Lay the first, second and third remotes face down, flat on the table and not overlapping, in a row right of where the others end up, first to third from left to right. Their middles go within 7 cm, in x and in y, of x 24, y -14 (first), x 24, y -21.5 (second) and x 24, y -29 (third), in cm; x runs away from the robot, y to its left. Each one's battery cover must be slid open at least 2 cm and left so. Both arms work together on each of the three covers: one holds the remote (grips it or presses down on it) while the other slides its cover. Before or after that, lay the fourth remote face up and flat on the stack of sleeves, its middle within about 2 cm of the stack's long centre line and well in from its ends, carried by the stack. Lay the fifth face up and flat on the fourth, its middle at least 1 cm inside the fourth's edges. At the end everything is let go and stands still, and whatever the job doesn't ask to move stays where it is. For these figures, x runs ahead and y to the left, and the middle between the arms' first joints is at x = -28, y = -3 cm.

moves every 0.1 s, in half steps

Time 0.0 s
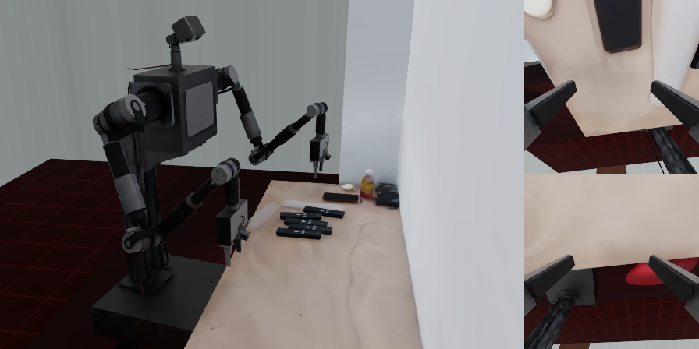C520 R476692593501600500468500405082e414678605 L562692781498600499462498408081e503674813

R524508523504500499500e512502515
R576528585511502496500e540502549 L500498496
R632542667519504495500e573498594 L500498494
R659540733523502494500e591488624 L499500496
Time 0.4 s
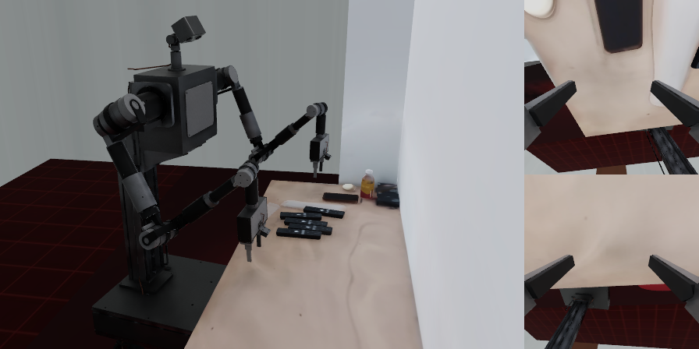C520 R496698617505599509466510407082e423678617 L562692781498600499462498408081e503674813

R650526762521500494500e587478632
R612510740516498496500e570472615
R564500662510498498500e542478574
R521498563e515490529
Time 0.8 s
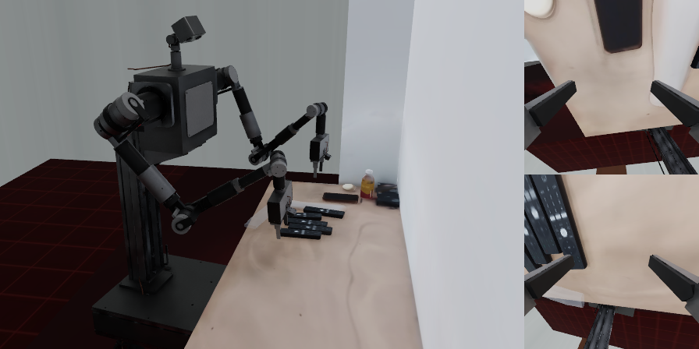C520 R517700659508598520468521408082e436674638 L562692781498600499462498408081e503674813

R501500508
R499502496
R499502496
R496502495
hold
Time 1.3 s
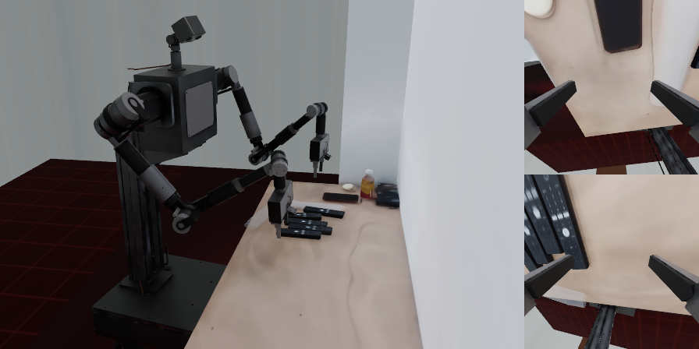C520 R517701659507598520467521408082e436673638 L562692781498600499462498408081e503674812

hold
L499506481501500497500e495502491
L491520431502498489500e477512468
L477532368499496479500e456520444
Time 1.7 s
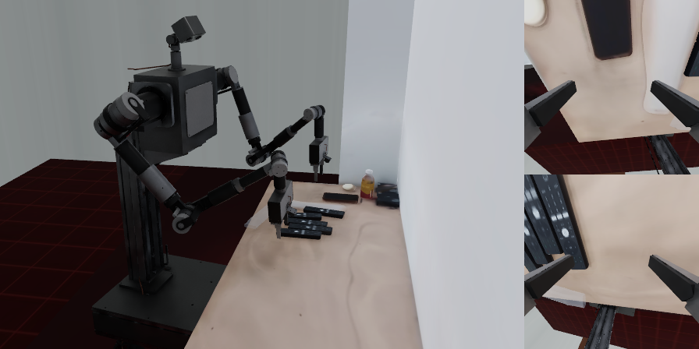C520 R517701659507598520467521408082e436673638 L561694771505600500464502407081e500675808

L461530325494498472500e441524428
L450514312489500470500e436520424
L448498330485500476500e443512432
L460492387488502485500e462506454
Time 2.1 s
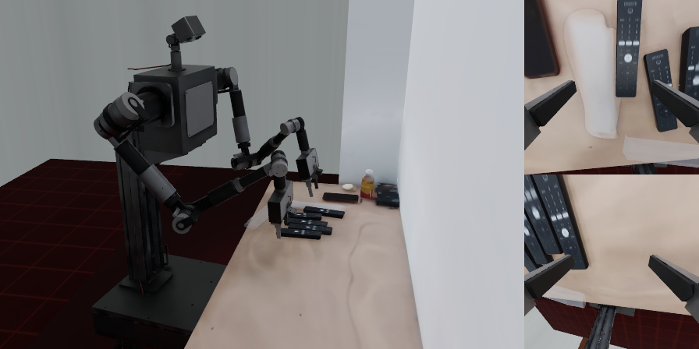C520 R517701659507598520467521408082e436673638 L553696736524597492465501406081e489679795

L481494456495502493500e483502483
L495498491
hold
hold
hold
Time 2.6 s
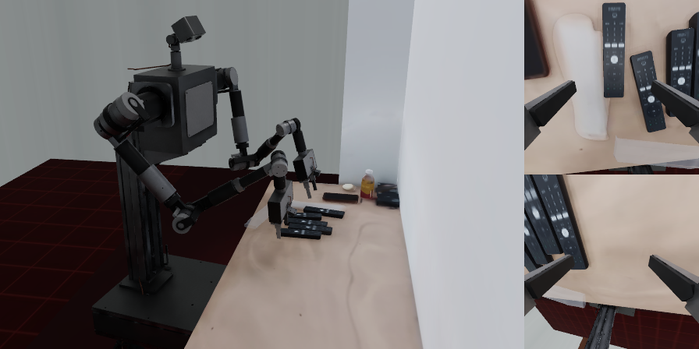C520 R517701659507598520467521408082e436673638 L551696733526596491465500406081e487679792

L494512502501500508478
L490520502504500516478
L489522504506498517492
L491522503506500515500e529490509
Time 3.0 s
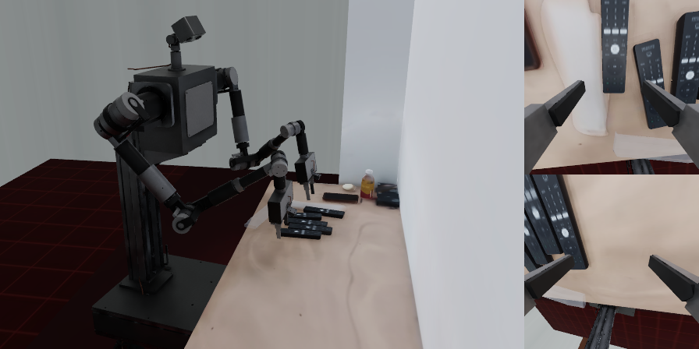C520 R517701659507598520467521408082e436673638 L549700733516599493465499406061e488678791

L491522503506500515500e533490515
Re501500485 L493522509507500514500
Re500500483 L491522503506500515500
L490524502506500515500
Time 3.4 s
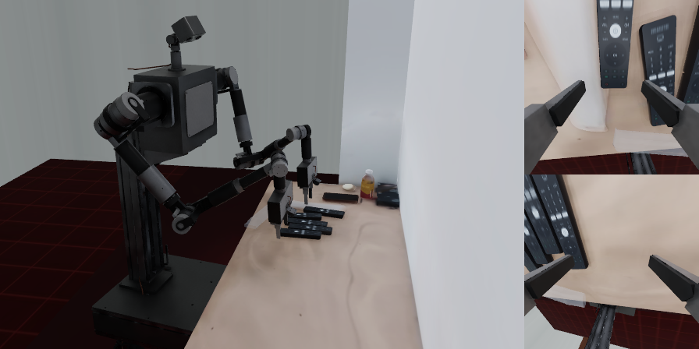C520 R516701659507598520467521408082e436674636 L547705734505600498466500406061e493676792

L494524502504500511500e522494513
L496524501503500508500e524496523
L500524506
L499526503
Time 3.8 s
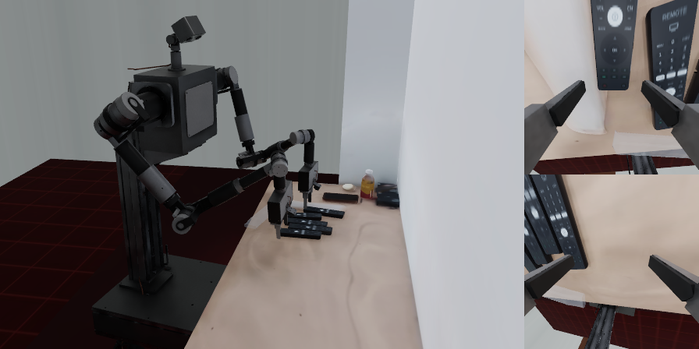C520 R516701658507598520467521408082e436674636 L546709734500600499465499406061e495676794

L500526500
Re501500485 L500524500e508502521
Re500500483 L500520500e510500522
L501518504
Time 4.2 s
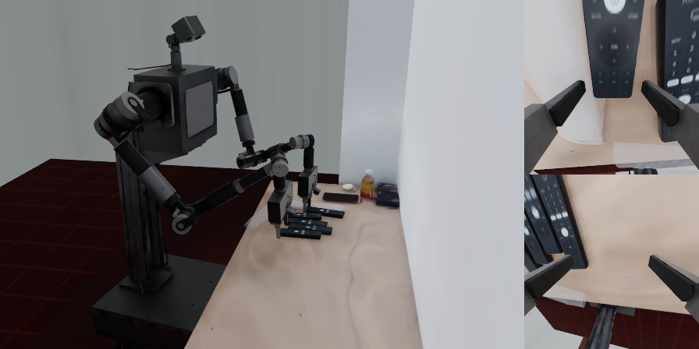C520 R516701658507598520467521408082e436673634 L546714734500600499465499406061e496676797

L501510502500500500466
L500504500500500500466
L500500500500500500487
L500500500500500500487
L500500500500500500487
R501500502502500499500 L500488500498500501490
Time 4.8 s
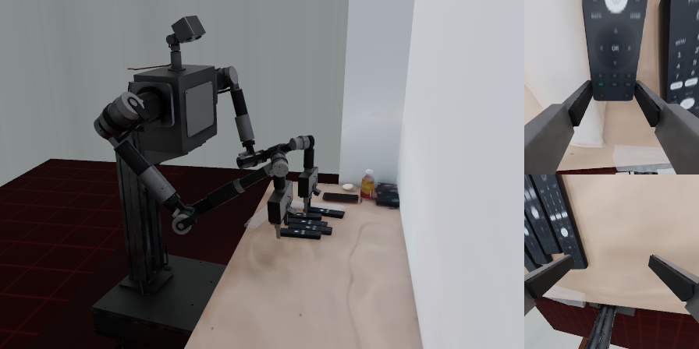C520 R517701659507598520467521408082e436674634 L546715734500600499465499406041e496676798

R501500502504500499500 L500478500496500501490
R500500500517500494500 L499472498481500507490
R501498502528500490500 L499470498468500512490e497508531
R501500504528502490500 L498472494466498512490e494508530
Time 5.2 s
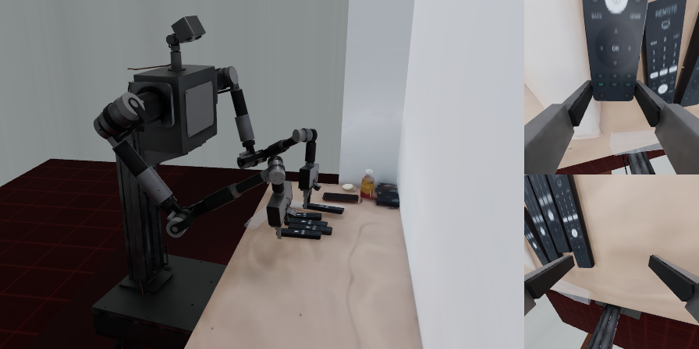C520 R517700659512594533469535412082e433675634 L545709733493598483466482408041e495677801

R503502509526502490500 L497476491470498511490
R501502508519500493500 L497484492479498508490
R502502510517500494460 L496486489483500506490
R506500515519500493460 L491484482479500508490
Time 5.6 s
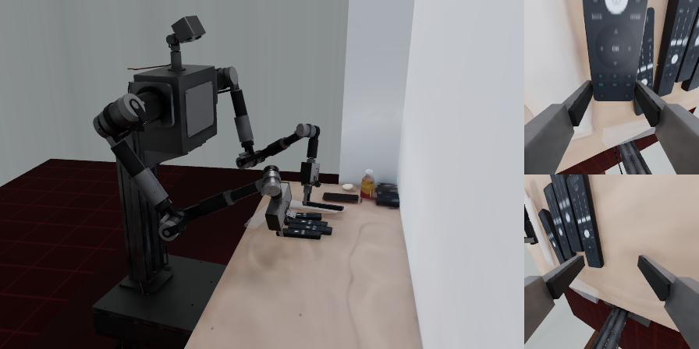C520 R518700661518587546471549418052e428678634 L544706731488594468468465412041e493678803

R506500515519500495460 L489482481477500508490
R503500509513500495467 L493488488487500505490
R506500511513500495485 L493488488487498505490
R508500516515500494495 L491484480483500506490e493504509
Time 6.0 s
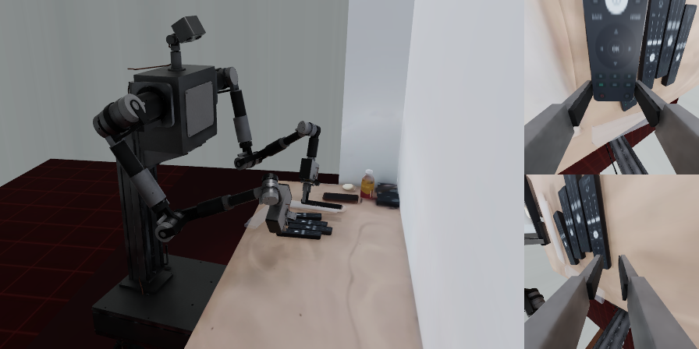C520 R520700664521581555473559424016e426679636 L542703727483588456470453417041e490680803

R506500517517502494500 L488486479481500507490e493504511
R506500515515500494500 L492488484483500506490
R506494515515500494500 L492488484483500506490
R508488516517500494500 L491484480483500506490
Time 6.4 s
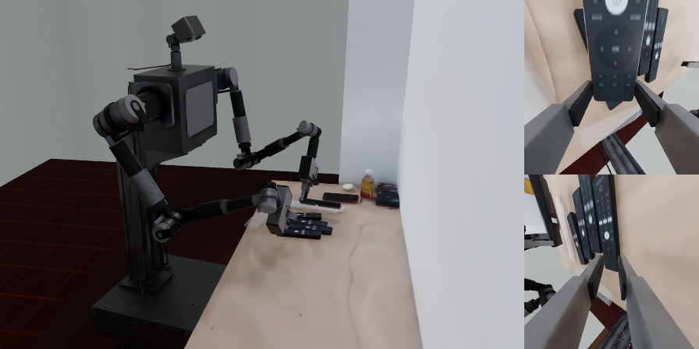C520 R521699667524573564476568431015e424679638 L540700723479581445473441424041e488680804

R506488517517500494500e491504499 L488484479481500507490
R506488515515500494500e490504497 L489486481483500506490e491504510
R509482518521500492500 L486480473477498508490e485506512
R512474527528502490500 L481474466468500512490
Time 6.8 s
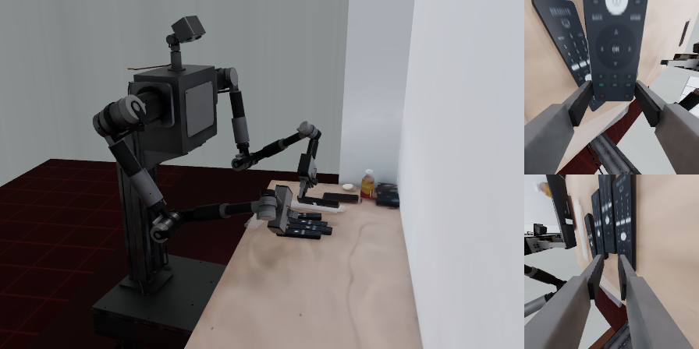C520 R523695671528562573480578441015e423680639 L537695717475569432476428435041e485682804

R513472529533502490500 L478472463464500513490
R513472529533500490500 L479472461466498512490
R515470529532500488500 L479472461466500512490e474508505
R514470531532500488500 L479470461464500513490e478508510
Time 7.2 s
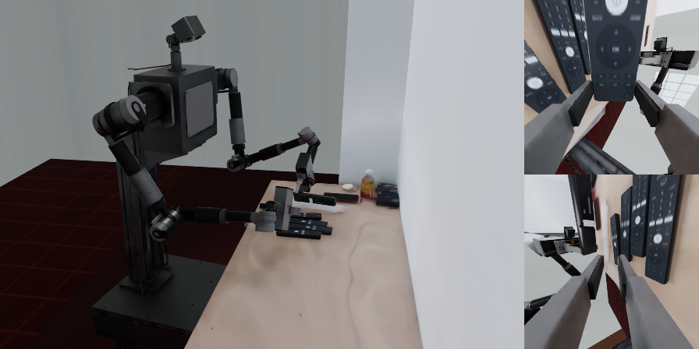C520 R526689678532541586487591461015e422680644 L533689708470546416484411457041e478683802

R514470531530500489500e493502509 L481474465467500514490
R513470529530502489500e493502505 L478474463467500514490
R512474527530500489500 L479470461464500513490
R513472529533500490500 L479470461464500513490e481506507
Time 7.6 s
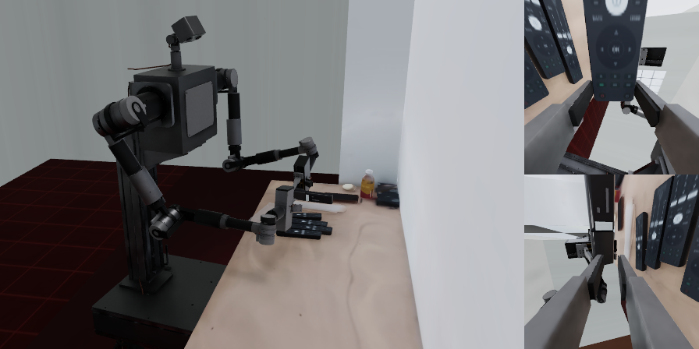C520 R529683684534518592495598483014e421679647 L528682700466519408494402482041e472684800

R513470525533500490500 L481470466464500513490e487506517
R512470521532502488500 L480476475466500512490
R506482511517502494500e498502501 L491486486482500509490
R501494502e496504489 L499496496e502500506
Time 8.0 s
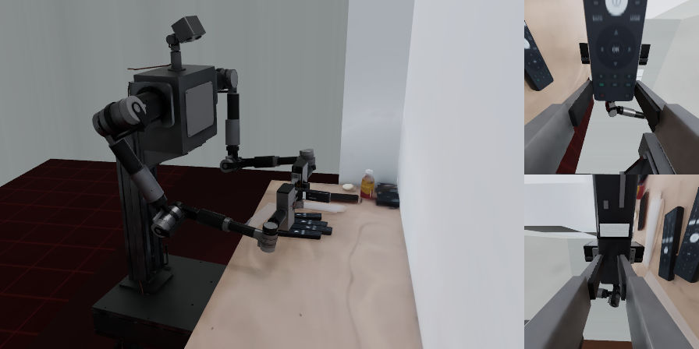C520 R530678689534500594501600500014e422678651 L525679695465500406501400499041e470685800

Le504502511
hold
hold
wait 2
R500502511
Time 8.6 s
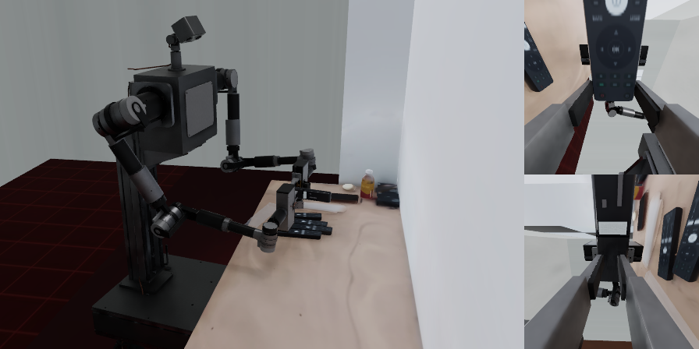C520 R530678689535500594501600499014e422679650 L526679695466500406501400500041e470685802

R496504523503500501500
R497502516 Le510502528
R500500513e491506488 Le515502535
R502500512e492506484 L499504503
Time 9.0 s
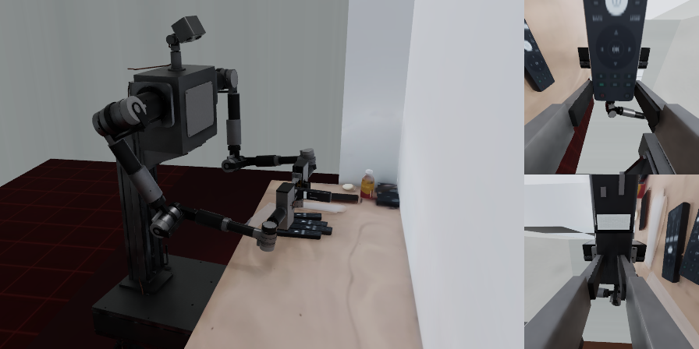C520 R530678692535499594501600501014e420679651 L526679696466500406501400499041e472685805

R493504511
R490500508
R482500509 Le514502531
R476500511e472512493 Le514502533
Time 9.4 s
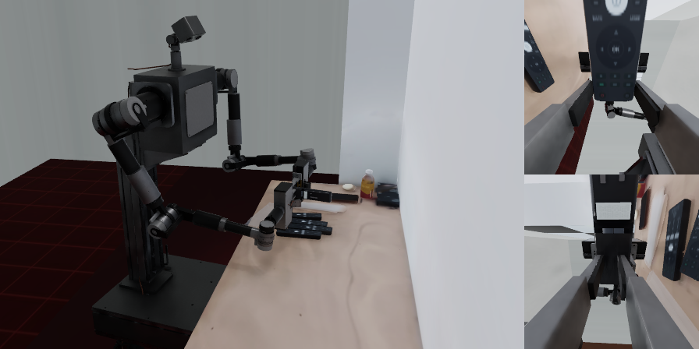C520 R528678693536499593501600500014e417680651 L526679696466500406501400500041e473685807

R473502512e467514491
R470504511
R476502509
R483502494
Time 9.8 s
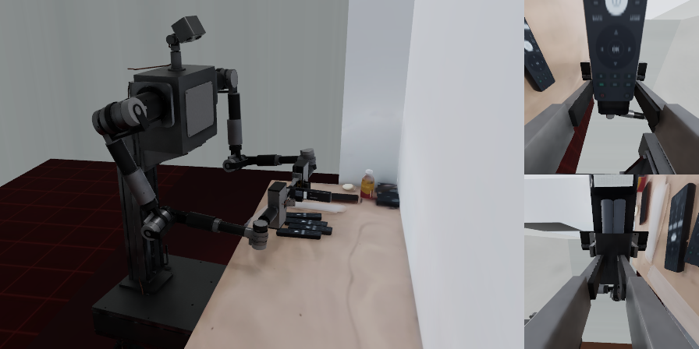C520 R523678695535499594501600501014e412682650 L526679696466500406501400499041e474685808

R489500481 Le510500522
R494502485e491506476 Le511500524
R509502490498500501540e503504473
R520502491498500501540
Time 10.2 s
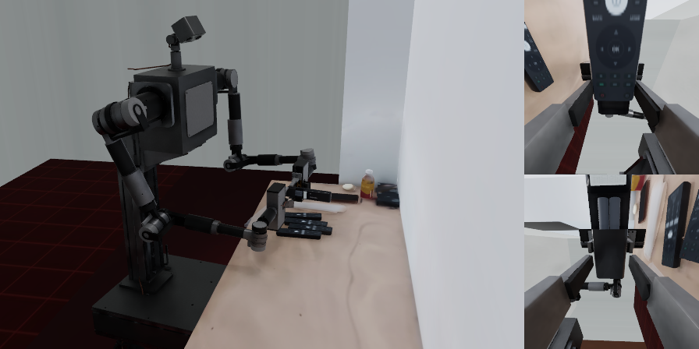C520 R523678693535500594500600500047e412683647 L526679695466500406501400500041e475685810

R526498488500500500532
R528500490500500500516
R524500491
R524498491
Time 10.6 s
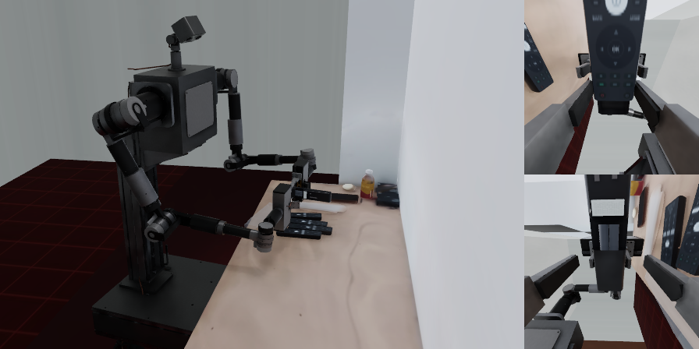C520 R528679691534500594500600500071e417682644 L526678695466500406501400500041e475685811

R527500492
R530498493 Le505500513
R528498494e524494478 Le505500513
R521498505e516496486
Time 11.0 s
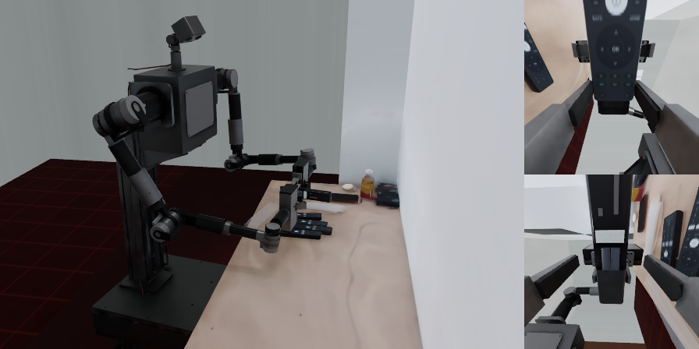C520 R533678689535500594500600500071e422680642 L526679695466500406501400500041e476685812

R515502518
R515500524
R515498524
R509498512500500500460
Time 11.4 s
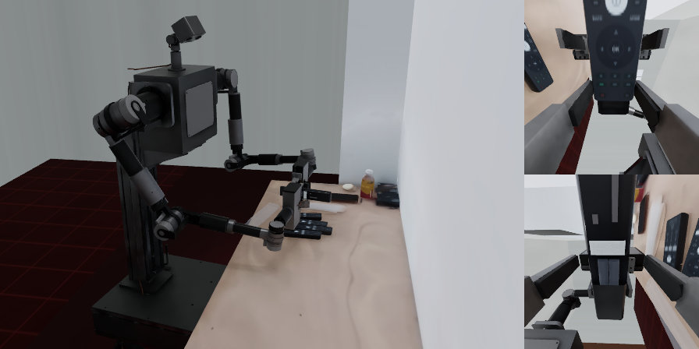C520 R536678693535500594500600500059e424679642 L526678695466500406501400500041e476685812

R501498504500500500460
R500500500500500500481
R500500500500500500487
R500500500500500500487
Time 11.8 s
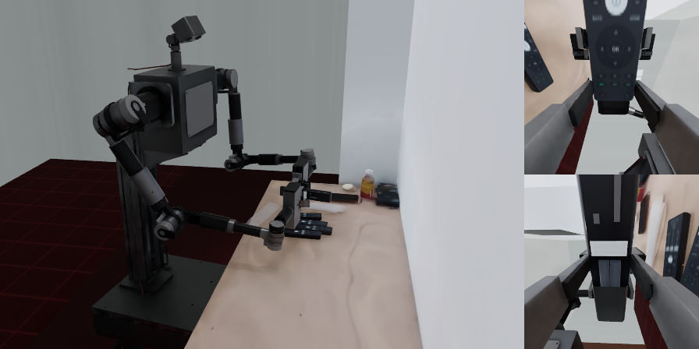C520 R536678694535500594500600500041e424679643 L526679695466500406501400500041e476685812

R500500500500500500487
L500500500500500500517
L500500500500500500517
L500500500500500500506
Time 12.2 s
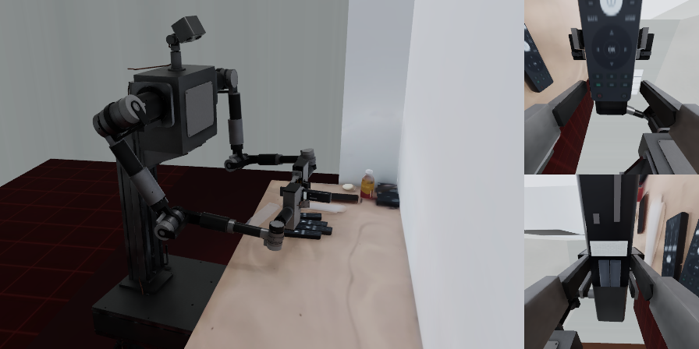C520 R536679694535500594500600500041e424679643 L526678695466500406501400500057e476685812

hold
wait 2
R497500491 L503500509
R492502479 L506500521502498499500
R491506476489500504490 L505508524515498494500
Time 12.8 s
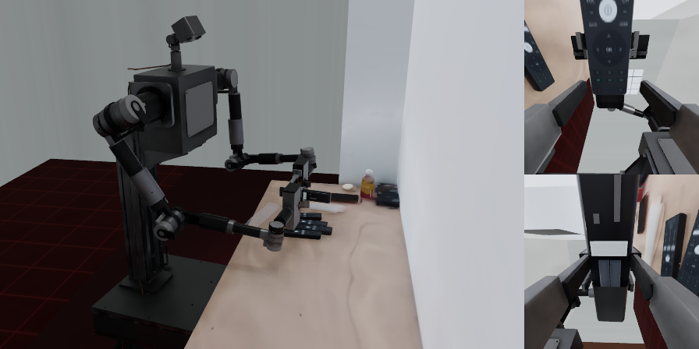C520 R536679692535502594499600498041e423679641 L526678698466502406500400498057e477685814

R493512475481500507490e492506462 L502514523527498492500
R493514475475500507490e496504459 L498516518533498490500
R491518476470500511490 L495516517534498489500
R492516477469500509490 L495514515534498489500
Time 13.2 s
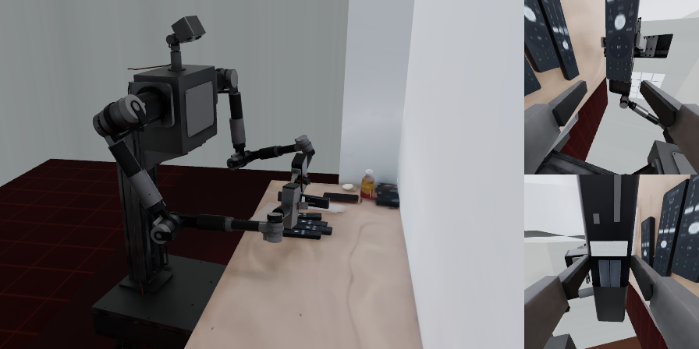C520 R534682687534522591492598480041e423680634 L526682702469527409494404474057e480684820

R494518477469500509490 L495516515536498489500
R494516477470500511490 L497514514536498489500
R494516479469498509490 L498514511534496489500
R494516479469498509490 L498514511534496488500
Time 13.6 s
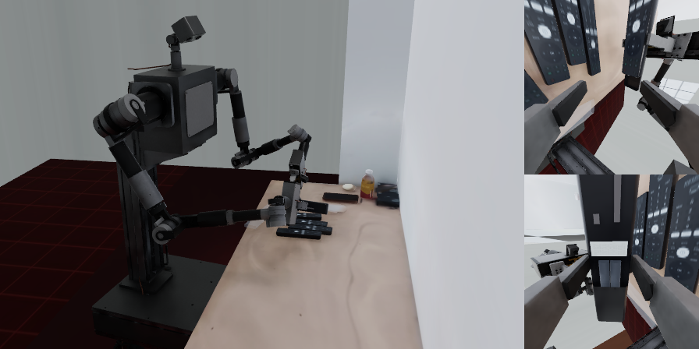C520 R532687682531545584484589458041e425679627 L526685705475553419488415448057e487682822

R494516477470500511490 L500514513533496486500
R494516477469500509490 L502512512533494486500
R494516477469500509490 L500514511533494486500
R494516477469500509490 L502512510533494486500
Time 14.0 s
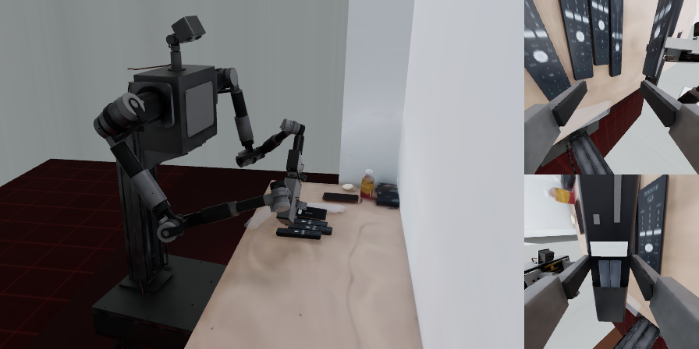C520 R531690677526565572477576440041e429676622 L526689708484574435484433428057e494679819

R495514476469500509490 L503512509532492484500
R495514476470500511490 L505512509530490483500
R494514477470498511490 L505512507530492483500
R498506488482498504490 L501506504517496489500
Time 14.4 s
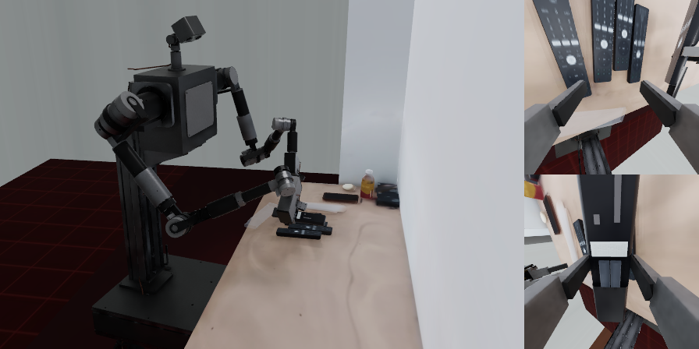C520 R529694673520580556472560425041e435673618 L528692710498588452482452414057e500676813

R500504489484500504490 L500504504516496490500
R494512485479500508490 L501510508521492488500
R497508486481500507490 L500508504517494489500e502496470
R498506488483500506490 L494506507516494490500e495502474
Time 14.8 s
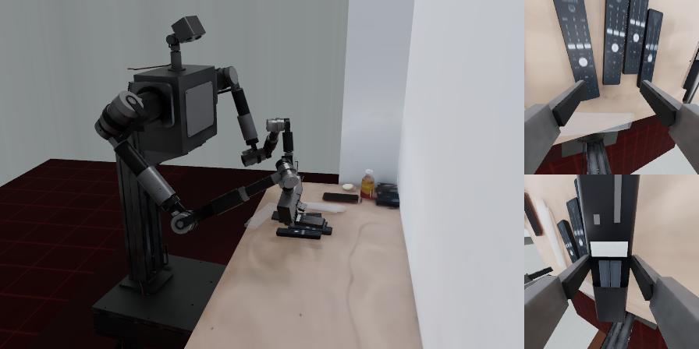C520 R528696670517587546470549418041e438671617 L528693712506593463483464408057e501675809

R498508488482500504490 L490506508516494490500
R498508488484500504490 L488506507513494489500
R497506491487500505490 L492506507512496491500
R497506492489500504490 L492506507512496493500e479508472
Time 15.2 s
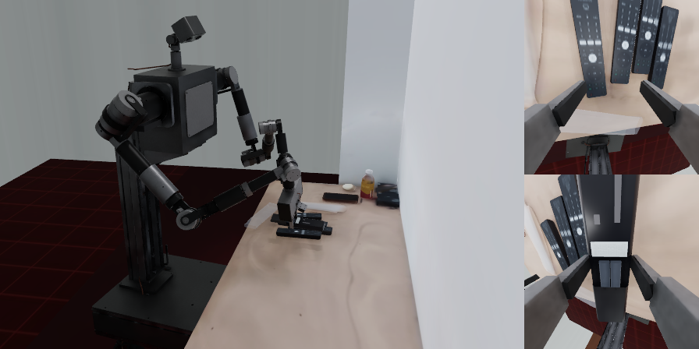C520 R527697667514593535468538413041e442668617 L527695715515595474486476404057e501675804

R497506492489500504490 L494504507512496491500e471510468
R499504492489500504490 L489506504511496494500
R500504494491500503490 L491506503509496495500
R498504494491500503490 L495504504507498495500
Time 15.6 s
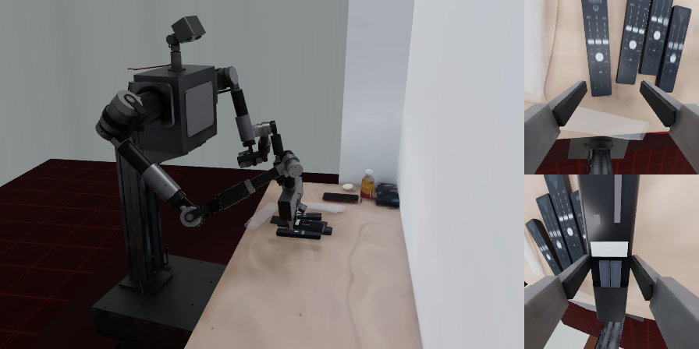C520 R527699665511595528467530411041e444667617 L525696716520596482487484402057e497676799

R498504494492498503490 L495504504507498495500e473508480
R500502496494498502490 L497502503505498496500e468510478
R500502496494500502490 L492504501506498498500
R499502496494500502490 L495502504505498496500
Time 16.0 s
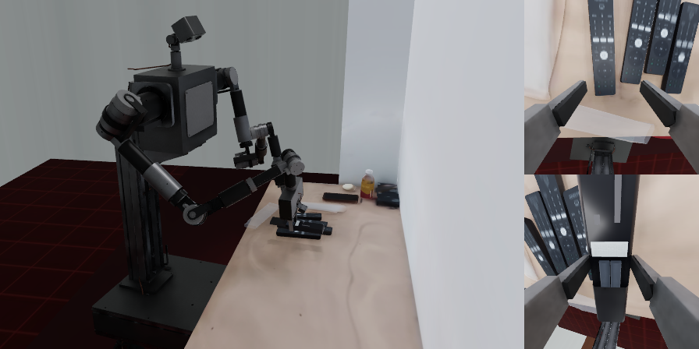C520 R527699664509597524467525409041e446665618 L524697717523596487489489401057e493678796

R499502496494500502490 L497502503505498496500
R499502496 L497502503505498496500e479506484
R499502496496500501490 L496502501505498496500e475508484
R499504496494500502490 L494504500504498499500
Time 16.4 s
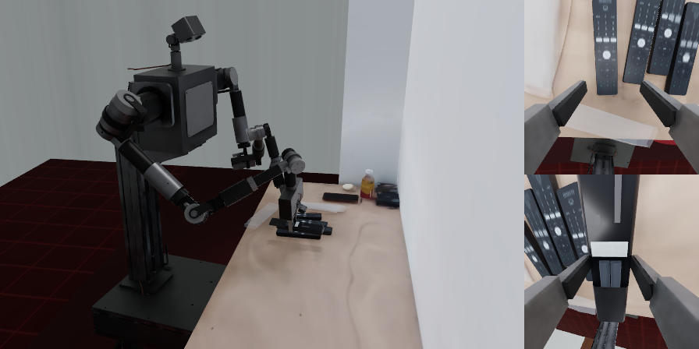C520 R526700664507598520467522408041e447665618 L524697717526596490490493401057e491678794

R500502496494500500490 L497504503504498499500
R499502496494500502490 L497502503506498498500
R499504496494500502490e504500511 L497502503505498496500e483504487
R501502497494500502490 L497502503505498496500e478506487
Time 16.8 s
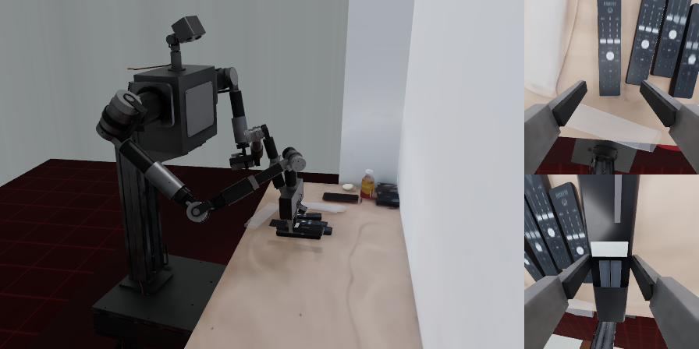C520 R526700662506599516466517407041e448664619 L523697718529596494492497400057e489678792

R499502498 L494504502506498498500
R499502496496500501490 L496502501506498498500
hold
hold
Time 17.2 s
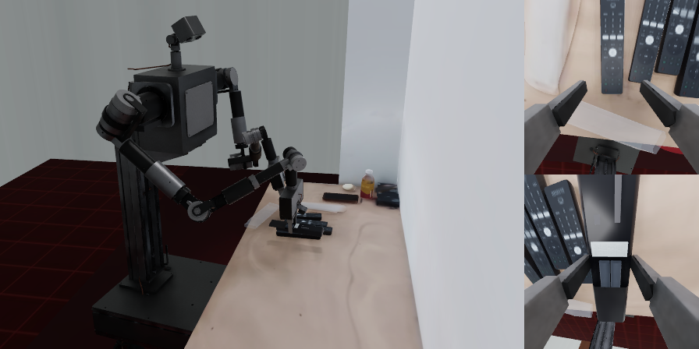C520 R526701662505599514466515407041e448664619 L523698719530595498492500400057e488679790

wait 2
R498508494496500501490 L494512502500500511500
R496518489492500503490 L490524502501500521500
R493522488491500503490 L490526502503500525500
R493520488491500503490 L490524502501500525500
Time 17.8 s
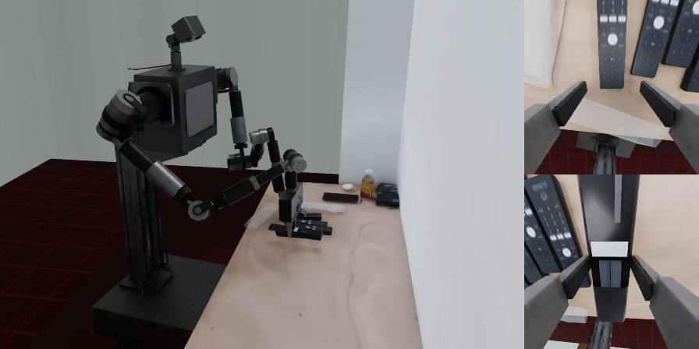C520 R525704660503600509466509406041e448664619 L521702719516599498492500400057e486679789

R495520487491500503490 L492524503500500523500
R495522487491500503490 L492526503502500523500
R494522489492500503490 L494528502502498516500
R495524491492500503490 L496526500502498510500e521496516
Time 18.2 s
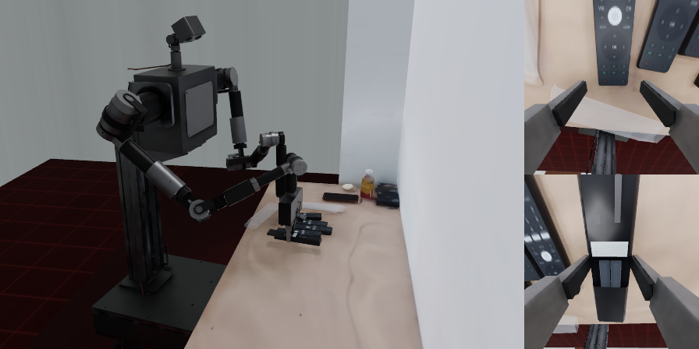C520 R524709657501600502466503406041e448664619 L519708719502600499493499400057e486678788

R497524492494500502490 L498526501e528498524
R498522494 L506528504
R497520497 L501528502
R497520499 L498528501
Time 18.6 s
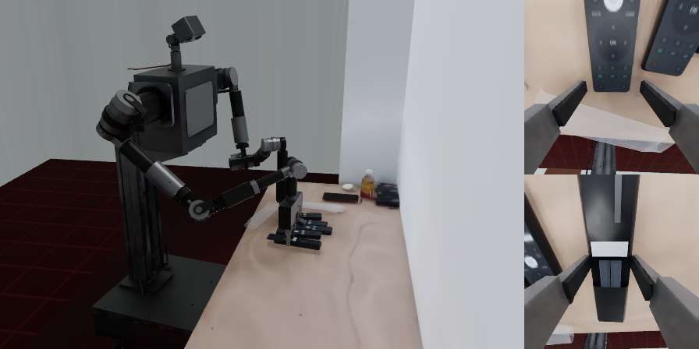C520 R524713657501600501466501406041e447665619 L519713719500600499493499400057e489678792

R500518500 L503520501
R500514500 L504512500e518496515
R498508501498500501516 L506504500e524494513
R498502501498500501516 L511500502
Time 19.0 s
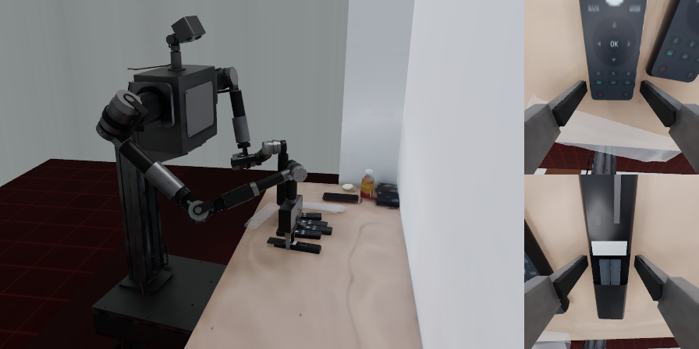C520 R524715657501600500466500406054e447665620 L520716719500600500493500400057e490678794

R500500500500500500506 L507500502500500500470
L502500499500500500470
L500500500500500500487
L500500500500500500487
L500500500500500500487
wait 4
R500488500 L500490500498500501490
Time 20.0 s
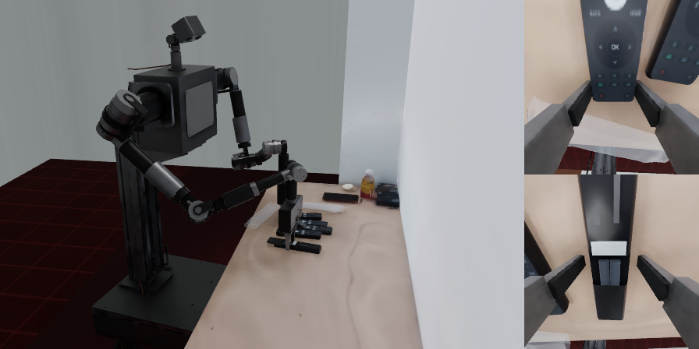C520 R524715656500600500466500406057e446666619 L520715719500600499492499400041e491678795

R500478500504500499500 L500478500496502501490
R503474501519500493500 L501472497481504505490
R503472501532500488500 L501470497466504506490
R498474501536502487500 L500474496464504507490
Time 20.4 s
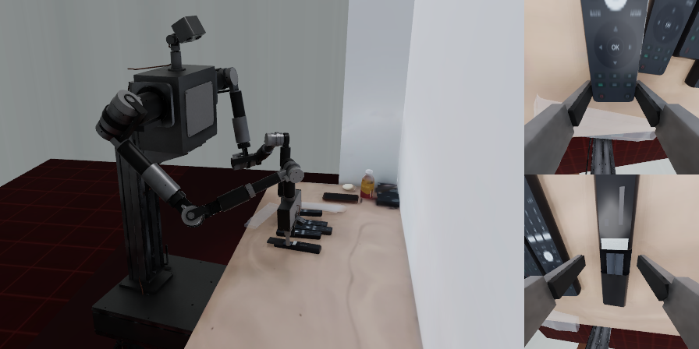C520 R524709658506598516467517407057e442668616 L520709718497598482490482402041e489680800

R496476501534502488500 L498474488465504509490e486514548
R493476505534500488460 L495472476465504509490e484512538
R494474507536500487460 L497472469464504507490
R492476507534502488481 L494472462463504509490
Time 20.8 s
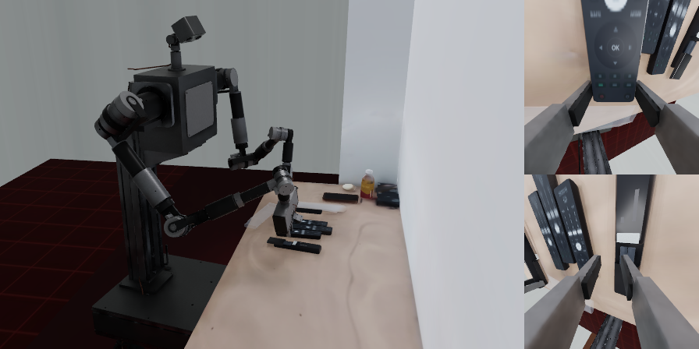C520 R523703659516590541470544415019e433673612 L519703711490589457488456411041e485682807

R491476510534502488492 L494474460465504509490
R492474512536500489500 L495474457465504509490
R491474510536500489500 L493472458465504509490
R493474509534500488500e458522520 L495472457465504509490
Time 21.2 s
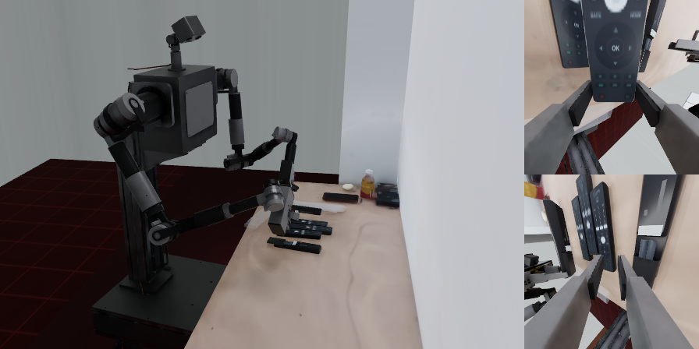C520 R522697662524574563476567430014e423678613 L518697702483574435489433427041e479684809

R491476510534500488500e460520525 L493472458464506507490
R492474514536502489500 L493472458462504508490
R492474512536502489500 L495472457463504509490
R492474512534500488500 L495472457465504509490
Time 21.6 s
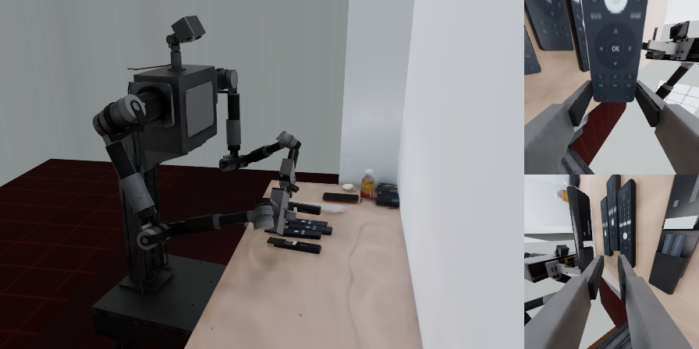C520 R520691664530553580483585450014e416681618 L516691692476552418490415449041e474686809

R492474512534500489500 L495472457465504509490
R492474512536500489500 L492472456465504509490e494500500
R493474511536500487500 L495472457465504509490e500500500
R493474511534500488500 L493474458465506509490
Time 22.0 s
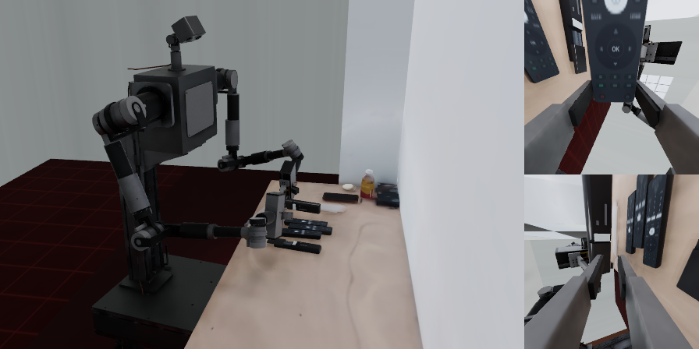C520 R519685667533527590492596474014e411683624 L514685683470526408495404474041e471686808

R493472511534500489500 L497472456465506509490
R493472511536500489500 L497470463465504509490
R495472508536500489500 L496470467463504509490e507496485
R498486505521502494500 L498482482479502506490e512498498
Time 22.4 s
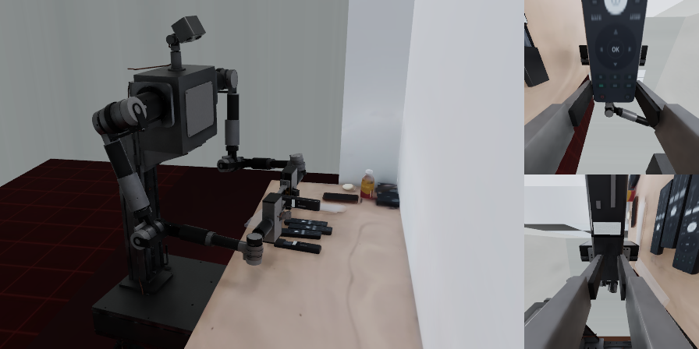C520 R518679669534502594500600498014e410684630 L513679675466500406501400499041e471685803

L500498496
hold
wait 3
R500496511
R500494523
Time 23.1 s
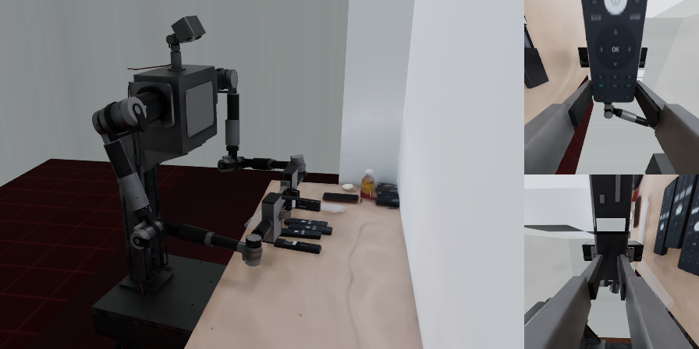C520 R518678670535500594501600500014e409684632 L514679675466500406501400500041e472685803

R501496519
R501500515 Le521498522
R503500514 Le524498525
R496500512
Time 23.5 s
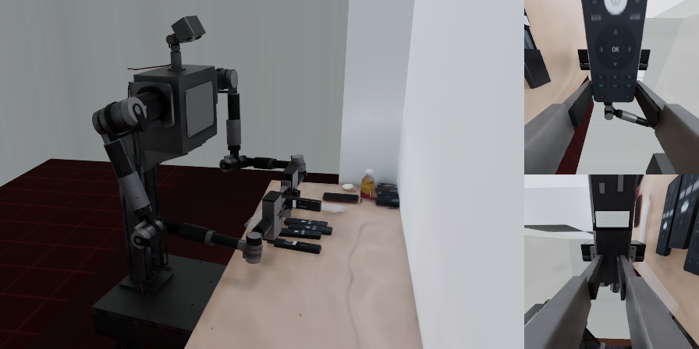C520 R518678672535500594501600500014e409685633 L514679675467500406501400500041e474685806

R490500508
R482500509
R474500512 Le516498515
R471500513 Le517498517
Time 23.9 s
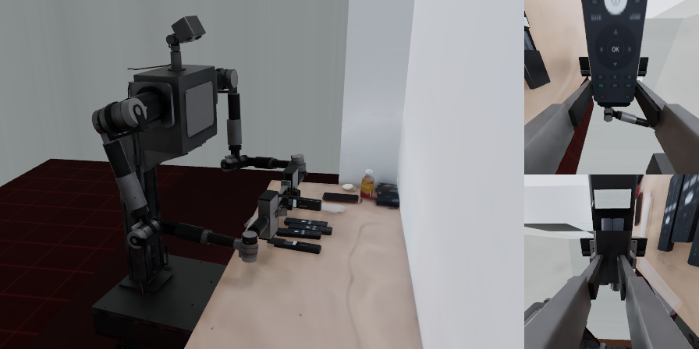C520 R514678674536500593501600500014e405685635 L514679676467500406500400500041e475685807

R473500512
R476500511
R483502495
R489502481
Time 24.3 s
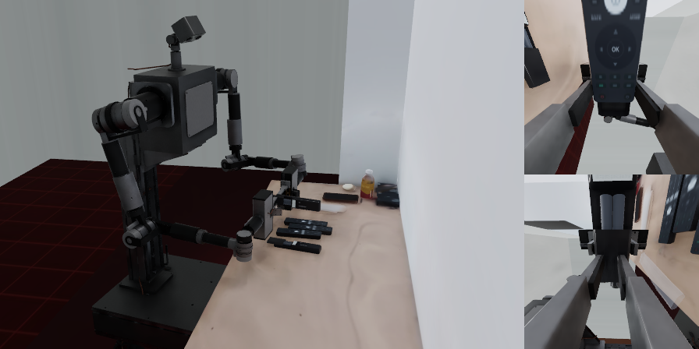C520 R510678675535500594501600500014e402686636 L514679675466500406500400500041e476685808

R493500486
R509500490501500502540 Le516498513
R523500492501500502540 Le516498513
R528500490500500500532
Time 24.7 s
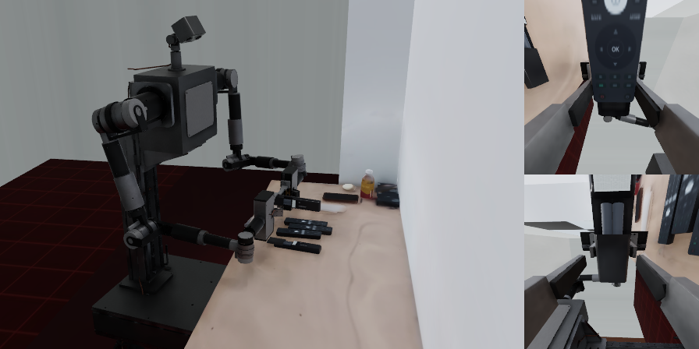C520 R512678673535499594500600501060e404686635 L514679675466500406501400500041e477685809

R528500490500500500516
R524498491
R524498491
R527500492
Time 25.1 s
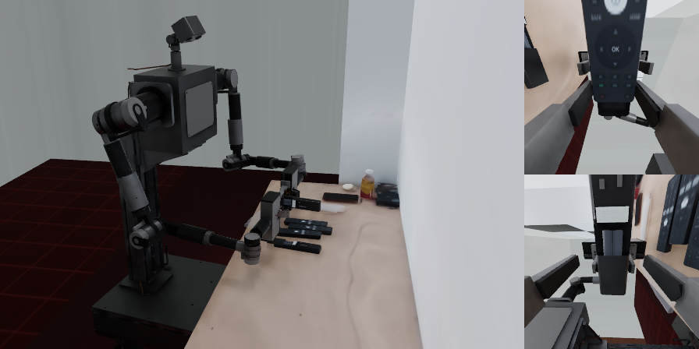C520 R517678671535499594500600501070e409685633 L514679675466500406501400500041e477685810

R529500491
R527500492
R524498506
R518498519
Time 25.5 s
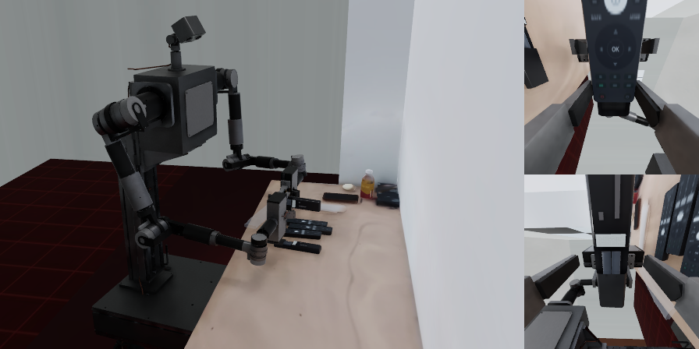C520 R522678671535500594499600500070e413683632 L514679675466500406501400500041e478685810

R515500524
R515500524
R507500514500498500460 Le509498507
R501498504500500500460 Le509498507
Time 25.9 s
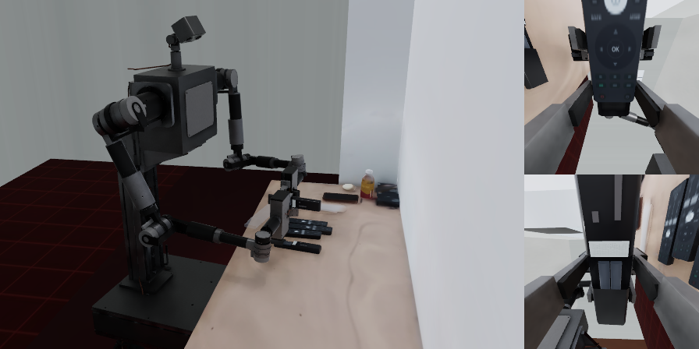C520 R525678675535500594500600500044e415683633 L514679675466499406501400500041e478685810

R502500499500500500481
R500500500500500500487
R500500500500500500487
R500500500500500500487
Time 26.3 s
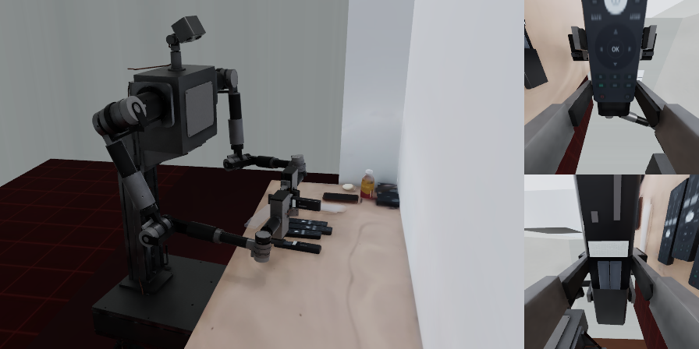C520 R525678675535500594500600500041e415683633 L514679675466499406501400500041e478685811

L500500500500500500517
L500500500500500500517
L500500500500500500506
hold
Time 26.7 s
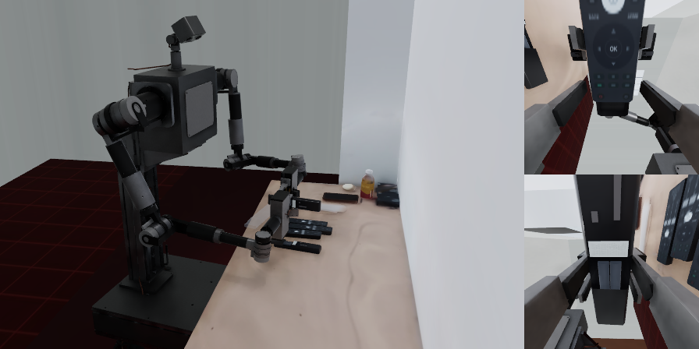C520 R525679675535500594499600500041e415683633 L514679675466500406501400500057e479685811

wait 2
R496500489 L504500511
R492502479498500501490 L510500522502500499500
R493508475489500504490 L512506526513500495500
R493510475481500507490 L509512524523500492500
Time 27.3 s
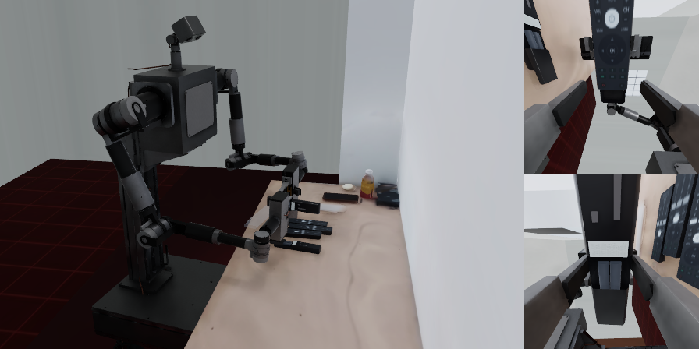C520 R524680671535506594497600495041e415683630 L515679679466506406499400494057e481684815

R495514474475500507490 L506512521530500489500
R495516476469500509490 L508516521534498488500
R496516478469500509490 L508514521533500486500
R497516475469500509490e512494474 L508514521536500487500
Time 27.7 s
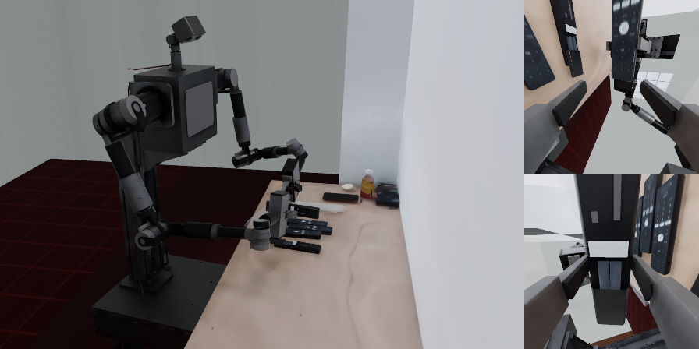C520 R522683666533528590490596474041e415682623 L517683683469532411491405469057e490681820

R497516475470500511490e514492475 L508512521536498487500e539484496
R498514477469500509490 L508512521533498486500e534484489
R497516475469498509490 L507512519533498486500
R497514475469498509490 L509514518533498486500
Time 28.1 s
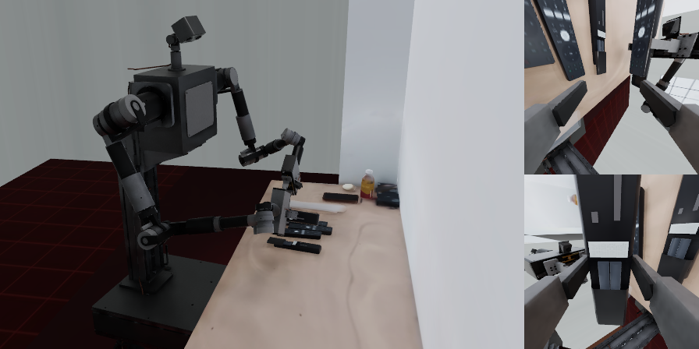C520 R522687661530550581482586453041e418680617 L519686688474557422483418445057e498677818

R497514475469500509490 L509512518532496484500
R495514476469500509490 L509512518532496482500
R497514475470500511490 L507512519531496480500
R497514475470500511490 L507512519531494480500
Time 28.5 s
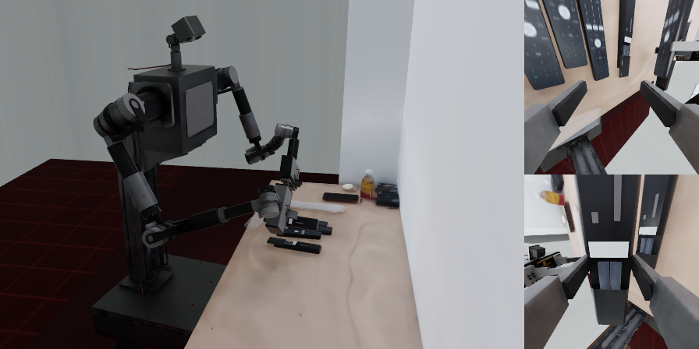C520 R521691656525569568476572435041e423677612 L521690693486578439476437426057e506673814

R497514475469500509490 L507510519528494479500
R498514477469498509490 L508510516527494480500
R501508487482498504490 L503506508515496488500e495500470
R502506489484500504490 L502504506512496487500e484508468
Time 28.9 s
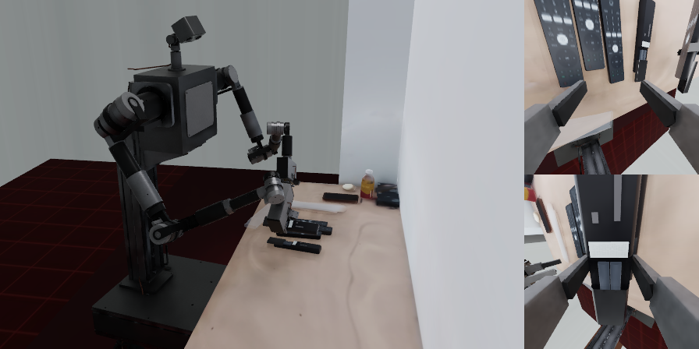C520 R520694652520582554472557423041e428674608 L523692696500588452472454416057e508671807

R496510484479500508490 L503510514518494485500
R499506485481500507490 L500508511516496486500
R500508487483500506490 L503506509514496486500e481506466
R500508487482500504490 L503508509514496486500e471512462
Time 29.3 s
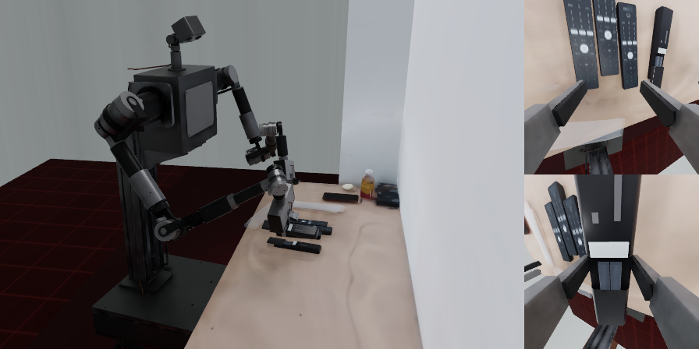C520 R519696649516589544470546417041e431672607 L524693699511592462471466410057e507671802

R500506487484500504490 L500508506513496489500
R498506490487500505490 L500506506511496490500
R498506490487500505490 L502504506511496490500e473510472
R499504492489500504490 L502504506511498490500e463514469
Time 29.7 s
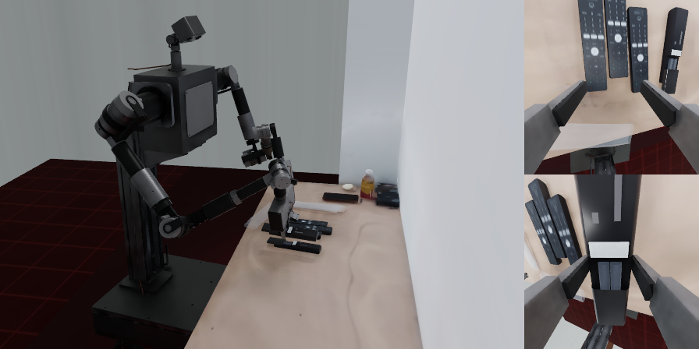C520 R519697646513594533468535412041e434670606 L525695701520594472471479407057e502673796

R500504494491500503490 L497506503508498493500
R500504494491498503490 L500506506508498493500
R500504494491498503490 L500504506506498493500e476508481
R502502493492500503490 L501502504507498495500e469512479
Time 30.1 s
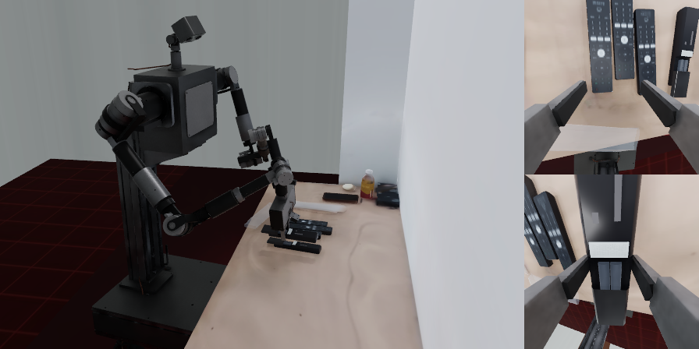C520 R519698645510596526468528410041e436669606 L525696703526594478472486405057e498674793

R500502496494500500490 L498504501506498498500
R500502496494500500490 L501502502503498497500
R499502496494500502490 L501502504504498494500
R500502496494500502490 L501502504504498494500e475508486
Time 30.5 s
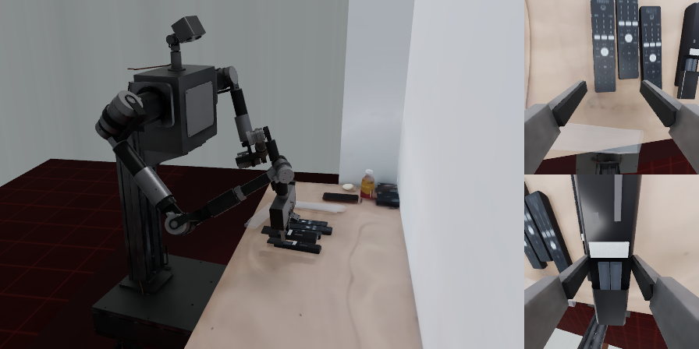C520 R519699644509597522467524408041e437668606 L526696703529594482472490404057e496675791

R500502496494500502490 L501502504505498496500e470510483
R500502496494500502490 L497504503504498499500
R500502496 L499502503505498496500
R499502496494500502490 L501502502505498496500
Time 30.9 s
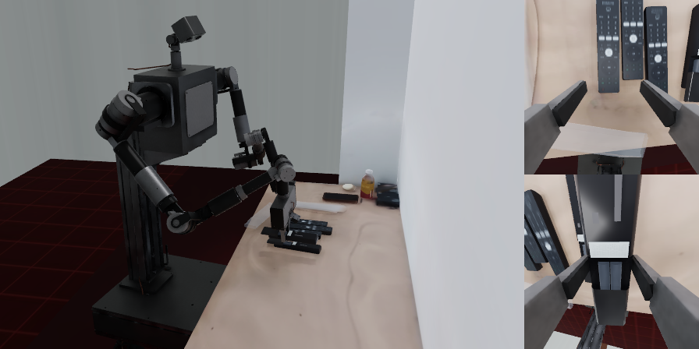C520 R518699643507598518467520408041e438668606 L525697704532594486474494404057e493676788

R499502496494500502490 L501502502505498496500e481504490
R500502496494500502490 L501502504504498494500e477506489
R500504496 L496504501503500497500
R501502497494500502490 L501504504505500496500
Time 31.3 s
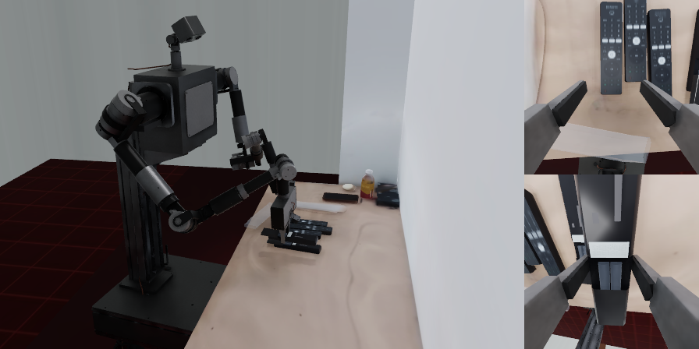C520 R518700642506599515467516407041e439667606 L526698705535593489475498403057e490676787

R499502496
Le485504493
Le485504495
L496502500
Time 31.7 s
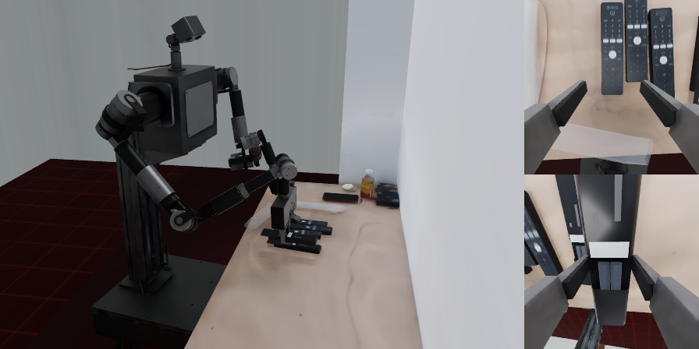C520 R518700642505599513467514407041e440667606 L526698705536593490474499403057e489676786

hold
hold
R499510498496500501490 L498512501503498514500
R499518496492500503490 L494524502508498527500
R496524495491500503490 L494526502509500531500
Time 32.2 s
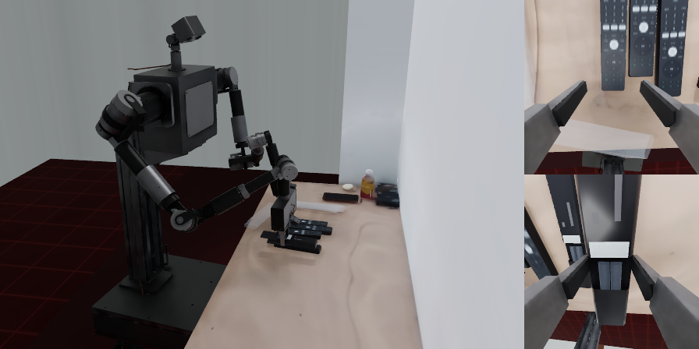C520 R518703641504599510467510406041e440667606 L525701706524597494475500403057e489675783

R496524495491500503490 L494524502507500531500
R496524495491500503490 L494524502506498528500
R498524494492500503490 L494526500507498525500e531482493
R499524496492500503490 L496526501505500519500e538484505
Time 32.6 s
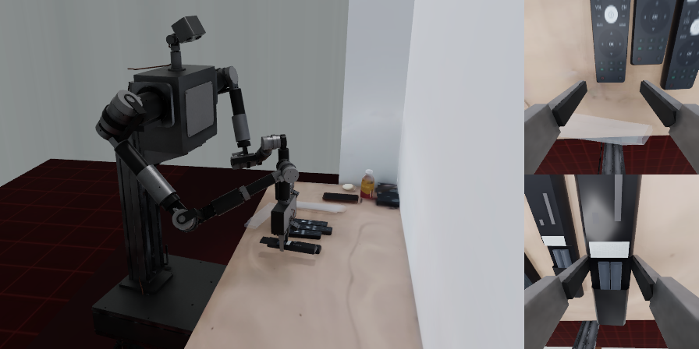C520 R517708639501600503466503406041e440667607 L523706705504600498475500403057e491673780

R496524495492500503490 L504524505504500511500
R497524497 L501526502502498506500
R499524498 L500528500e520498518
R500520500 L500528500e525496523
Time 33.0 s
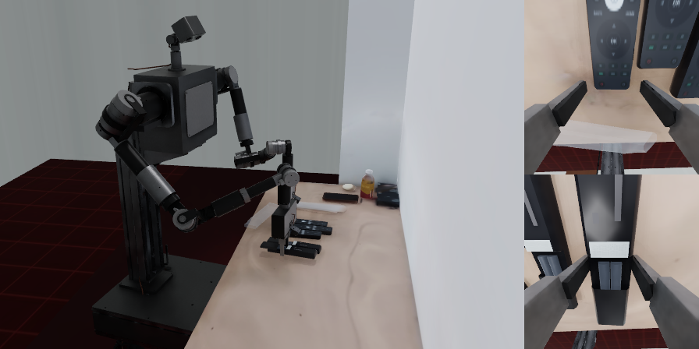C520 R517712639501600501466501406041e440667607 L523712706500600499476499403057e495672782

R498518501 L503528503
R500516500 L503520501
R500514500 L502512499
R500508500498500501516 L504504499
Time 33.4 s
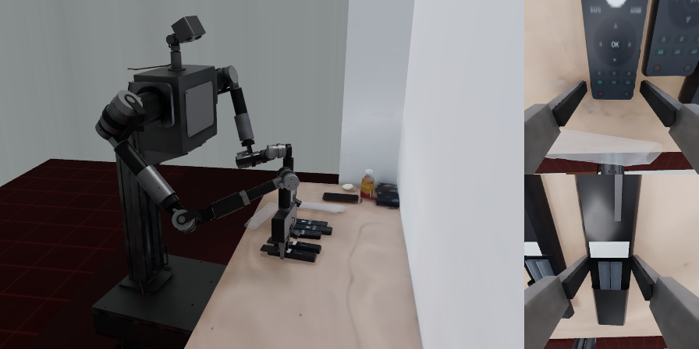C520 R517715639501600500466501406046e439668608 L524715706500600500476500403057e497672784

R497502499498500501516 L506502500e522492507
R500500500500500500506 L504502500500500500470e520492508
L505500502500502500470
L500500500500502500487
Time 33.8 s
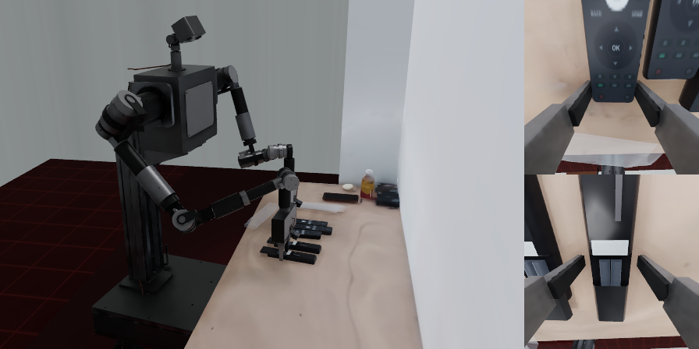C520 R517716639501600500466500406057e438668608 L525716706500600500476500403041e499671785

L500500500500500500487
L500500500500500500487
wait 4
R500488500502500499500 L499488498498500501490
R500476500504500499500 L500476500496500501490
R501472502519500493500 L499472498481500507490
R501472502532500488500 L499472496467502510490
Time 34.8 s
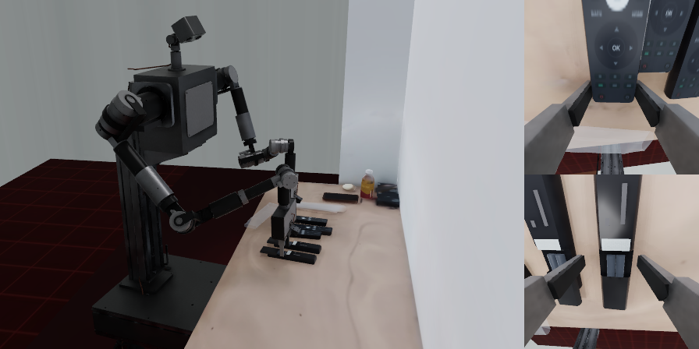C520 R518711640505599510467511406057e437669606 L524711705497599490475489404041e499672788

R498474501534502488500 L498474494466500511490
R500476504534502488500 L497474486466500511490e499516554
R499474509534500488460 L495474476464502511490e498514548
R498474511534500488460 L494474472466502511490
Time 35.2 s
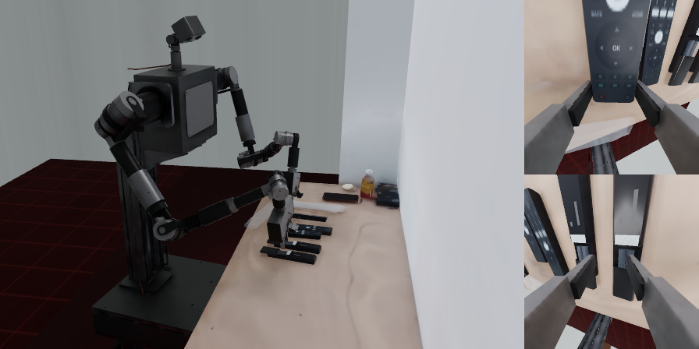C520 R518705642514593535469537413027e428672603 L523705700489593464475462411041e497676798

R499474513536502489481 L493474464466500511490
R499474515536502489492 L492472460466500512490
R500474517534500488500 L489472459466502512490
R500474517534500488500 L489472457464502511490
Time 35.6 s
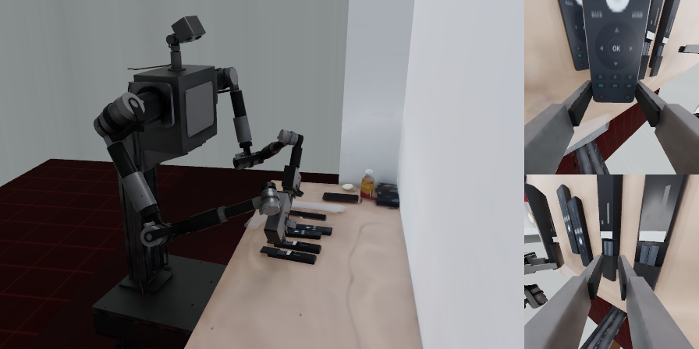C520 R518698646522579558474562426015e421676605 L521699691481579441479438424041e491679801

R500474517536500487500 L489472459464500511490
R499474515536500489500 L491472459466500511490e478510517
R500474517534502489500e478516532 L490472457466502511490e482508515
R501472519534502488500e480516537 L490474461466502512490
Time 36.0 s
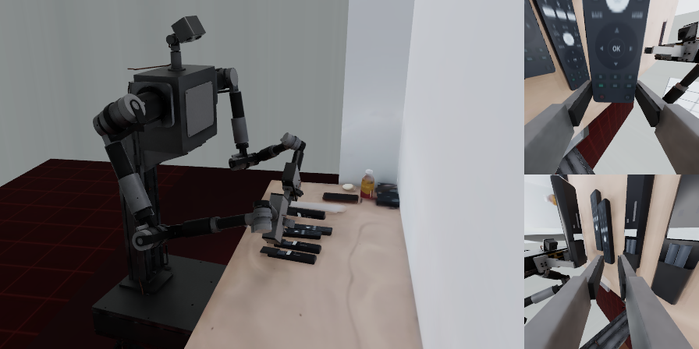C520 R518692649529559576481581444014e416679609 L519692682474558423483419444041e486682803

R499472520536500487500 L489474459466500512490
R500474517536500489500 L489472457464500511490
R500474517536500489500 L489472457464502511490e485504499
R500472517536500487500 L491472459466502512490e493502498
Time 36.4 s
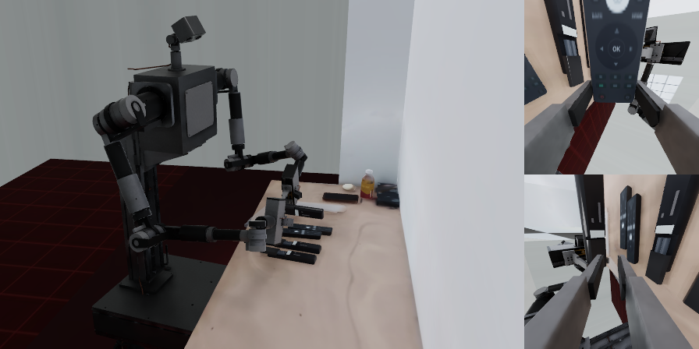C520 R518686653533533588490594468014e413682616 L516686672469533411491406468041e480683802

R501472519534500488500 L491472459466502512490
R501472519534500489500 L491472459466502511490
R501472515536500489500 L491472463466500511490
R500470513536500487500 L493470469464500513490e499498485
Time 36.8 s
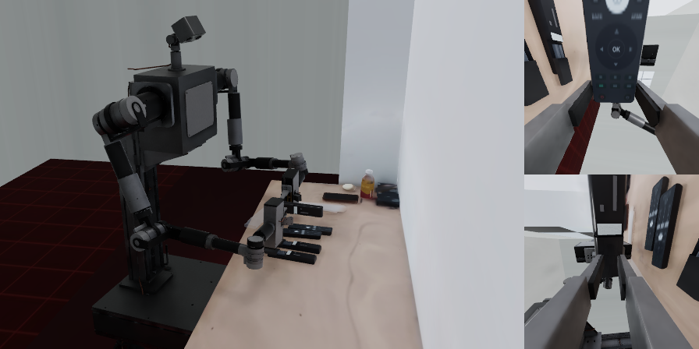C520 R519679656534506594499600494014e413683622 L514680664467506406498400495041e477683798

R501484508521500492500 L498482484480500509490e510498498
R501498504 L501500497
hold
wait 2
R500500511501500502500
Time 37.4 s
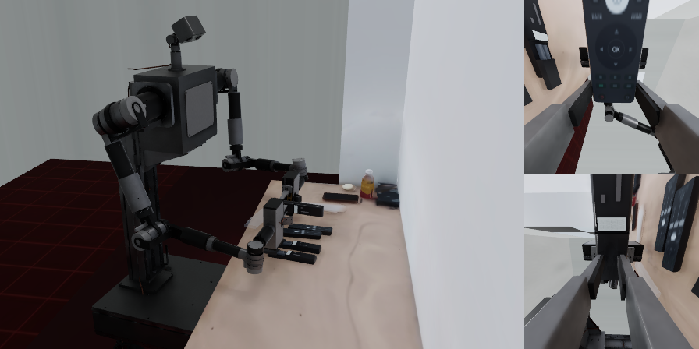C520 R519678657534500594501600500014e413683625 L515679663467500406501400499041e478683798

R502500523
R502500523 Le521498516
R502500516 Le525498521
R496500512
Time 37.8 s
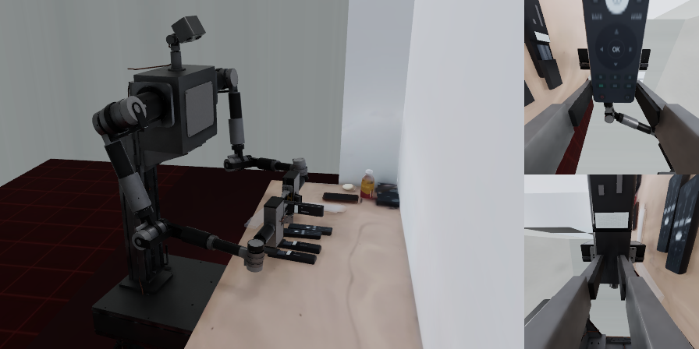C520 R519678660535500594501600500014e413683627 L515679663467500406501400499041e480683800

R490500508
R482500509
R476500511 Le521496516
R473502514 Le526496518
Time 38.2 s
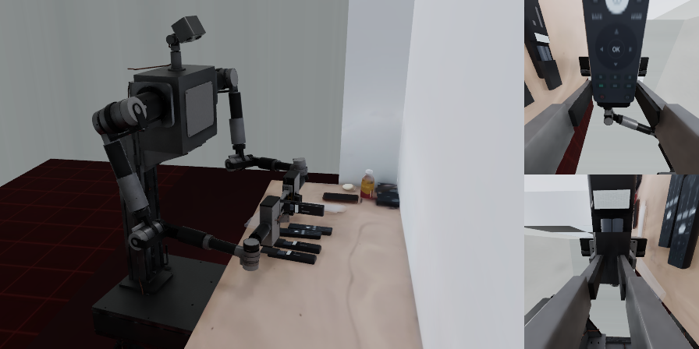C520 R515678662535500594501600500014e409684628 L515679663467500406501400499041e482683802

R473502512
R476500511
R483500495
R487500481
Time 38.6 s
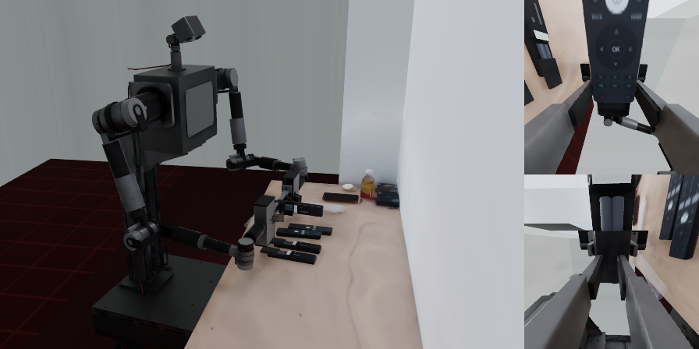C520 R511678663535500594501600500014e406685630 L514679663467501406501400499041e483682803

R493502486 Le517496513
R509502490501500502540 Le520496514
R523500492501500502540
R528498490500500500532
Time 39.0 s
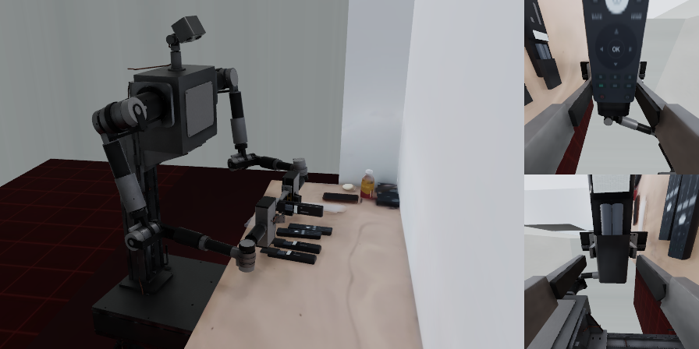C520 R513678661534499594500600501060e408685628 L514679663467500406501400499041e485682804

R528498490500500500516
R524500491
R524500491
R527500492
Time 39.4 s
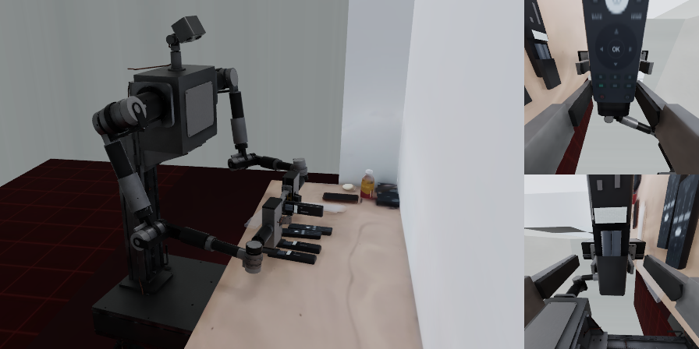C520 R518678659534499594500600501071e413683626 L514679663467500406501400499041e485682804

R528498494 Le514496508
R528498494 Le514496510
R523500504
R518500519
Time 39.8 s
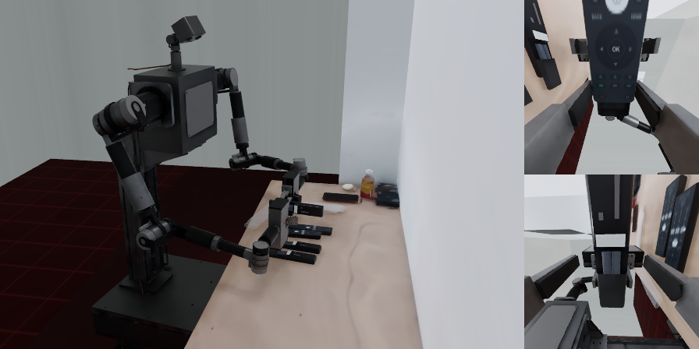C520 R523678659534500594499600501071e417682625 L514679663467500406501400499041e486682805

R515500524
R515500522
R509498514500500500460
R502498506500500500460
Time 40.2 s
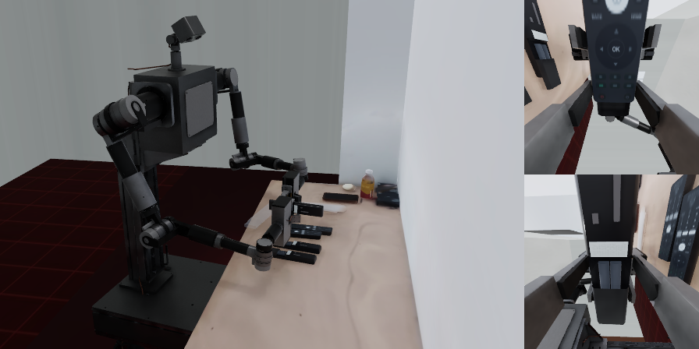C520 R526678662534500594499600501044e419681627 L514679663467500406501400499041e487682805

R500500500500500500481
R500502500500500500487
R500500500500500500487
R500500500500500500487
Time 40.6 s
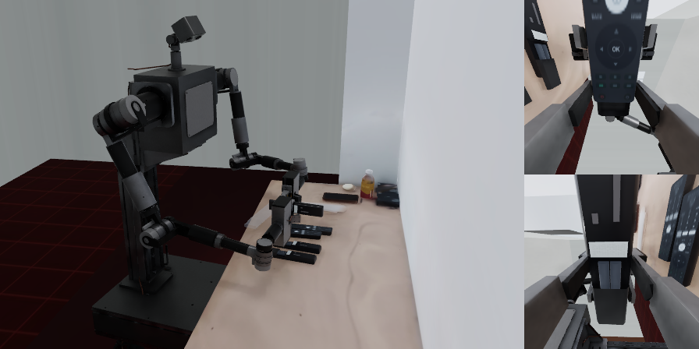C520 R526678662534500594499600501041e419681627 L514679663467500406501400499041e487682805

L500500500500500500517
L500500500500500500517
L500500500500500500506
hold
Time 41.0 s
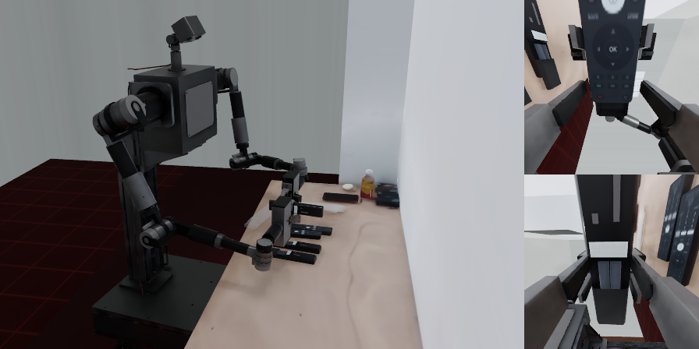C520 R526679662534500594499600500041e419681627 L514679663467500406501400500057e487682806

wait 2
R497500492 L503500509
R494500485 L509500520
R494502483496500501490 L517504522509500497500
R494504483492500503490 L521508518517500494500
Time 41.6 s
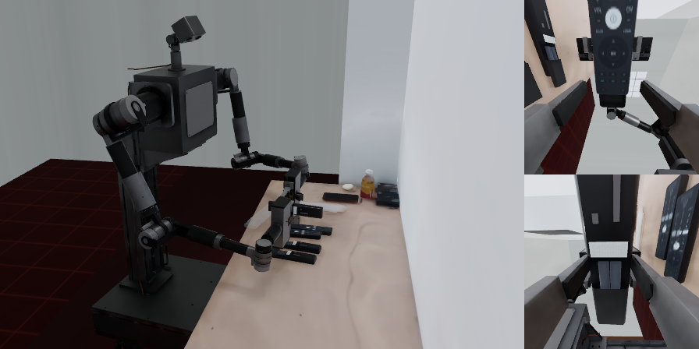C520 R525679660534502594499600499041e418681625 L517679666467504406500400495057e489681809

R494506483488500502490 L522508513519500493500
R494510483484500504490 L523510511521500492500
R494510483481500507490 L522510509523500492500
R494510485479500508490 L524510508524500491500
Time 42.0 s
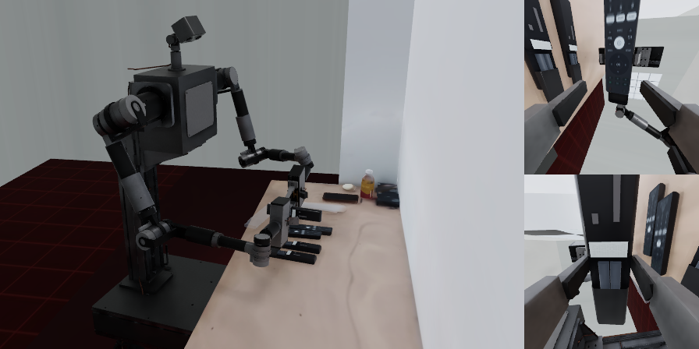C520 R523681657534515593494599487041e417681621 L522681668468521408495402479057e498677812

R494512485479500508490e500498487 L525510510524500491500
R494512485479500508490e501498487 L525508510522498490500
R496510484479500506490 L525508510522498490500
R496510484479500506490 L522508509523500492500
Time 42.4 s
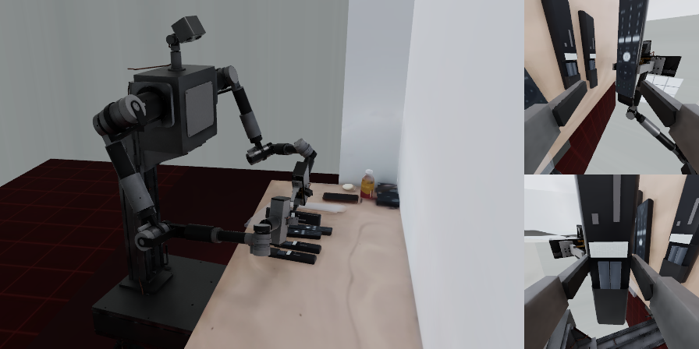C520 R522684654533531589489595471041e417681617 L527684670470539413489408462057e507672813

R494510485479500508490 L524508508524500491500
R494510485479500508490 L526508507524500491500
R494510485479500506490 L526508507523500492500
R494512483479500506490 L526508507523498492500e528476479
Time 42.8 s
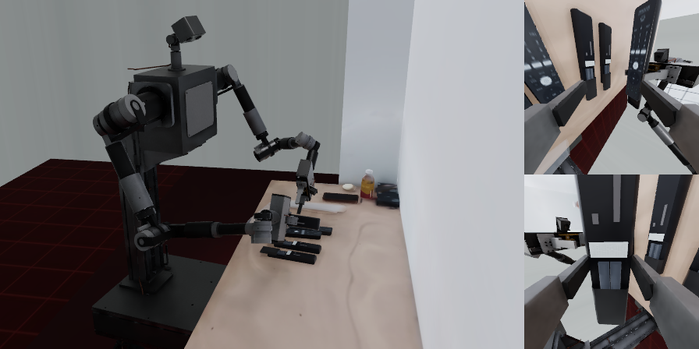C520 R521687650531546583484589457041e418680613 L532686673473556421484417447057e516665810

R494512483479500508490 L524508508523498492500e525476476
R496510484479500508490 L524506508521500494500
R496510484479500508490 L524506508521500494500
R494510485479500508490 L526506507523498492500
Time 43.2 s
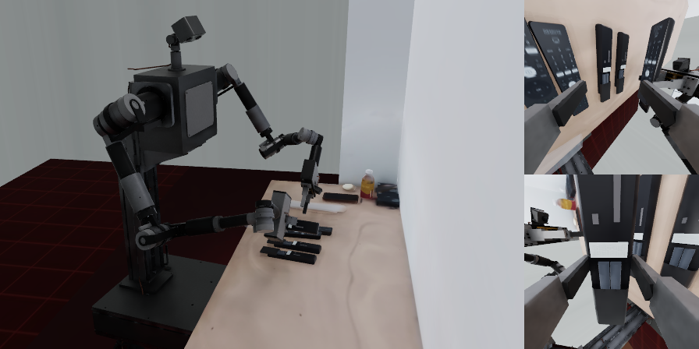C520 R520689647528560575478580444041e419678609 L537688675477569432481428433057e521660805

R494510485479500506490 L524508508523498492500
R494510485479500506490 L524508508521498492500
R494510485479500508490 L526508507521498492500
R496510484479498508490 L526508507523500494500
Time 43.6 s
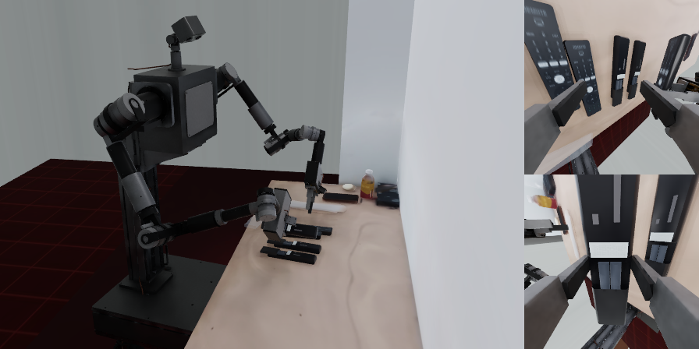C520 R519692644524572565475569432041e422676606 L542691677482581444478441422057e526653799

R496510484479498508490 L524506506523500494500
R496510484479500508490 L524504506521498492500e504480458
R496510484479500508490 L524506508521498492500e497486458
R494510485479500506490 L524506506519498495500
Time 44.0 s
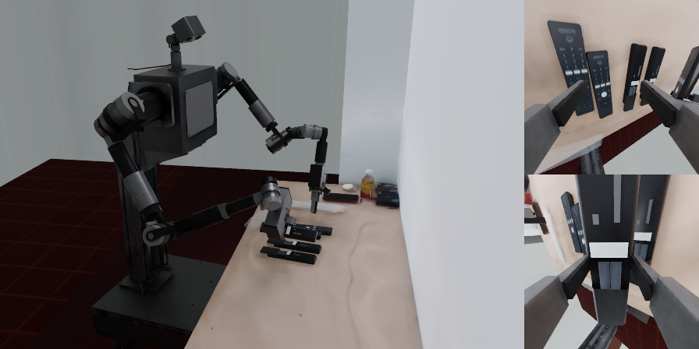C520 R517694641519583553471556423041e425674603 L547693679486590459477456413057e528648791

R494510485479500506490 L524506506519498495500
R494510485479500508490 L524506506519498493500
R498504490487500505490 L514504503513498495500e496490472
R499504492489500504490 L512504504511498496500e491494471
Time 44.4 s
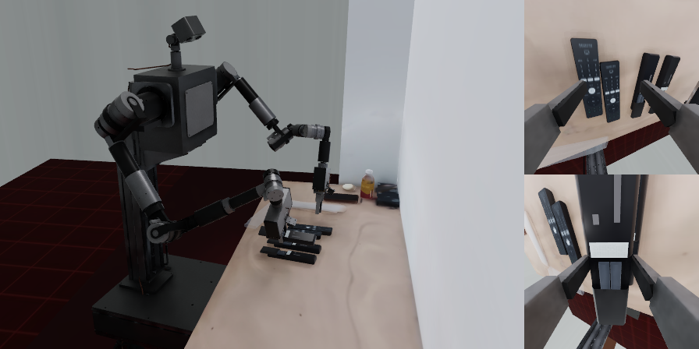C520 R516696638515590542469544416041e428672601 L551694681490595470477468408057e530643785

R497506491487500505490 L514504503514498497500
R497506491487500505490 L514504503514498497500
R498506490489500504490 L514502503511500496500
R499504492489500504490 L513504506511500496500
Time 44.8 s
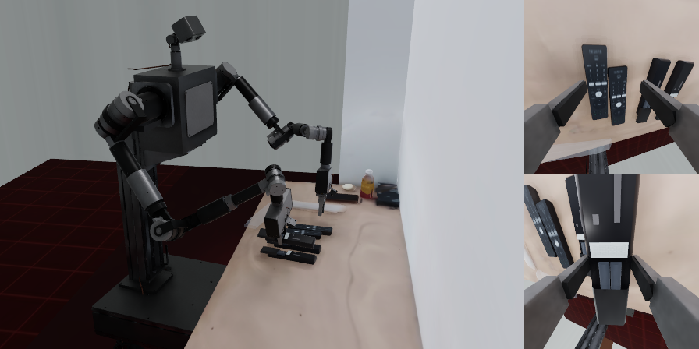C520 R516698635512593533467536412041e430671601 L554695682493597479477478405057e529639780

R497504492489500504490 L512504504511498496500
R498504494490498502490 L511504502509498497500e492494477
R498504494492500501490 L510502503508500497500e490496478
R498504494492500503490 L507502502506500500500
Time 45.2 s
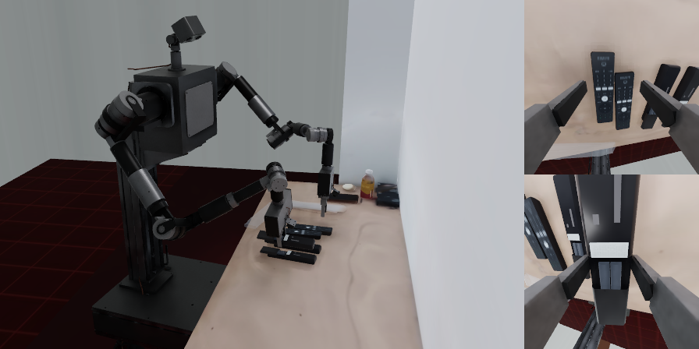C520 R515699634510596527467529410041e431670600 L557696683496599486477485404057e529637775

R498504494492500503490 L507502502508498497500
R500502496492500503490 L507502502508498497500
R499502496494500502490 L507502502
R499502496494500502490 L507502502504500499500
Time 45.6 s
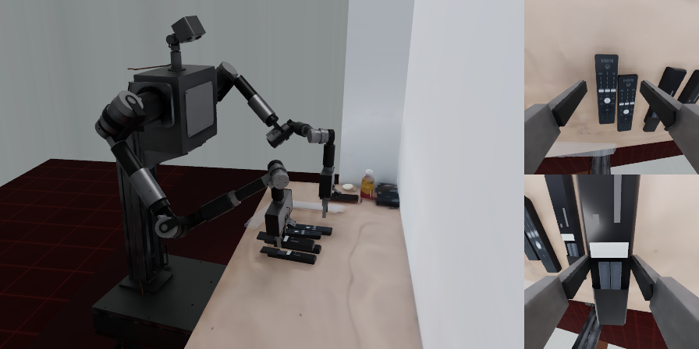C520 R515699633508597522466524409041e433669600 L558697684496599490478489403057e529635773

R499502496 L505502502506500498500
R501500497496500501490 L503500501
R499502498 L504500500504500499500
R499502498496500501490 L505502502
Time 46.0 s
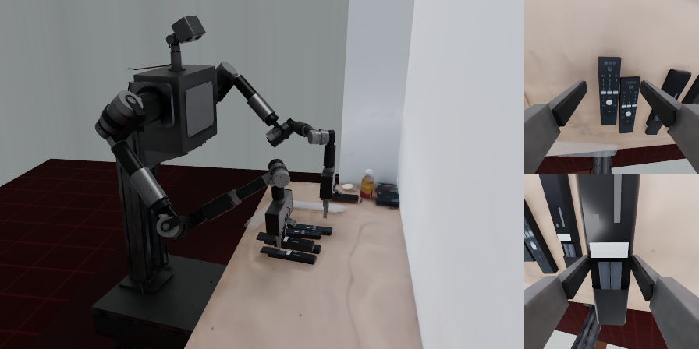C520 R514700632507598519466521408041e433668600 L559697684497600493478492403057e528633771

R499502496 L504500500504500499500
R499502498496500501490 L505502502
R499502498 L503502501504500499500
R499502498496500501490 L503502501504500499500e491498486
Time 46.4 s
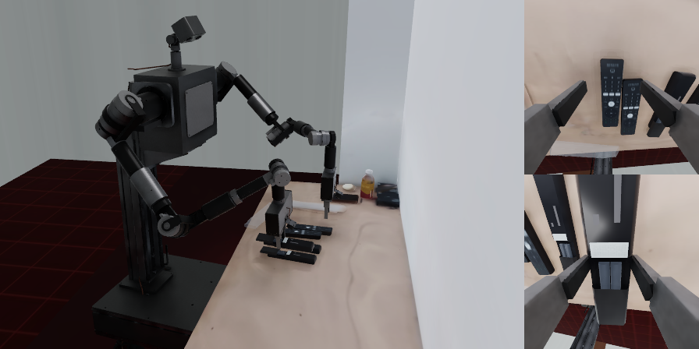C520 R514700632506598517466518408041e434668600 L560698684498600495478495403057e528632770

R499502496 L504500500504500499500
R500500496496500501490 L503500501504498500500
R499500496494500502490 L503502501
R499502498 L504502500504500499500
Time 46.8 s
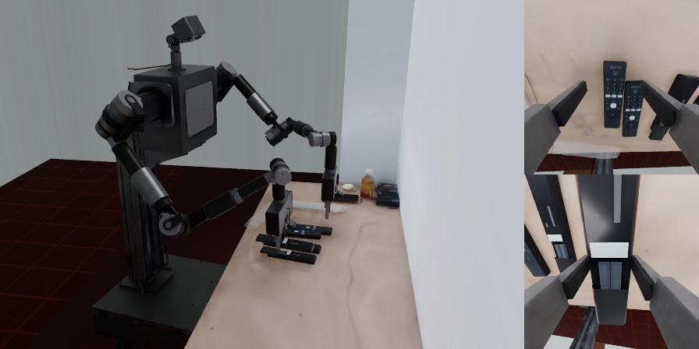C520 R514700631505599514466515407041e435668600 L561698685499600499479499402057e527631767

L504502500
hold
hold
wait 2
R497506492496500501490 L499510498
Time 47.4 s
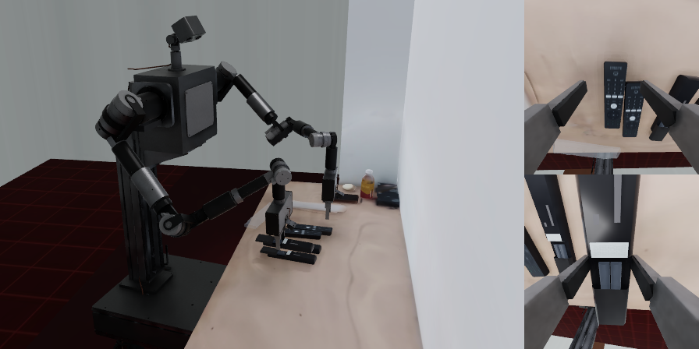C520 R514701631505599513466514407041e435668600 L561698685499600499479499402057e527631766

R494514485492500503490 L499520498500502500500
R494518483492500503490 L499524498
R494518483492500503490 L499526498500504500500
R493518481492498503490 L499526498
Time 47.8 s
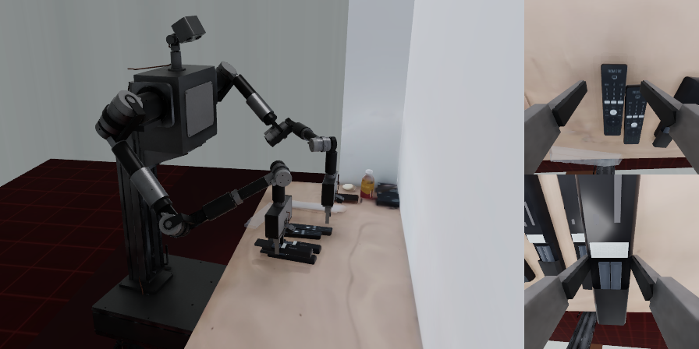C520 R512704628503600508466508406041e434668599 L561703684499600499476499403057e526632766

R495518481494498502490 L499526498
R495518481494500502490 L499526498
R493518481492500503490 L499526498502502499500
R493520486492500503490 L498526501
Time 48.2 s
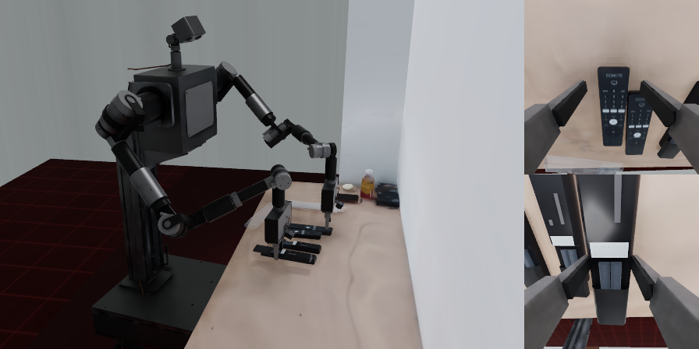C520 R512708624501600503466503406041e433668598 L561708684500600500476500403057e525633765

R495520487494500502490 L498526501
R496522489 L500526500
R497524492496500501490 L500524500e486512492
R497522497 L500520500e487512494
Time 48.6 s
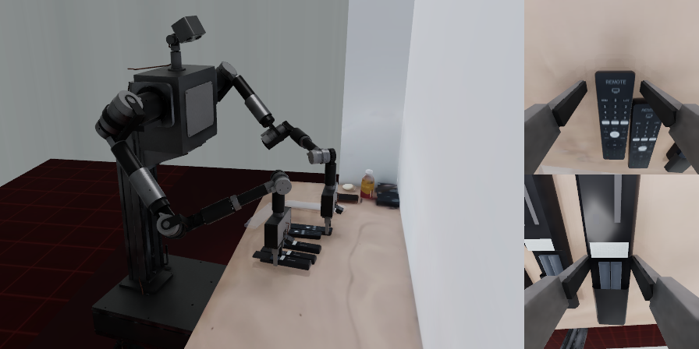C520 R511712621500600500466500406041e432668597 L562714684500600500475500403057e523634764

R499518498 L496518500
R500516500 L498510501500500500470
R500514500 L500504500500500500470
R500508500500500500516 L500500500500500500487
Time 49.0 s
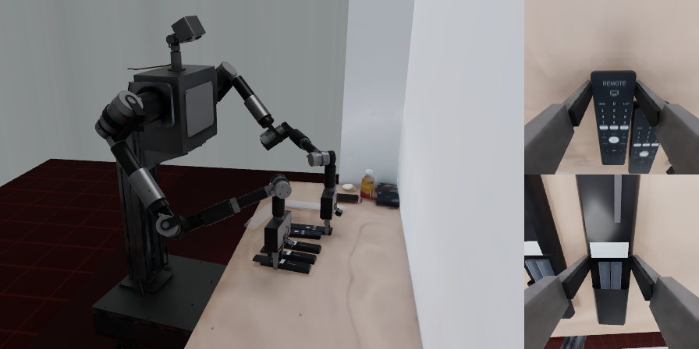C520 R511715621500600499466500406046e431669597 L561715684500600500475500403041e522635763

R500502500500500500516 L500500500500500500487
R500500500500500500506 L500500500500500500487
hold
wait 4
R500486500 L500488500
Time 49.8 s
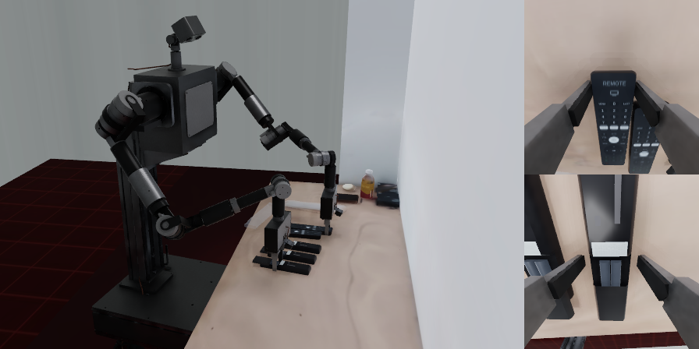C520 R511715621500600499466499406057e431669597 L561715684500600500475500403041e522635763

R500470500 L500474500
R499454498499500498526 L501464497
R500444496499500498526 L502460499
R497438486502500499507 L502460499
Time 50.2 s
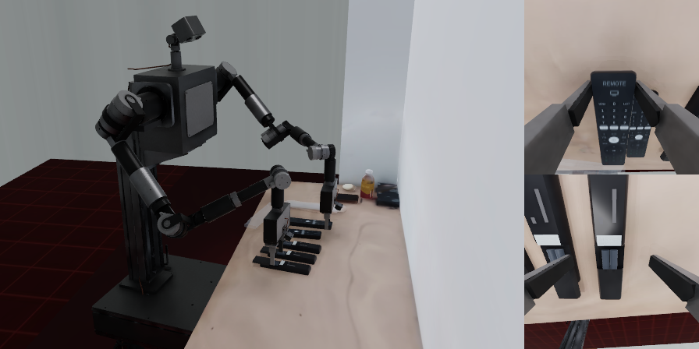C520 R510706621500600499466499406083e433667596 L561708684500600501474501403041e523634764

R494436477 L502462499
R496462482 L500478500
R502490493 L502494499
R500500500
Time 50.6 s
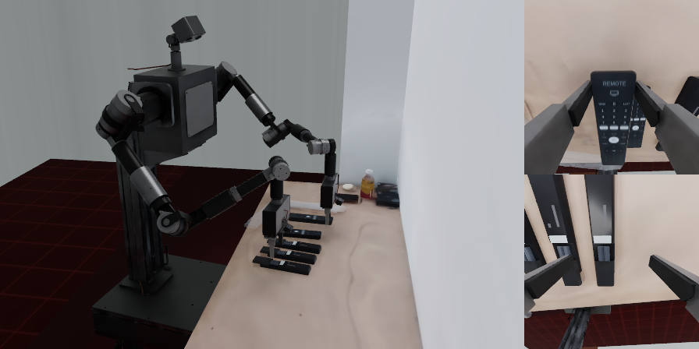C520 R510699618501600500466500406083e435665594 L561704683501600500474500403041e524633765

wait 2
L500500506499500503490e500506506
L500504523497502503490e501524521
L502512546498502505490e501546542
L510518573498502505490e496562559
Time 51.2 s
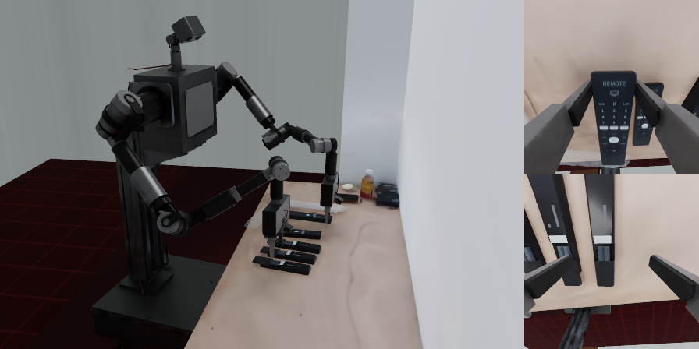C520 R510699618501600500466500406083e435665594 L562705690498600499473498404041e524639771

L516516596498502505490e492574576
L521516620497498503490e483580587
L525512636e477580594
L527512648500494500490e471574594
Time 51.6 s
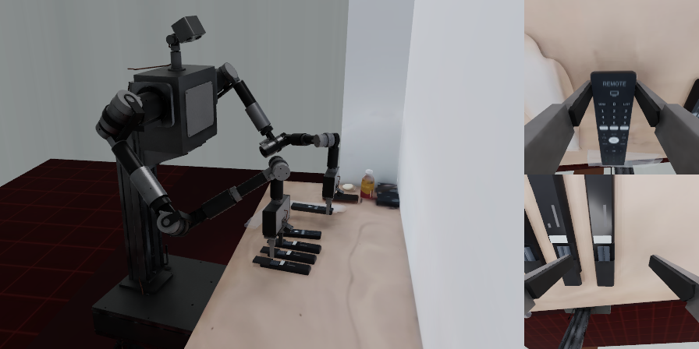C520 R510699618501600500466500406083e435665594 L566707716496600497474496404041e521655788

L525506649503492497490e469562588
L518504636502490495490e470552579
L510500609502492495490e474538563
L504500569e483520536
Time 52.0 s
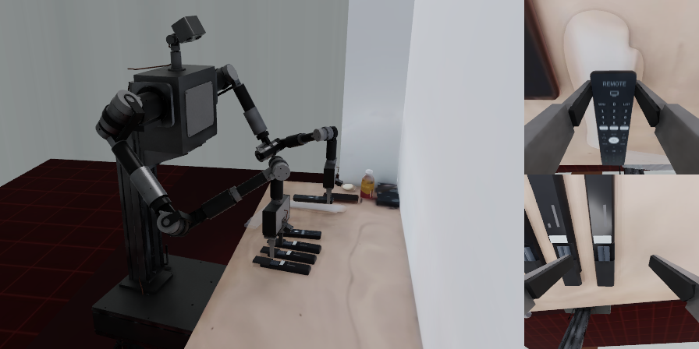C520 R510699618501600500466500406083e435665594 L570707741500600499479499402041e515665803

L501500525e494506513
L501500504
hold
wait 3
L500510500
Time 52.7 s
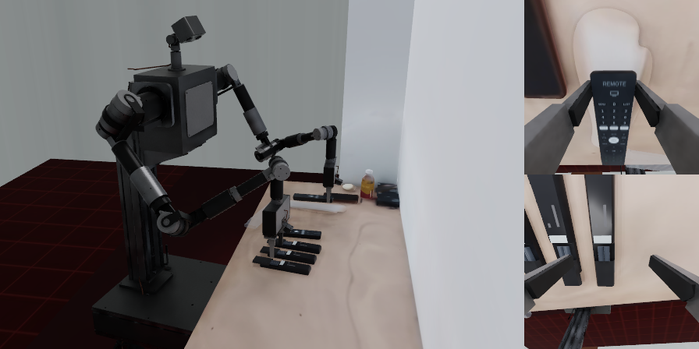C520 R510699618501600500466500406083e435665594 L570707743500600499479499402041e514666804

L500518500
L501518502
L499518503
L498516501
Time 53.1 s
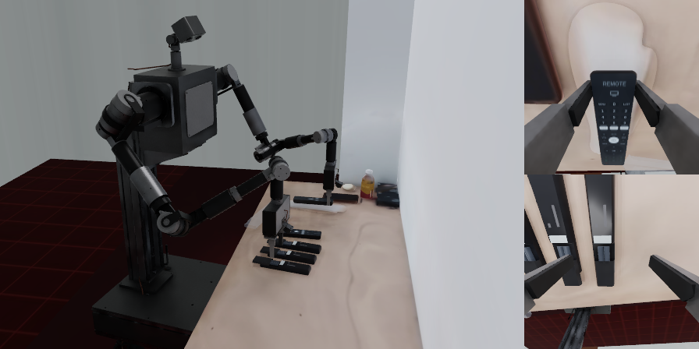C520 R510699618501600500466500406083e435665594 L570711743500600499479499402041e513666805

L500516500
L500514500
L498510501
L498506501502500499516
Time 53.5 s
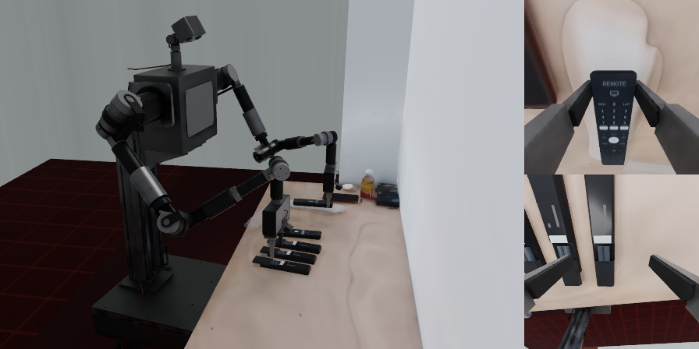C520 R510699618501600500466500406083e435665594 L570713743500600499479499402045e513667805

L500502500500500500516
L500500500500500500506
hold
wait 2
L500476500
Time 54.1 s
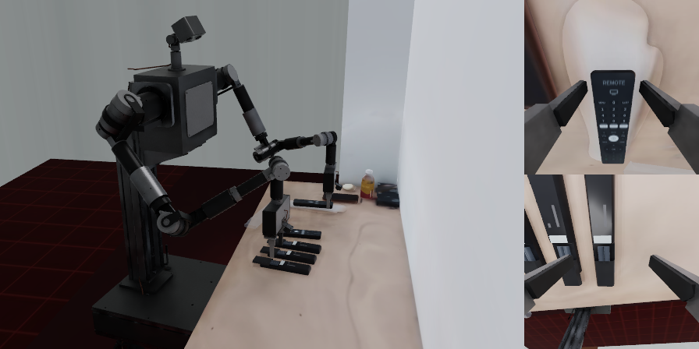C520 R510699618501600500466500406083e435665594 L570713744500600500479500402056e513666805

L500450500
L504436499
L502432499
L501458497
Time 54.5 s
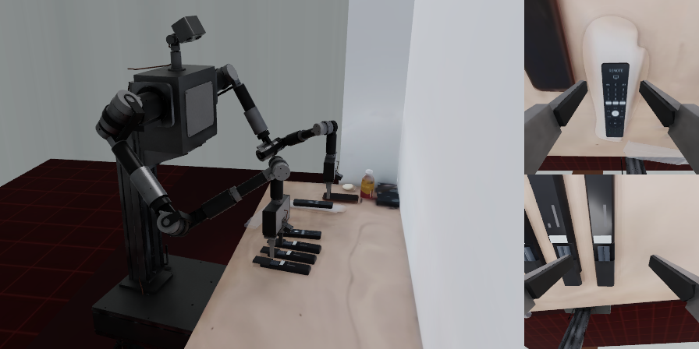C520 R510699618501600500466500406083e435665594 L570701744500600500479500402056e516664803

L503488497
hold
hold
hold
L489504481e497500486
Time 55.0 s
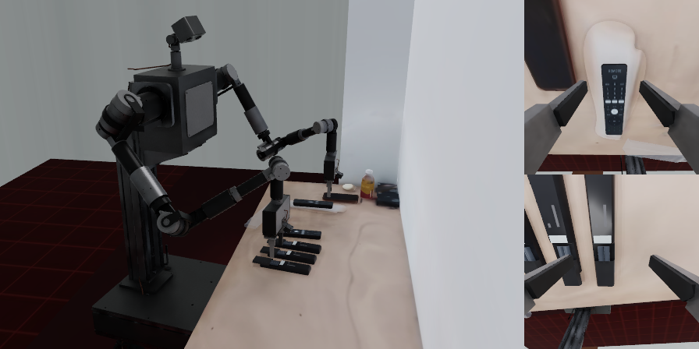C520 R510699618501600500466500406083e435665594 L570700743501600500479500402056e516663801

L462514431500498504500e486500452
L427520371500498506500e472496408
L394514324502500506500e458490375
L369500301e447478357
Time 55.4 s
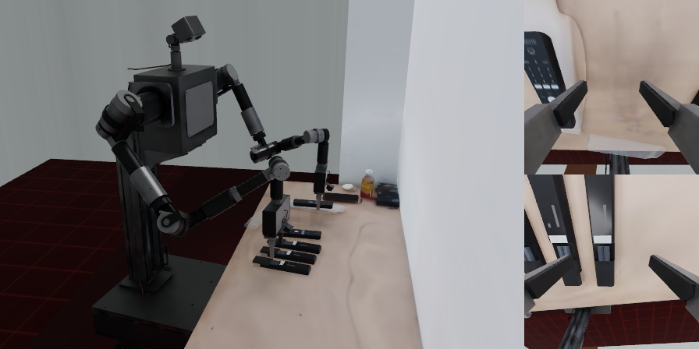C520 R510699618501600500466500406083e435665594 L553704715496600501481500402056e510662783

L361482302499502498500e440468360
L367470325e439462375
L392464363499504496500e447464402
L433472416498502494500e466476442
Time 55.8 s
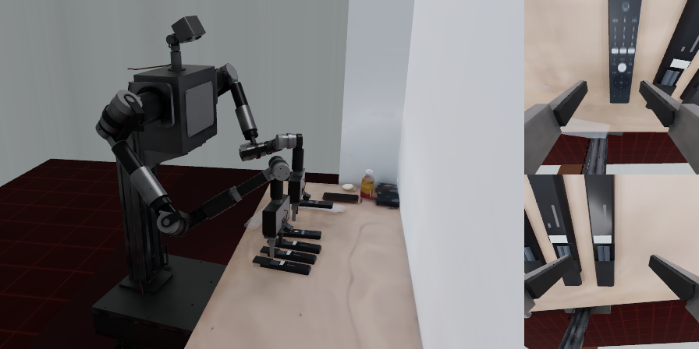C520 R510699618501600500466500406083e435665594 L528698682498600500480499402056e502655761

L479488472e468496471
L497498497e461510480
Le459512481
Le461512480
Le461512480
L500510500
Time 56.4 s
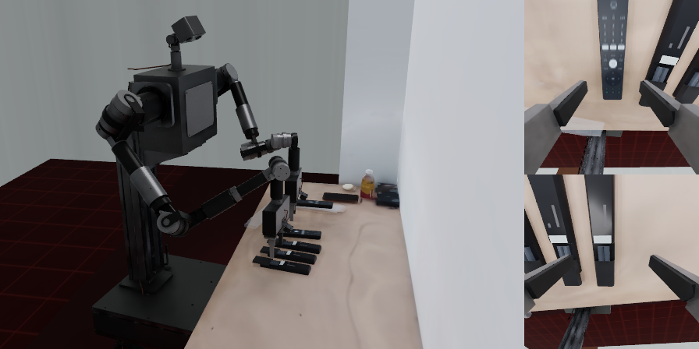C520 R510699618501600500466500406083e435665594 L527698680500600500481500402056e503653760

L500522500
L501528502e526496518
L501528502e531494521
L506526504500502500500
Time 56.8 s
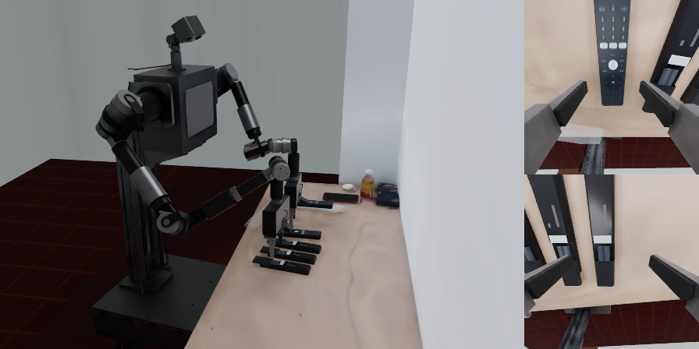C520 R510699618501600500466500406083e435665594 L527703680500600499480499402056e506653763

L501526502
L501526502
L499526503e512498508
L499526503e514496510
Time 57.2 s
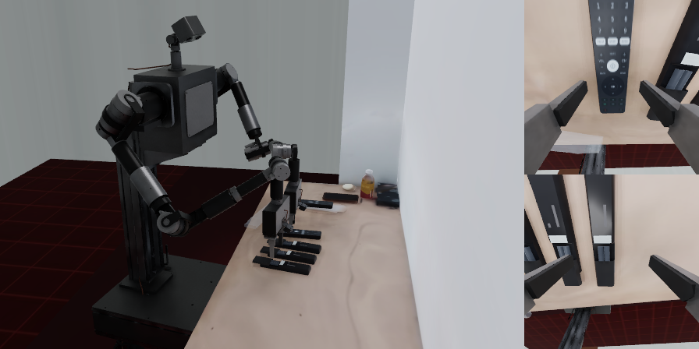C520 R510699618501600500466500406083e435665594 L526709680499600499479499402056e507654764

L503526503
L503526501
L500526500
L498522501
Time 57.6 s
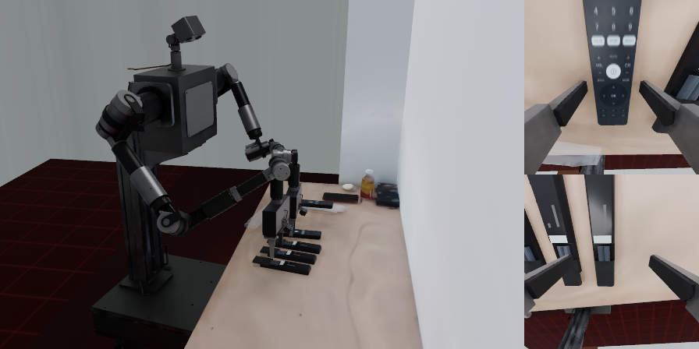C520 R510699618501600500466500406083e435665594 L527713680499600499480499402056e507654765

L499520503
L501512502502500499471
L500504500502500499471
L499498498500500500487
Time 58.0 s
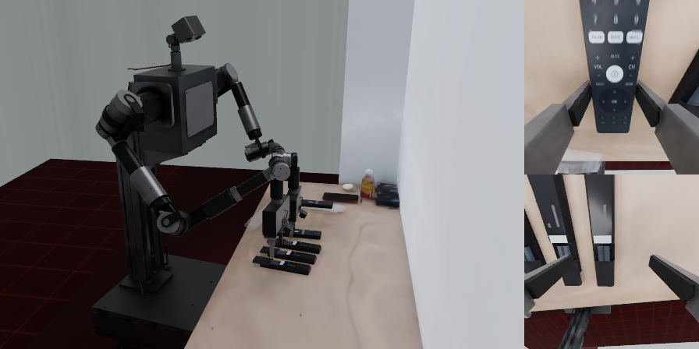C520 R510699618501600500466500406083e435665594 L527716680499600500480500402041e507655765

L500500500500500500487
L501500502500500500487
L501478502
L500458500
L501442497
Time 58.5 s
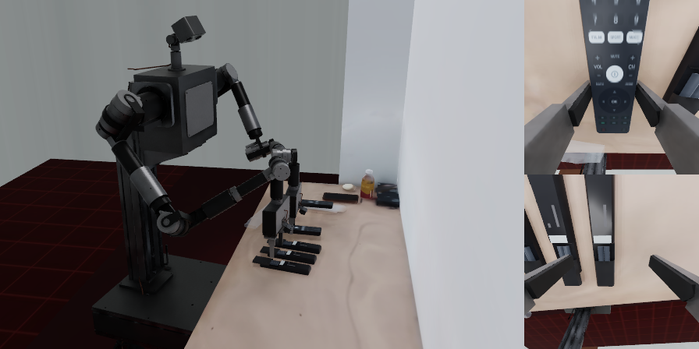C520 R510699618501600500466500406083e435665594 L527711681499600501479501402041e508654765

L501434497
L501460497
L501488497e510492503
Le508496504
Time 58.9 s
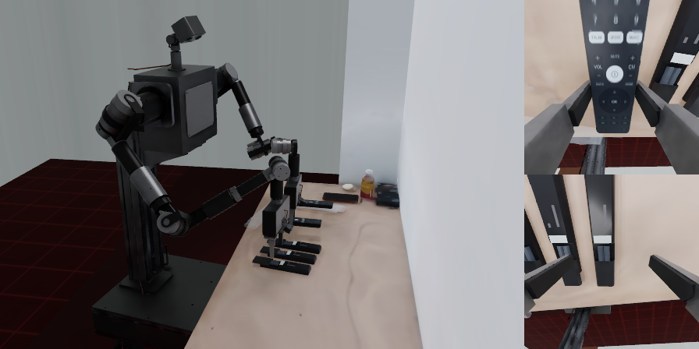C520 R510699618501600500466500406083e435665594 L527703680499600500479500402041e509651764

hold
hold
L504502511e502508510
L518504542499502503490e502526533
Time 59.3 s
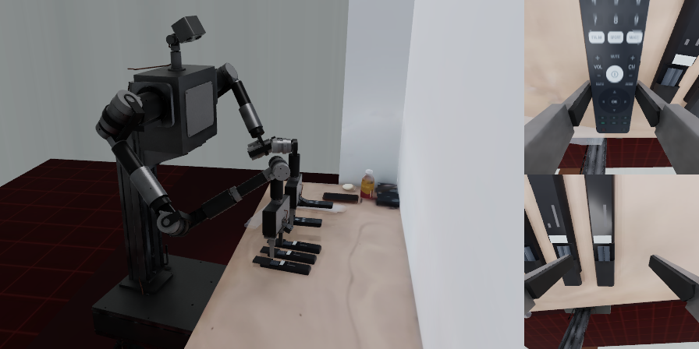C520 R510699618501600500466500406083e435665594 L528703682499600500479499402041e509653767

L536506585496502506490e499550566
L552508628496500508490e494566594
L560508663e488570613
L562506686e482568624
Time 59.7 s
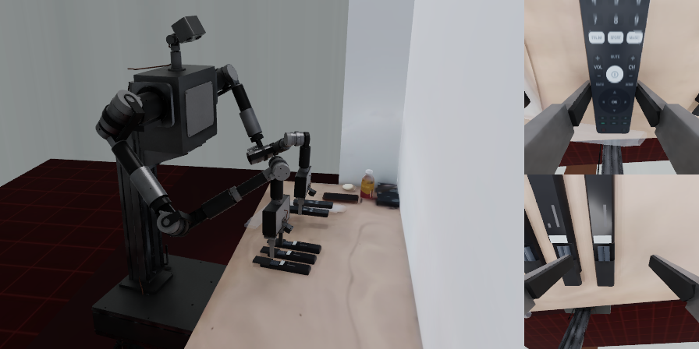C520 R510699618501600500466500406083e435665594 L539704711496600498478497403041e508665785

L557500694501496497490e475560624
L544496684502496495490e472548615
L529492649502496495490e474534591
L516494594502496495490e483518557
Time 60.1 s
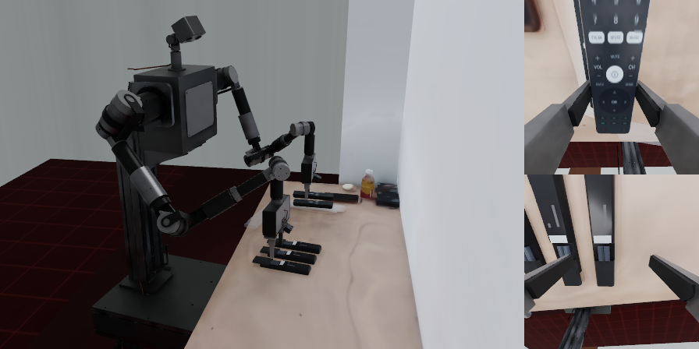C520 R510699618501600500466500406083e435665594 L547703745499600500480500402041e503673805

L505498537e494508524
L500500506
hold
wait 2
L500508500
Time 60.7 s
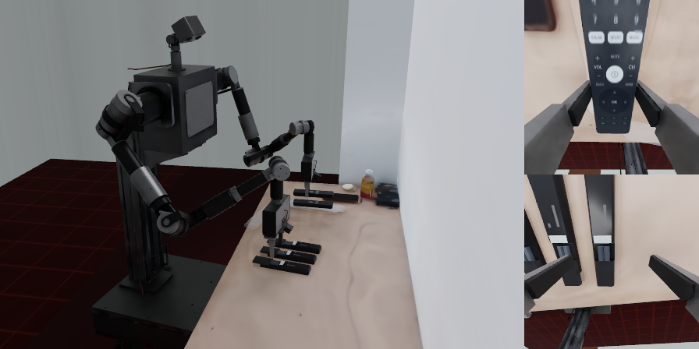C520 R510699618501600500466500406083e435665594 L547703747500600500480500402041e502674808

L500516500
L499518503
L498518501
L500518500
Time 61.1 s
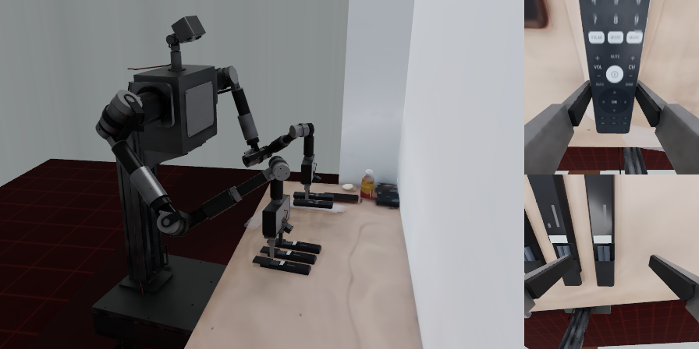C520 R510699618501600500466500406083e435665594 L547706747500600500481500402041e501675809

L500516500
L500512500
L500510500
L500506500500500500515
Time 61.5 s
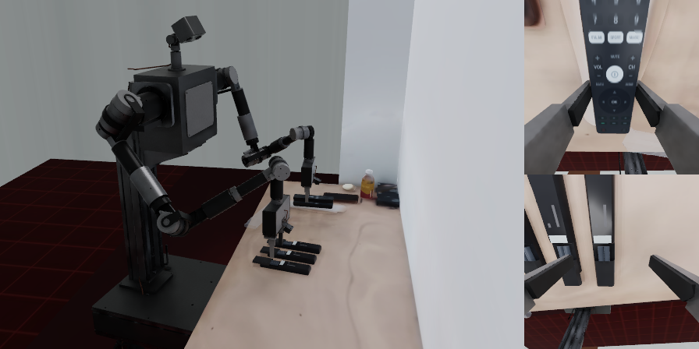C520 R510699618501600500466500406083e435665594 L547709747500600500481500402045e501676810

L498502501500500500515
L500500500500500500506
hold
hold
hold
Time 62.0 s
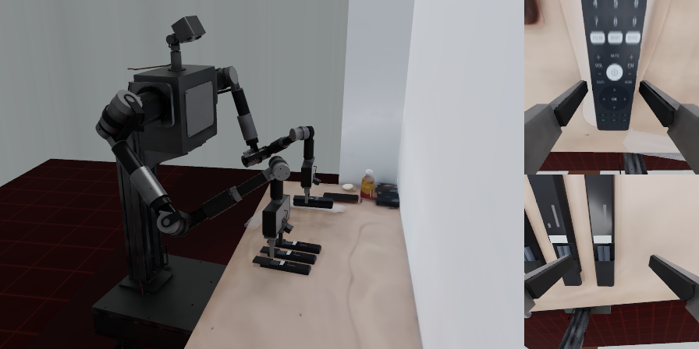C520 R510699618501600500466500406083e435665594 L547709748500600500481500402056e501675809

L500472500500500500526
L500444500500500500526
L501422497500500500507
L501412497
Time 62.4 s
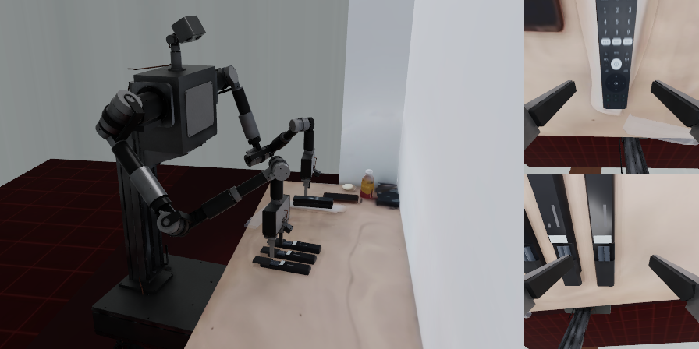C520 R510699618501600500466500406083e435665594 L547697748500600501480501402082e504673806

L503422497
L503438497
L503466497
L503490497
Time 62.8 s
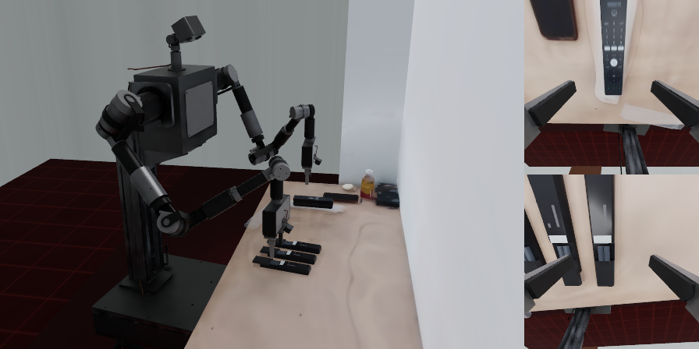C520 R510699618501600500466500406083e435665594 L548686748500600500480501402082e508669801

hold
hold
hold
hold
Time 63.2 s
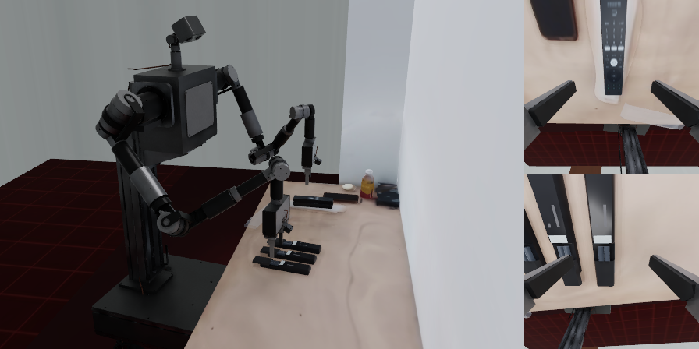C520 R510699618501600500466500406083e435665594 L548686748500600500480501402082e508669801

hold
hold
hold
hold
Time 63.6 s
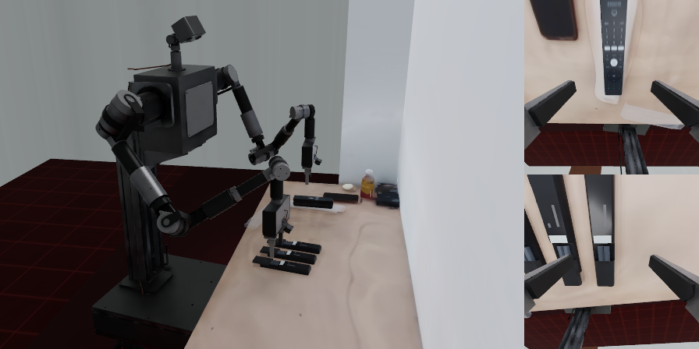C520 R510699618501600500466500406083e435665594 L548686748500600500480501402082e508669801

hold
hold
hold
hold
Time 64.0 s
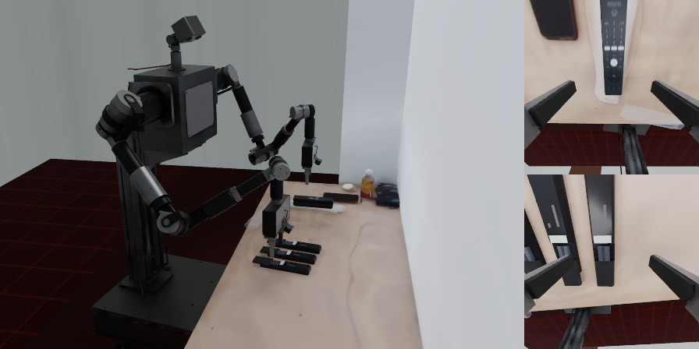C520 R510699618501600500466500406083e435665594 L548686748500600500480501402082e508669801

done
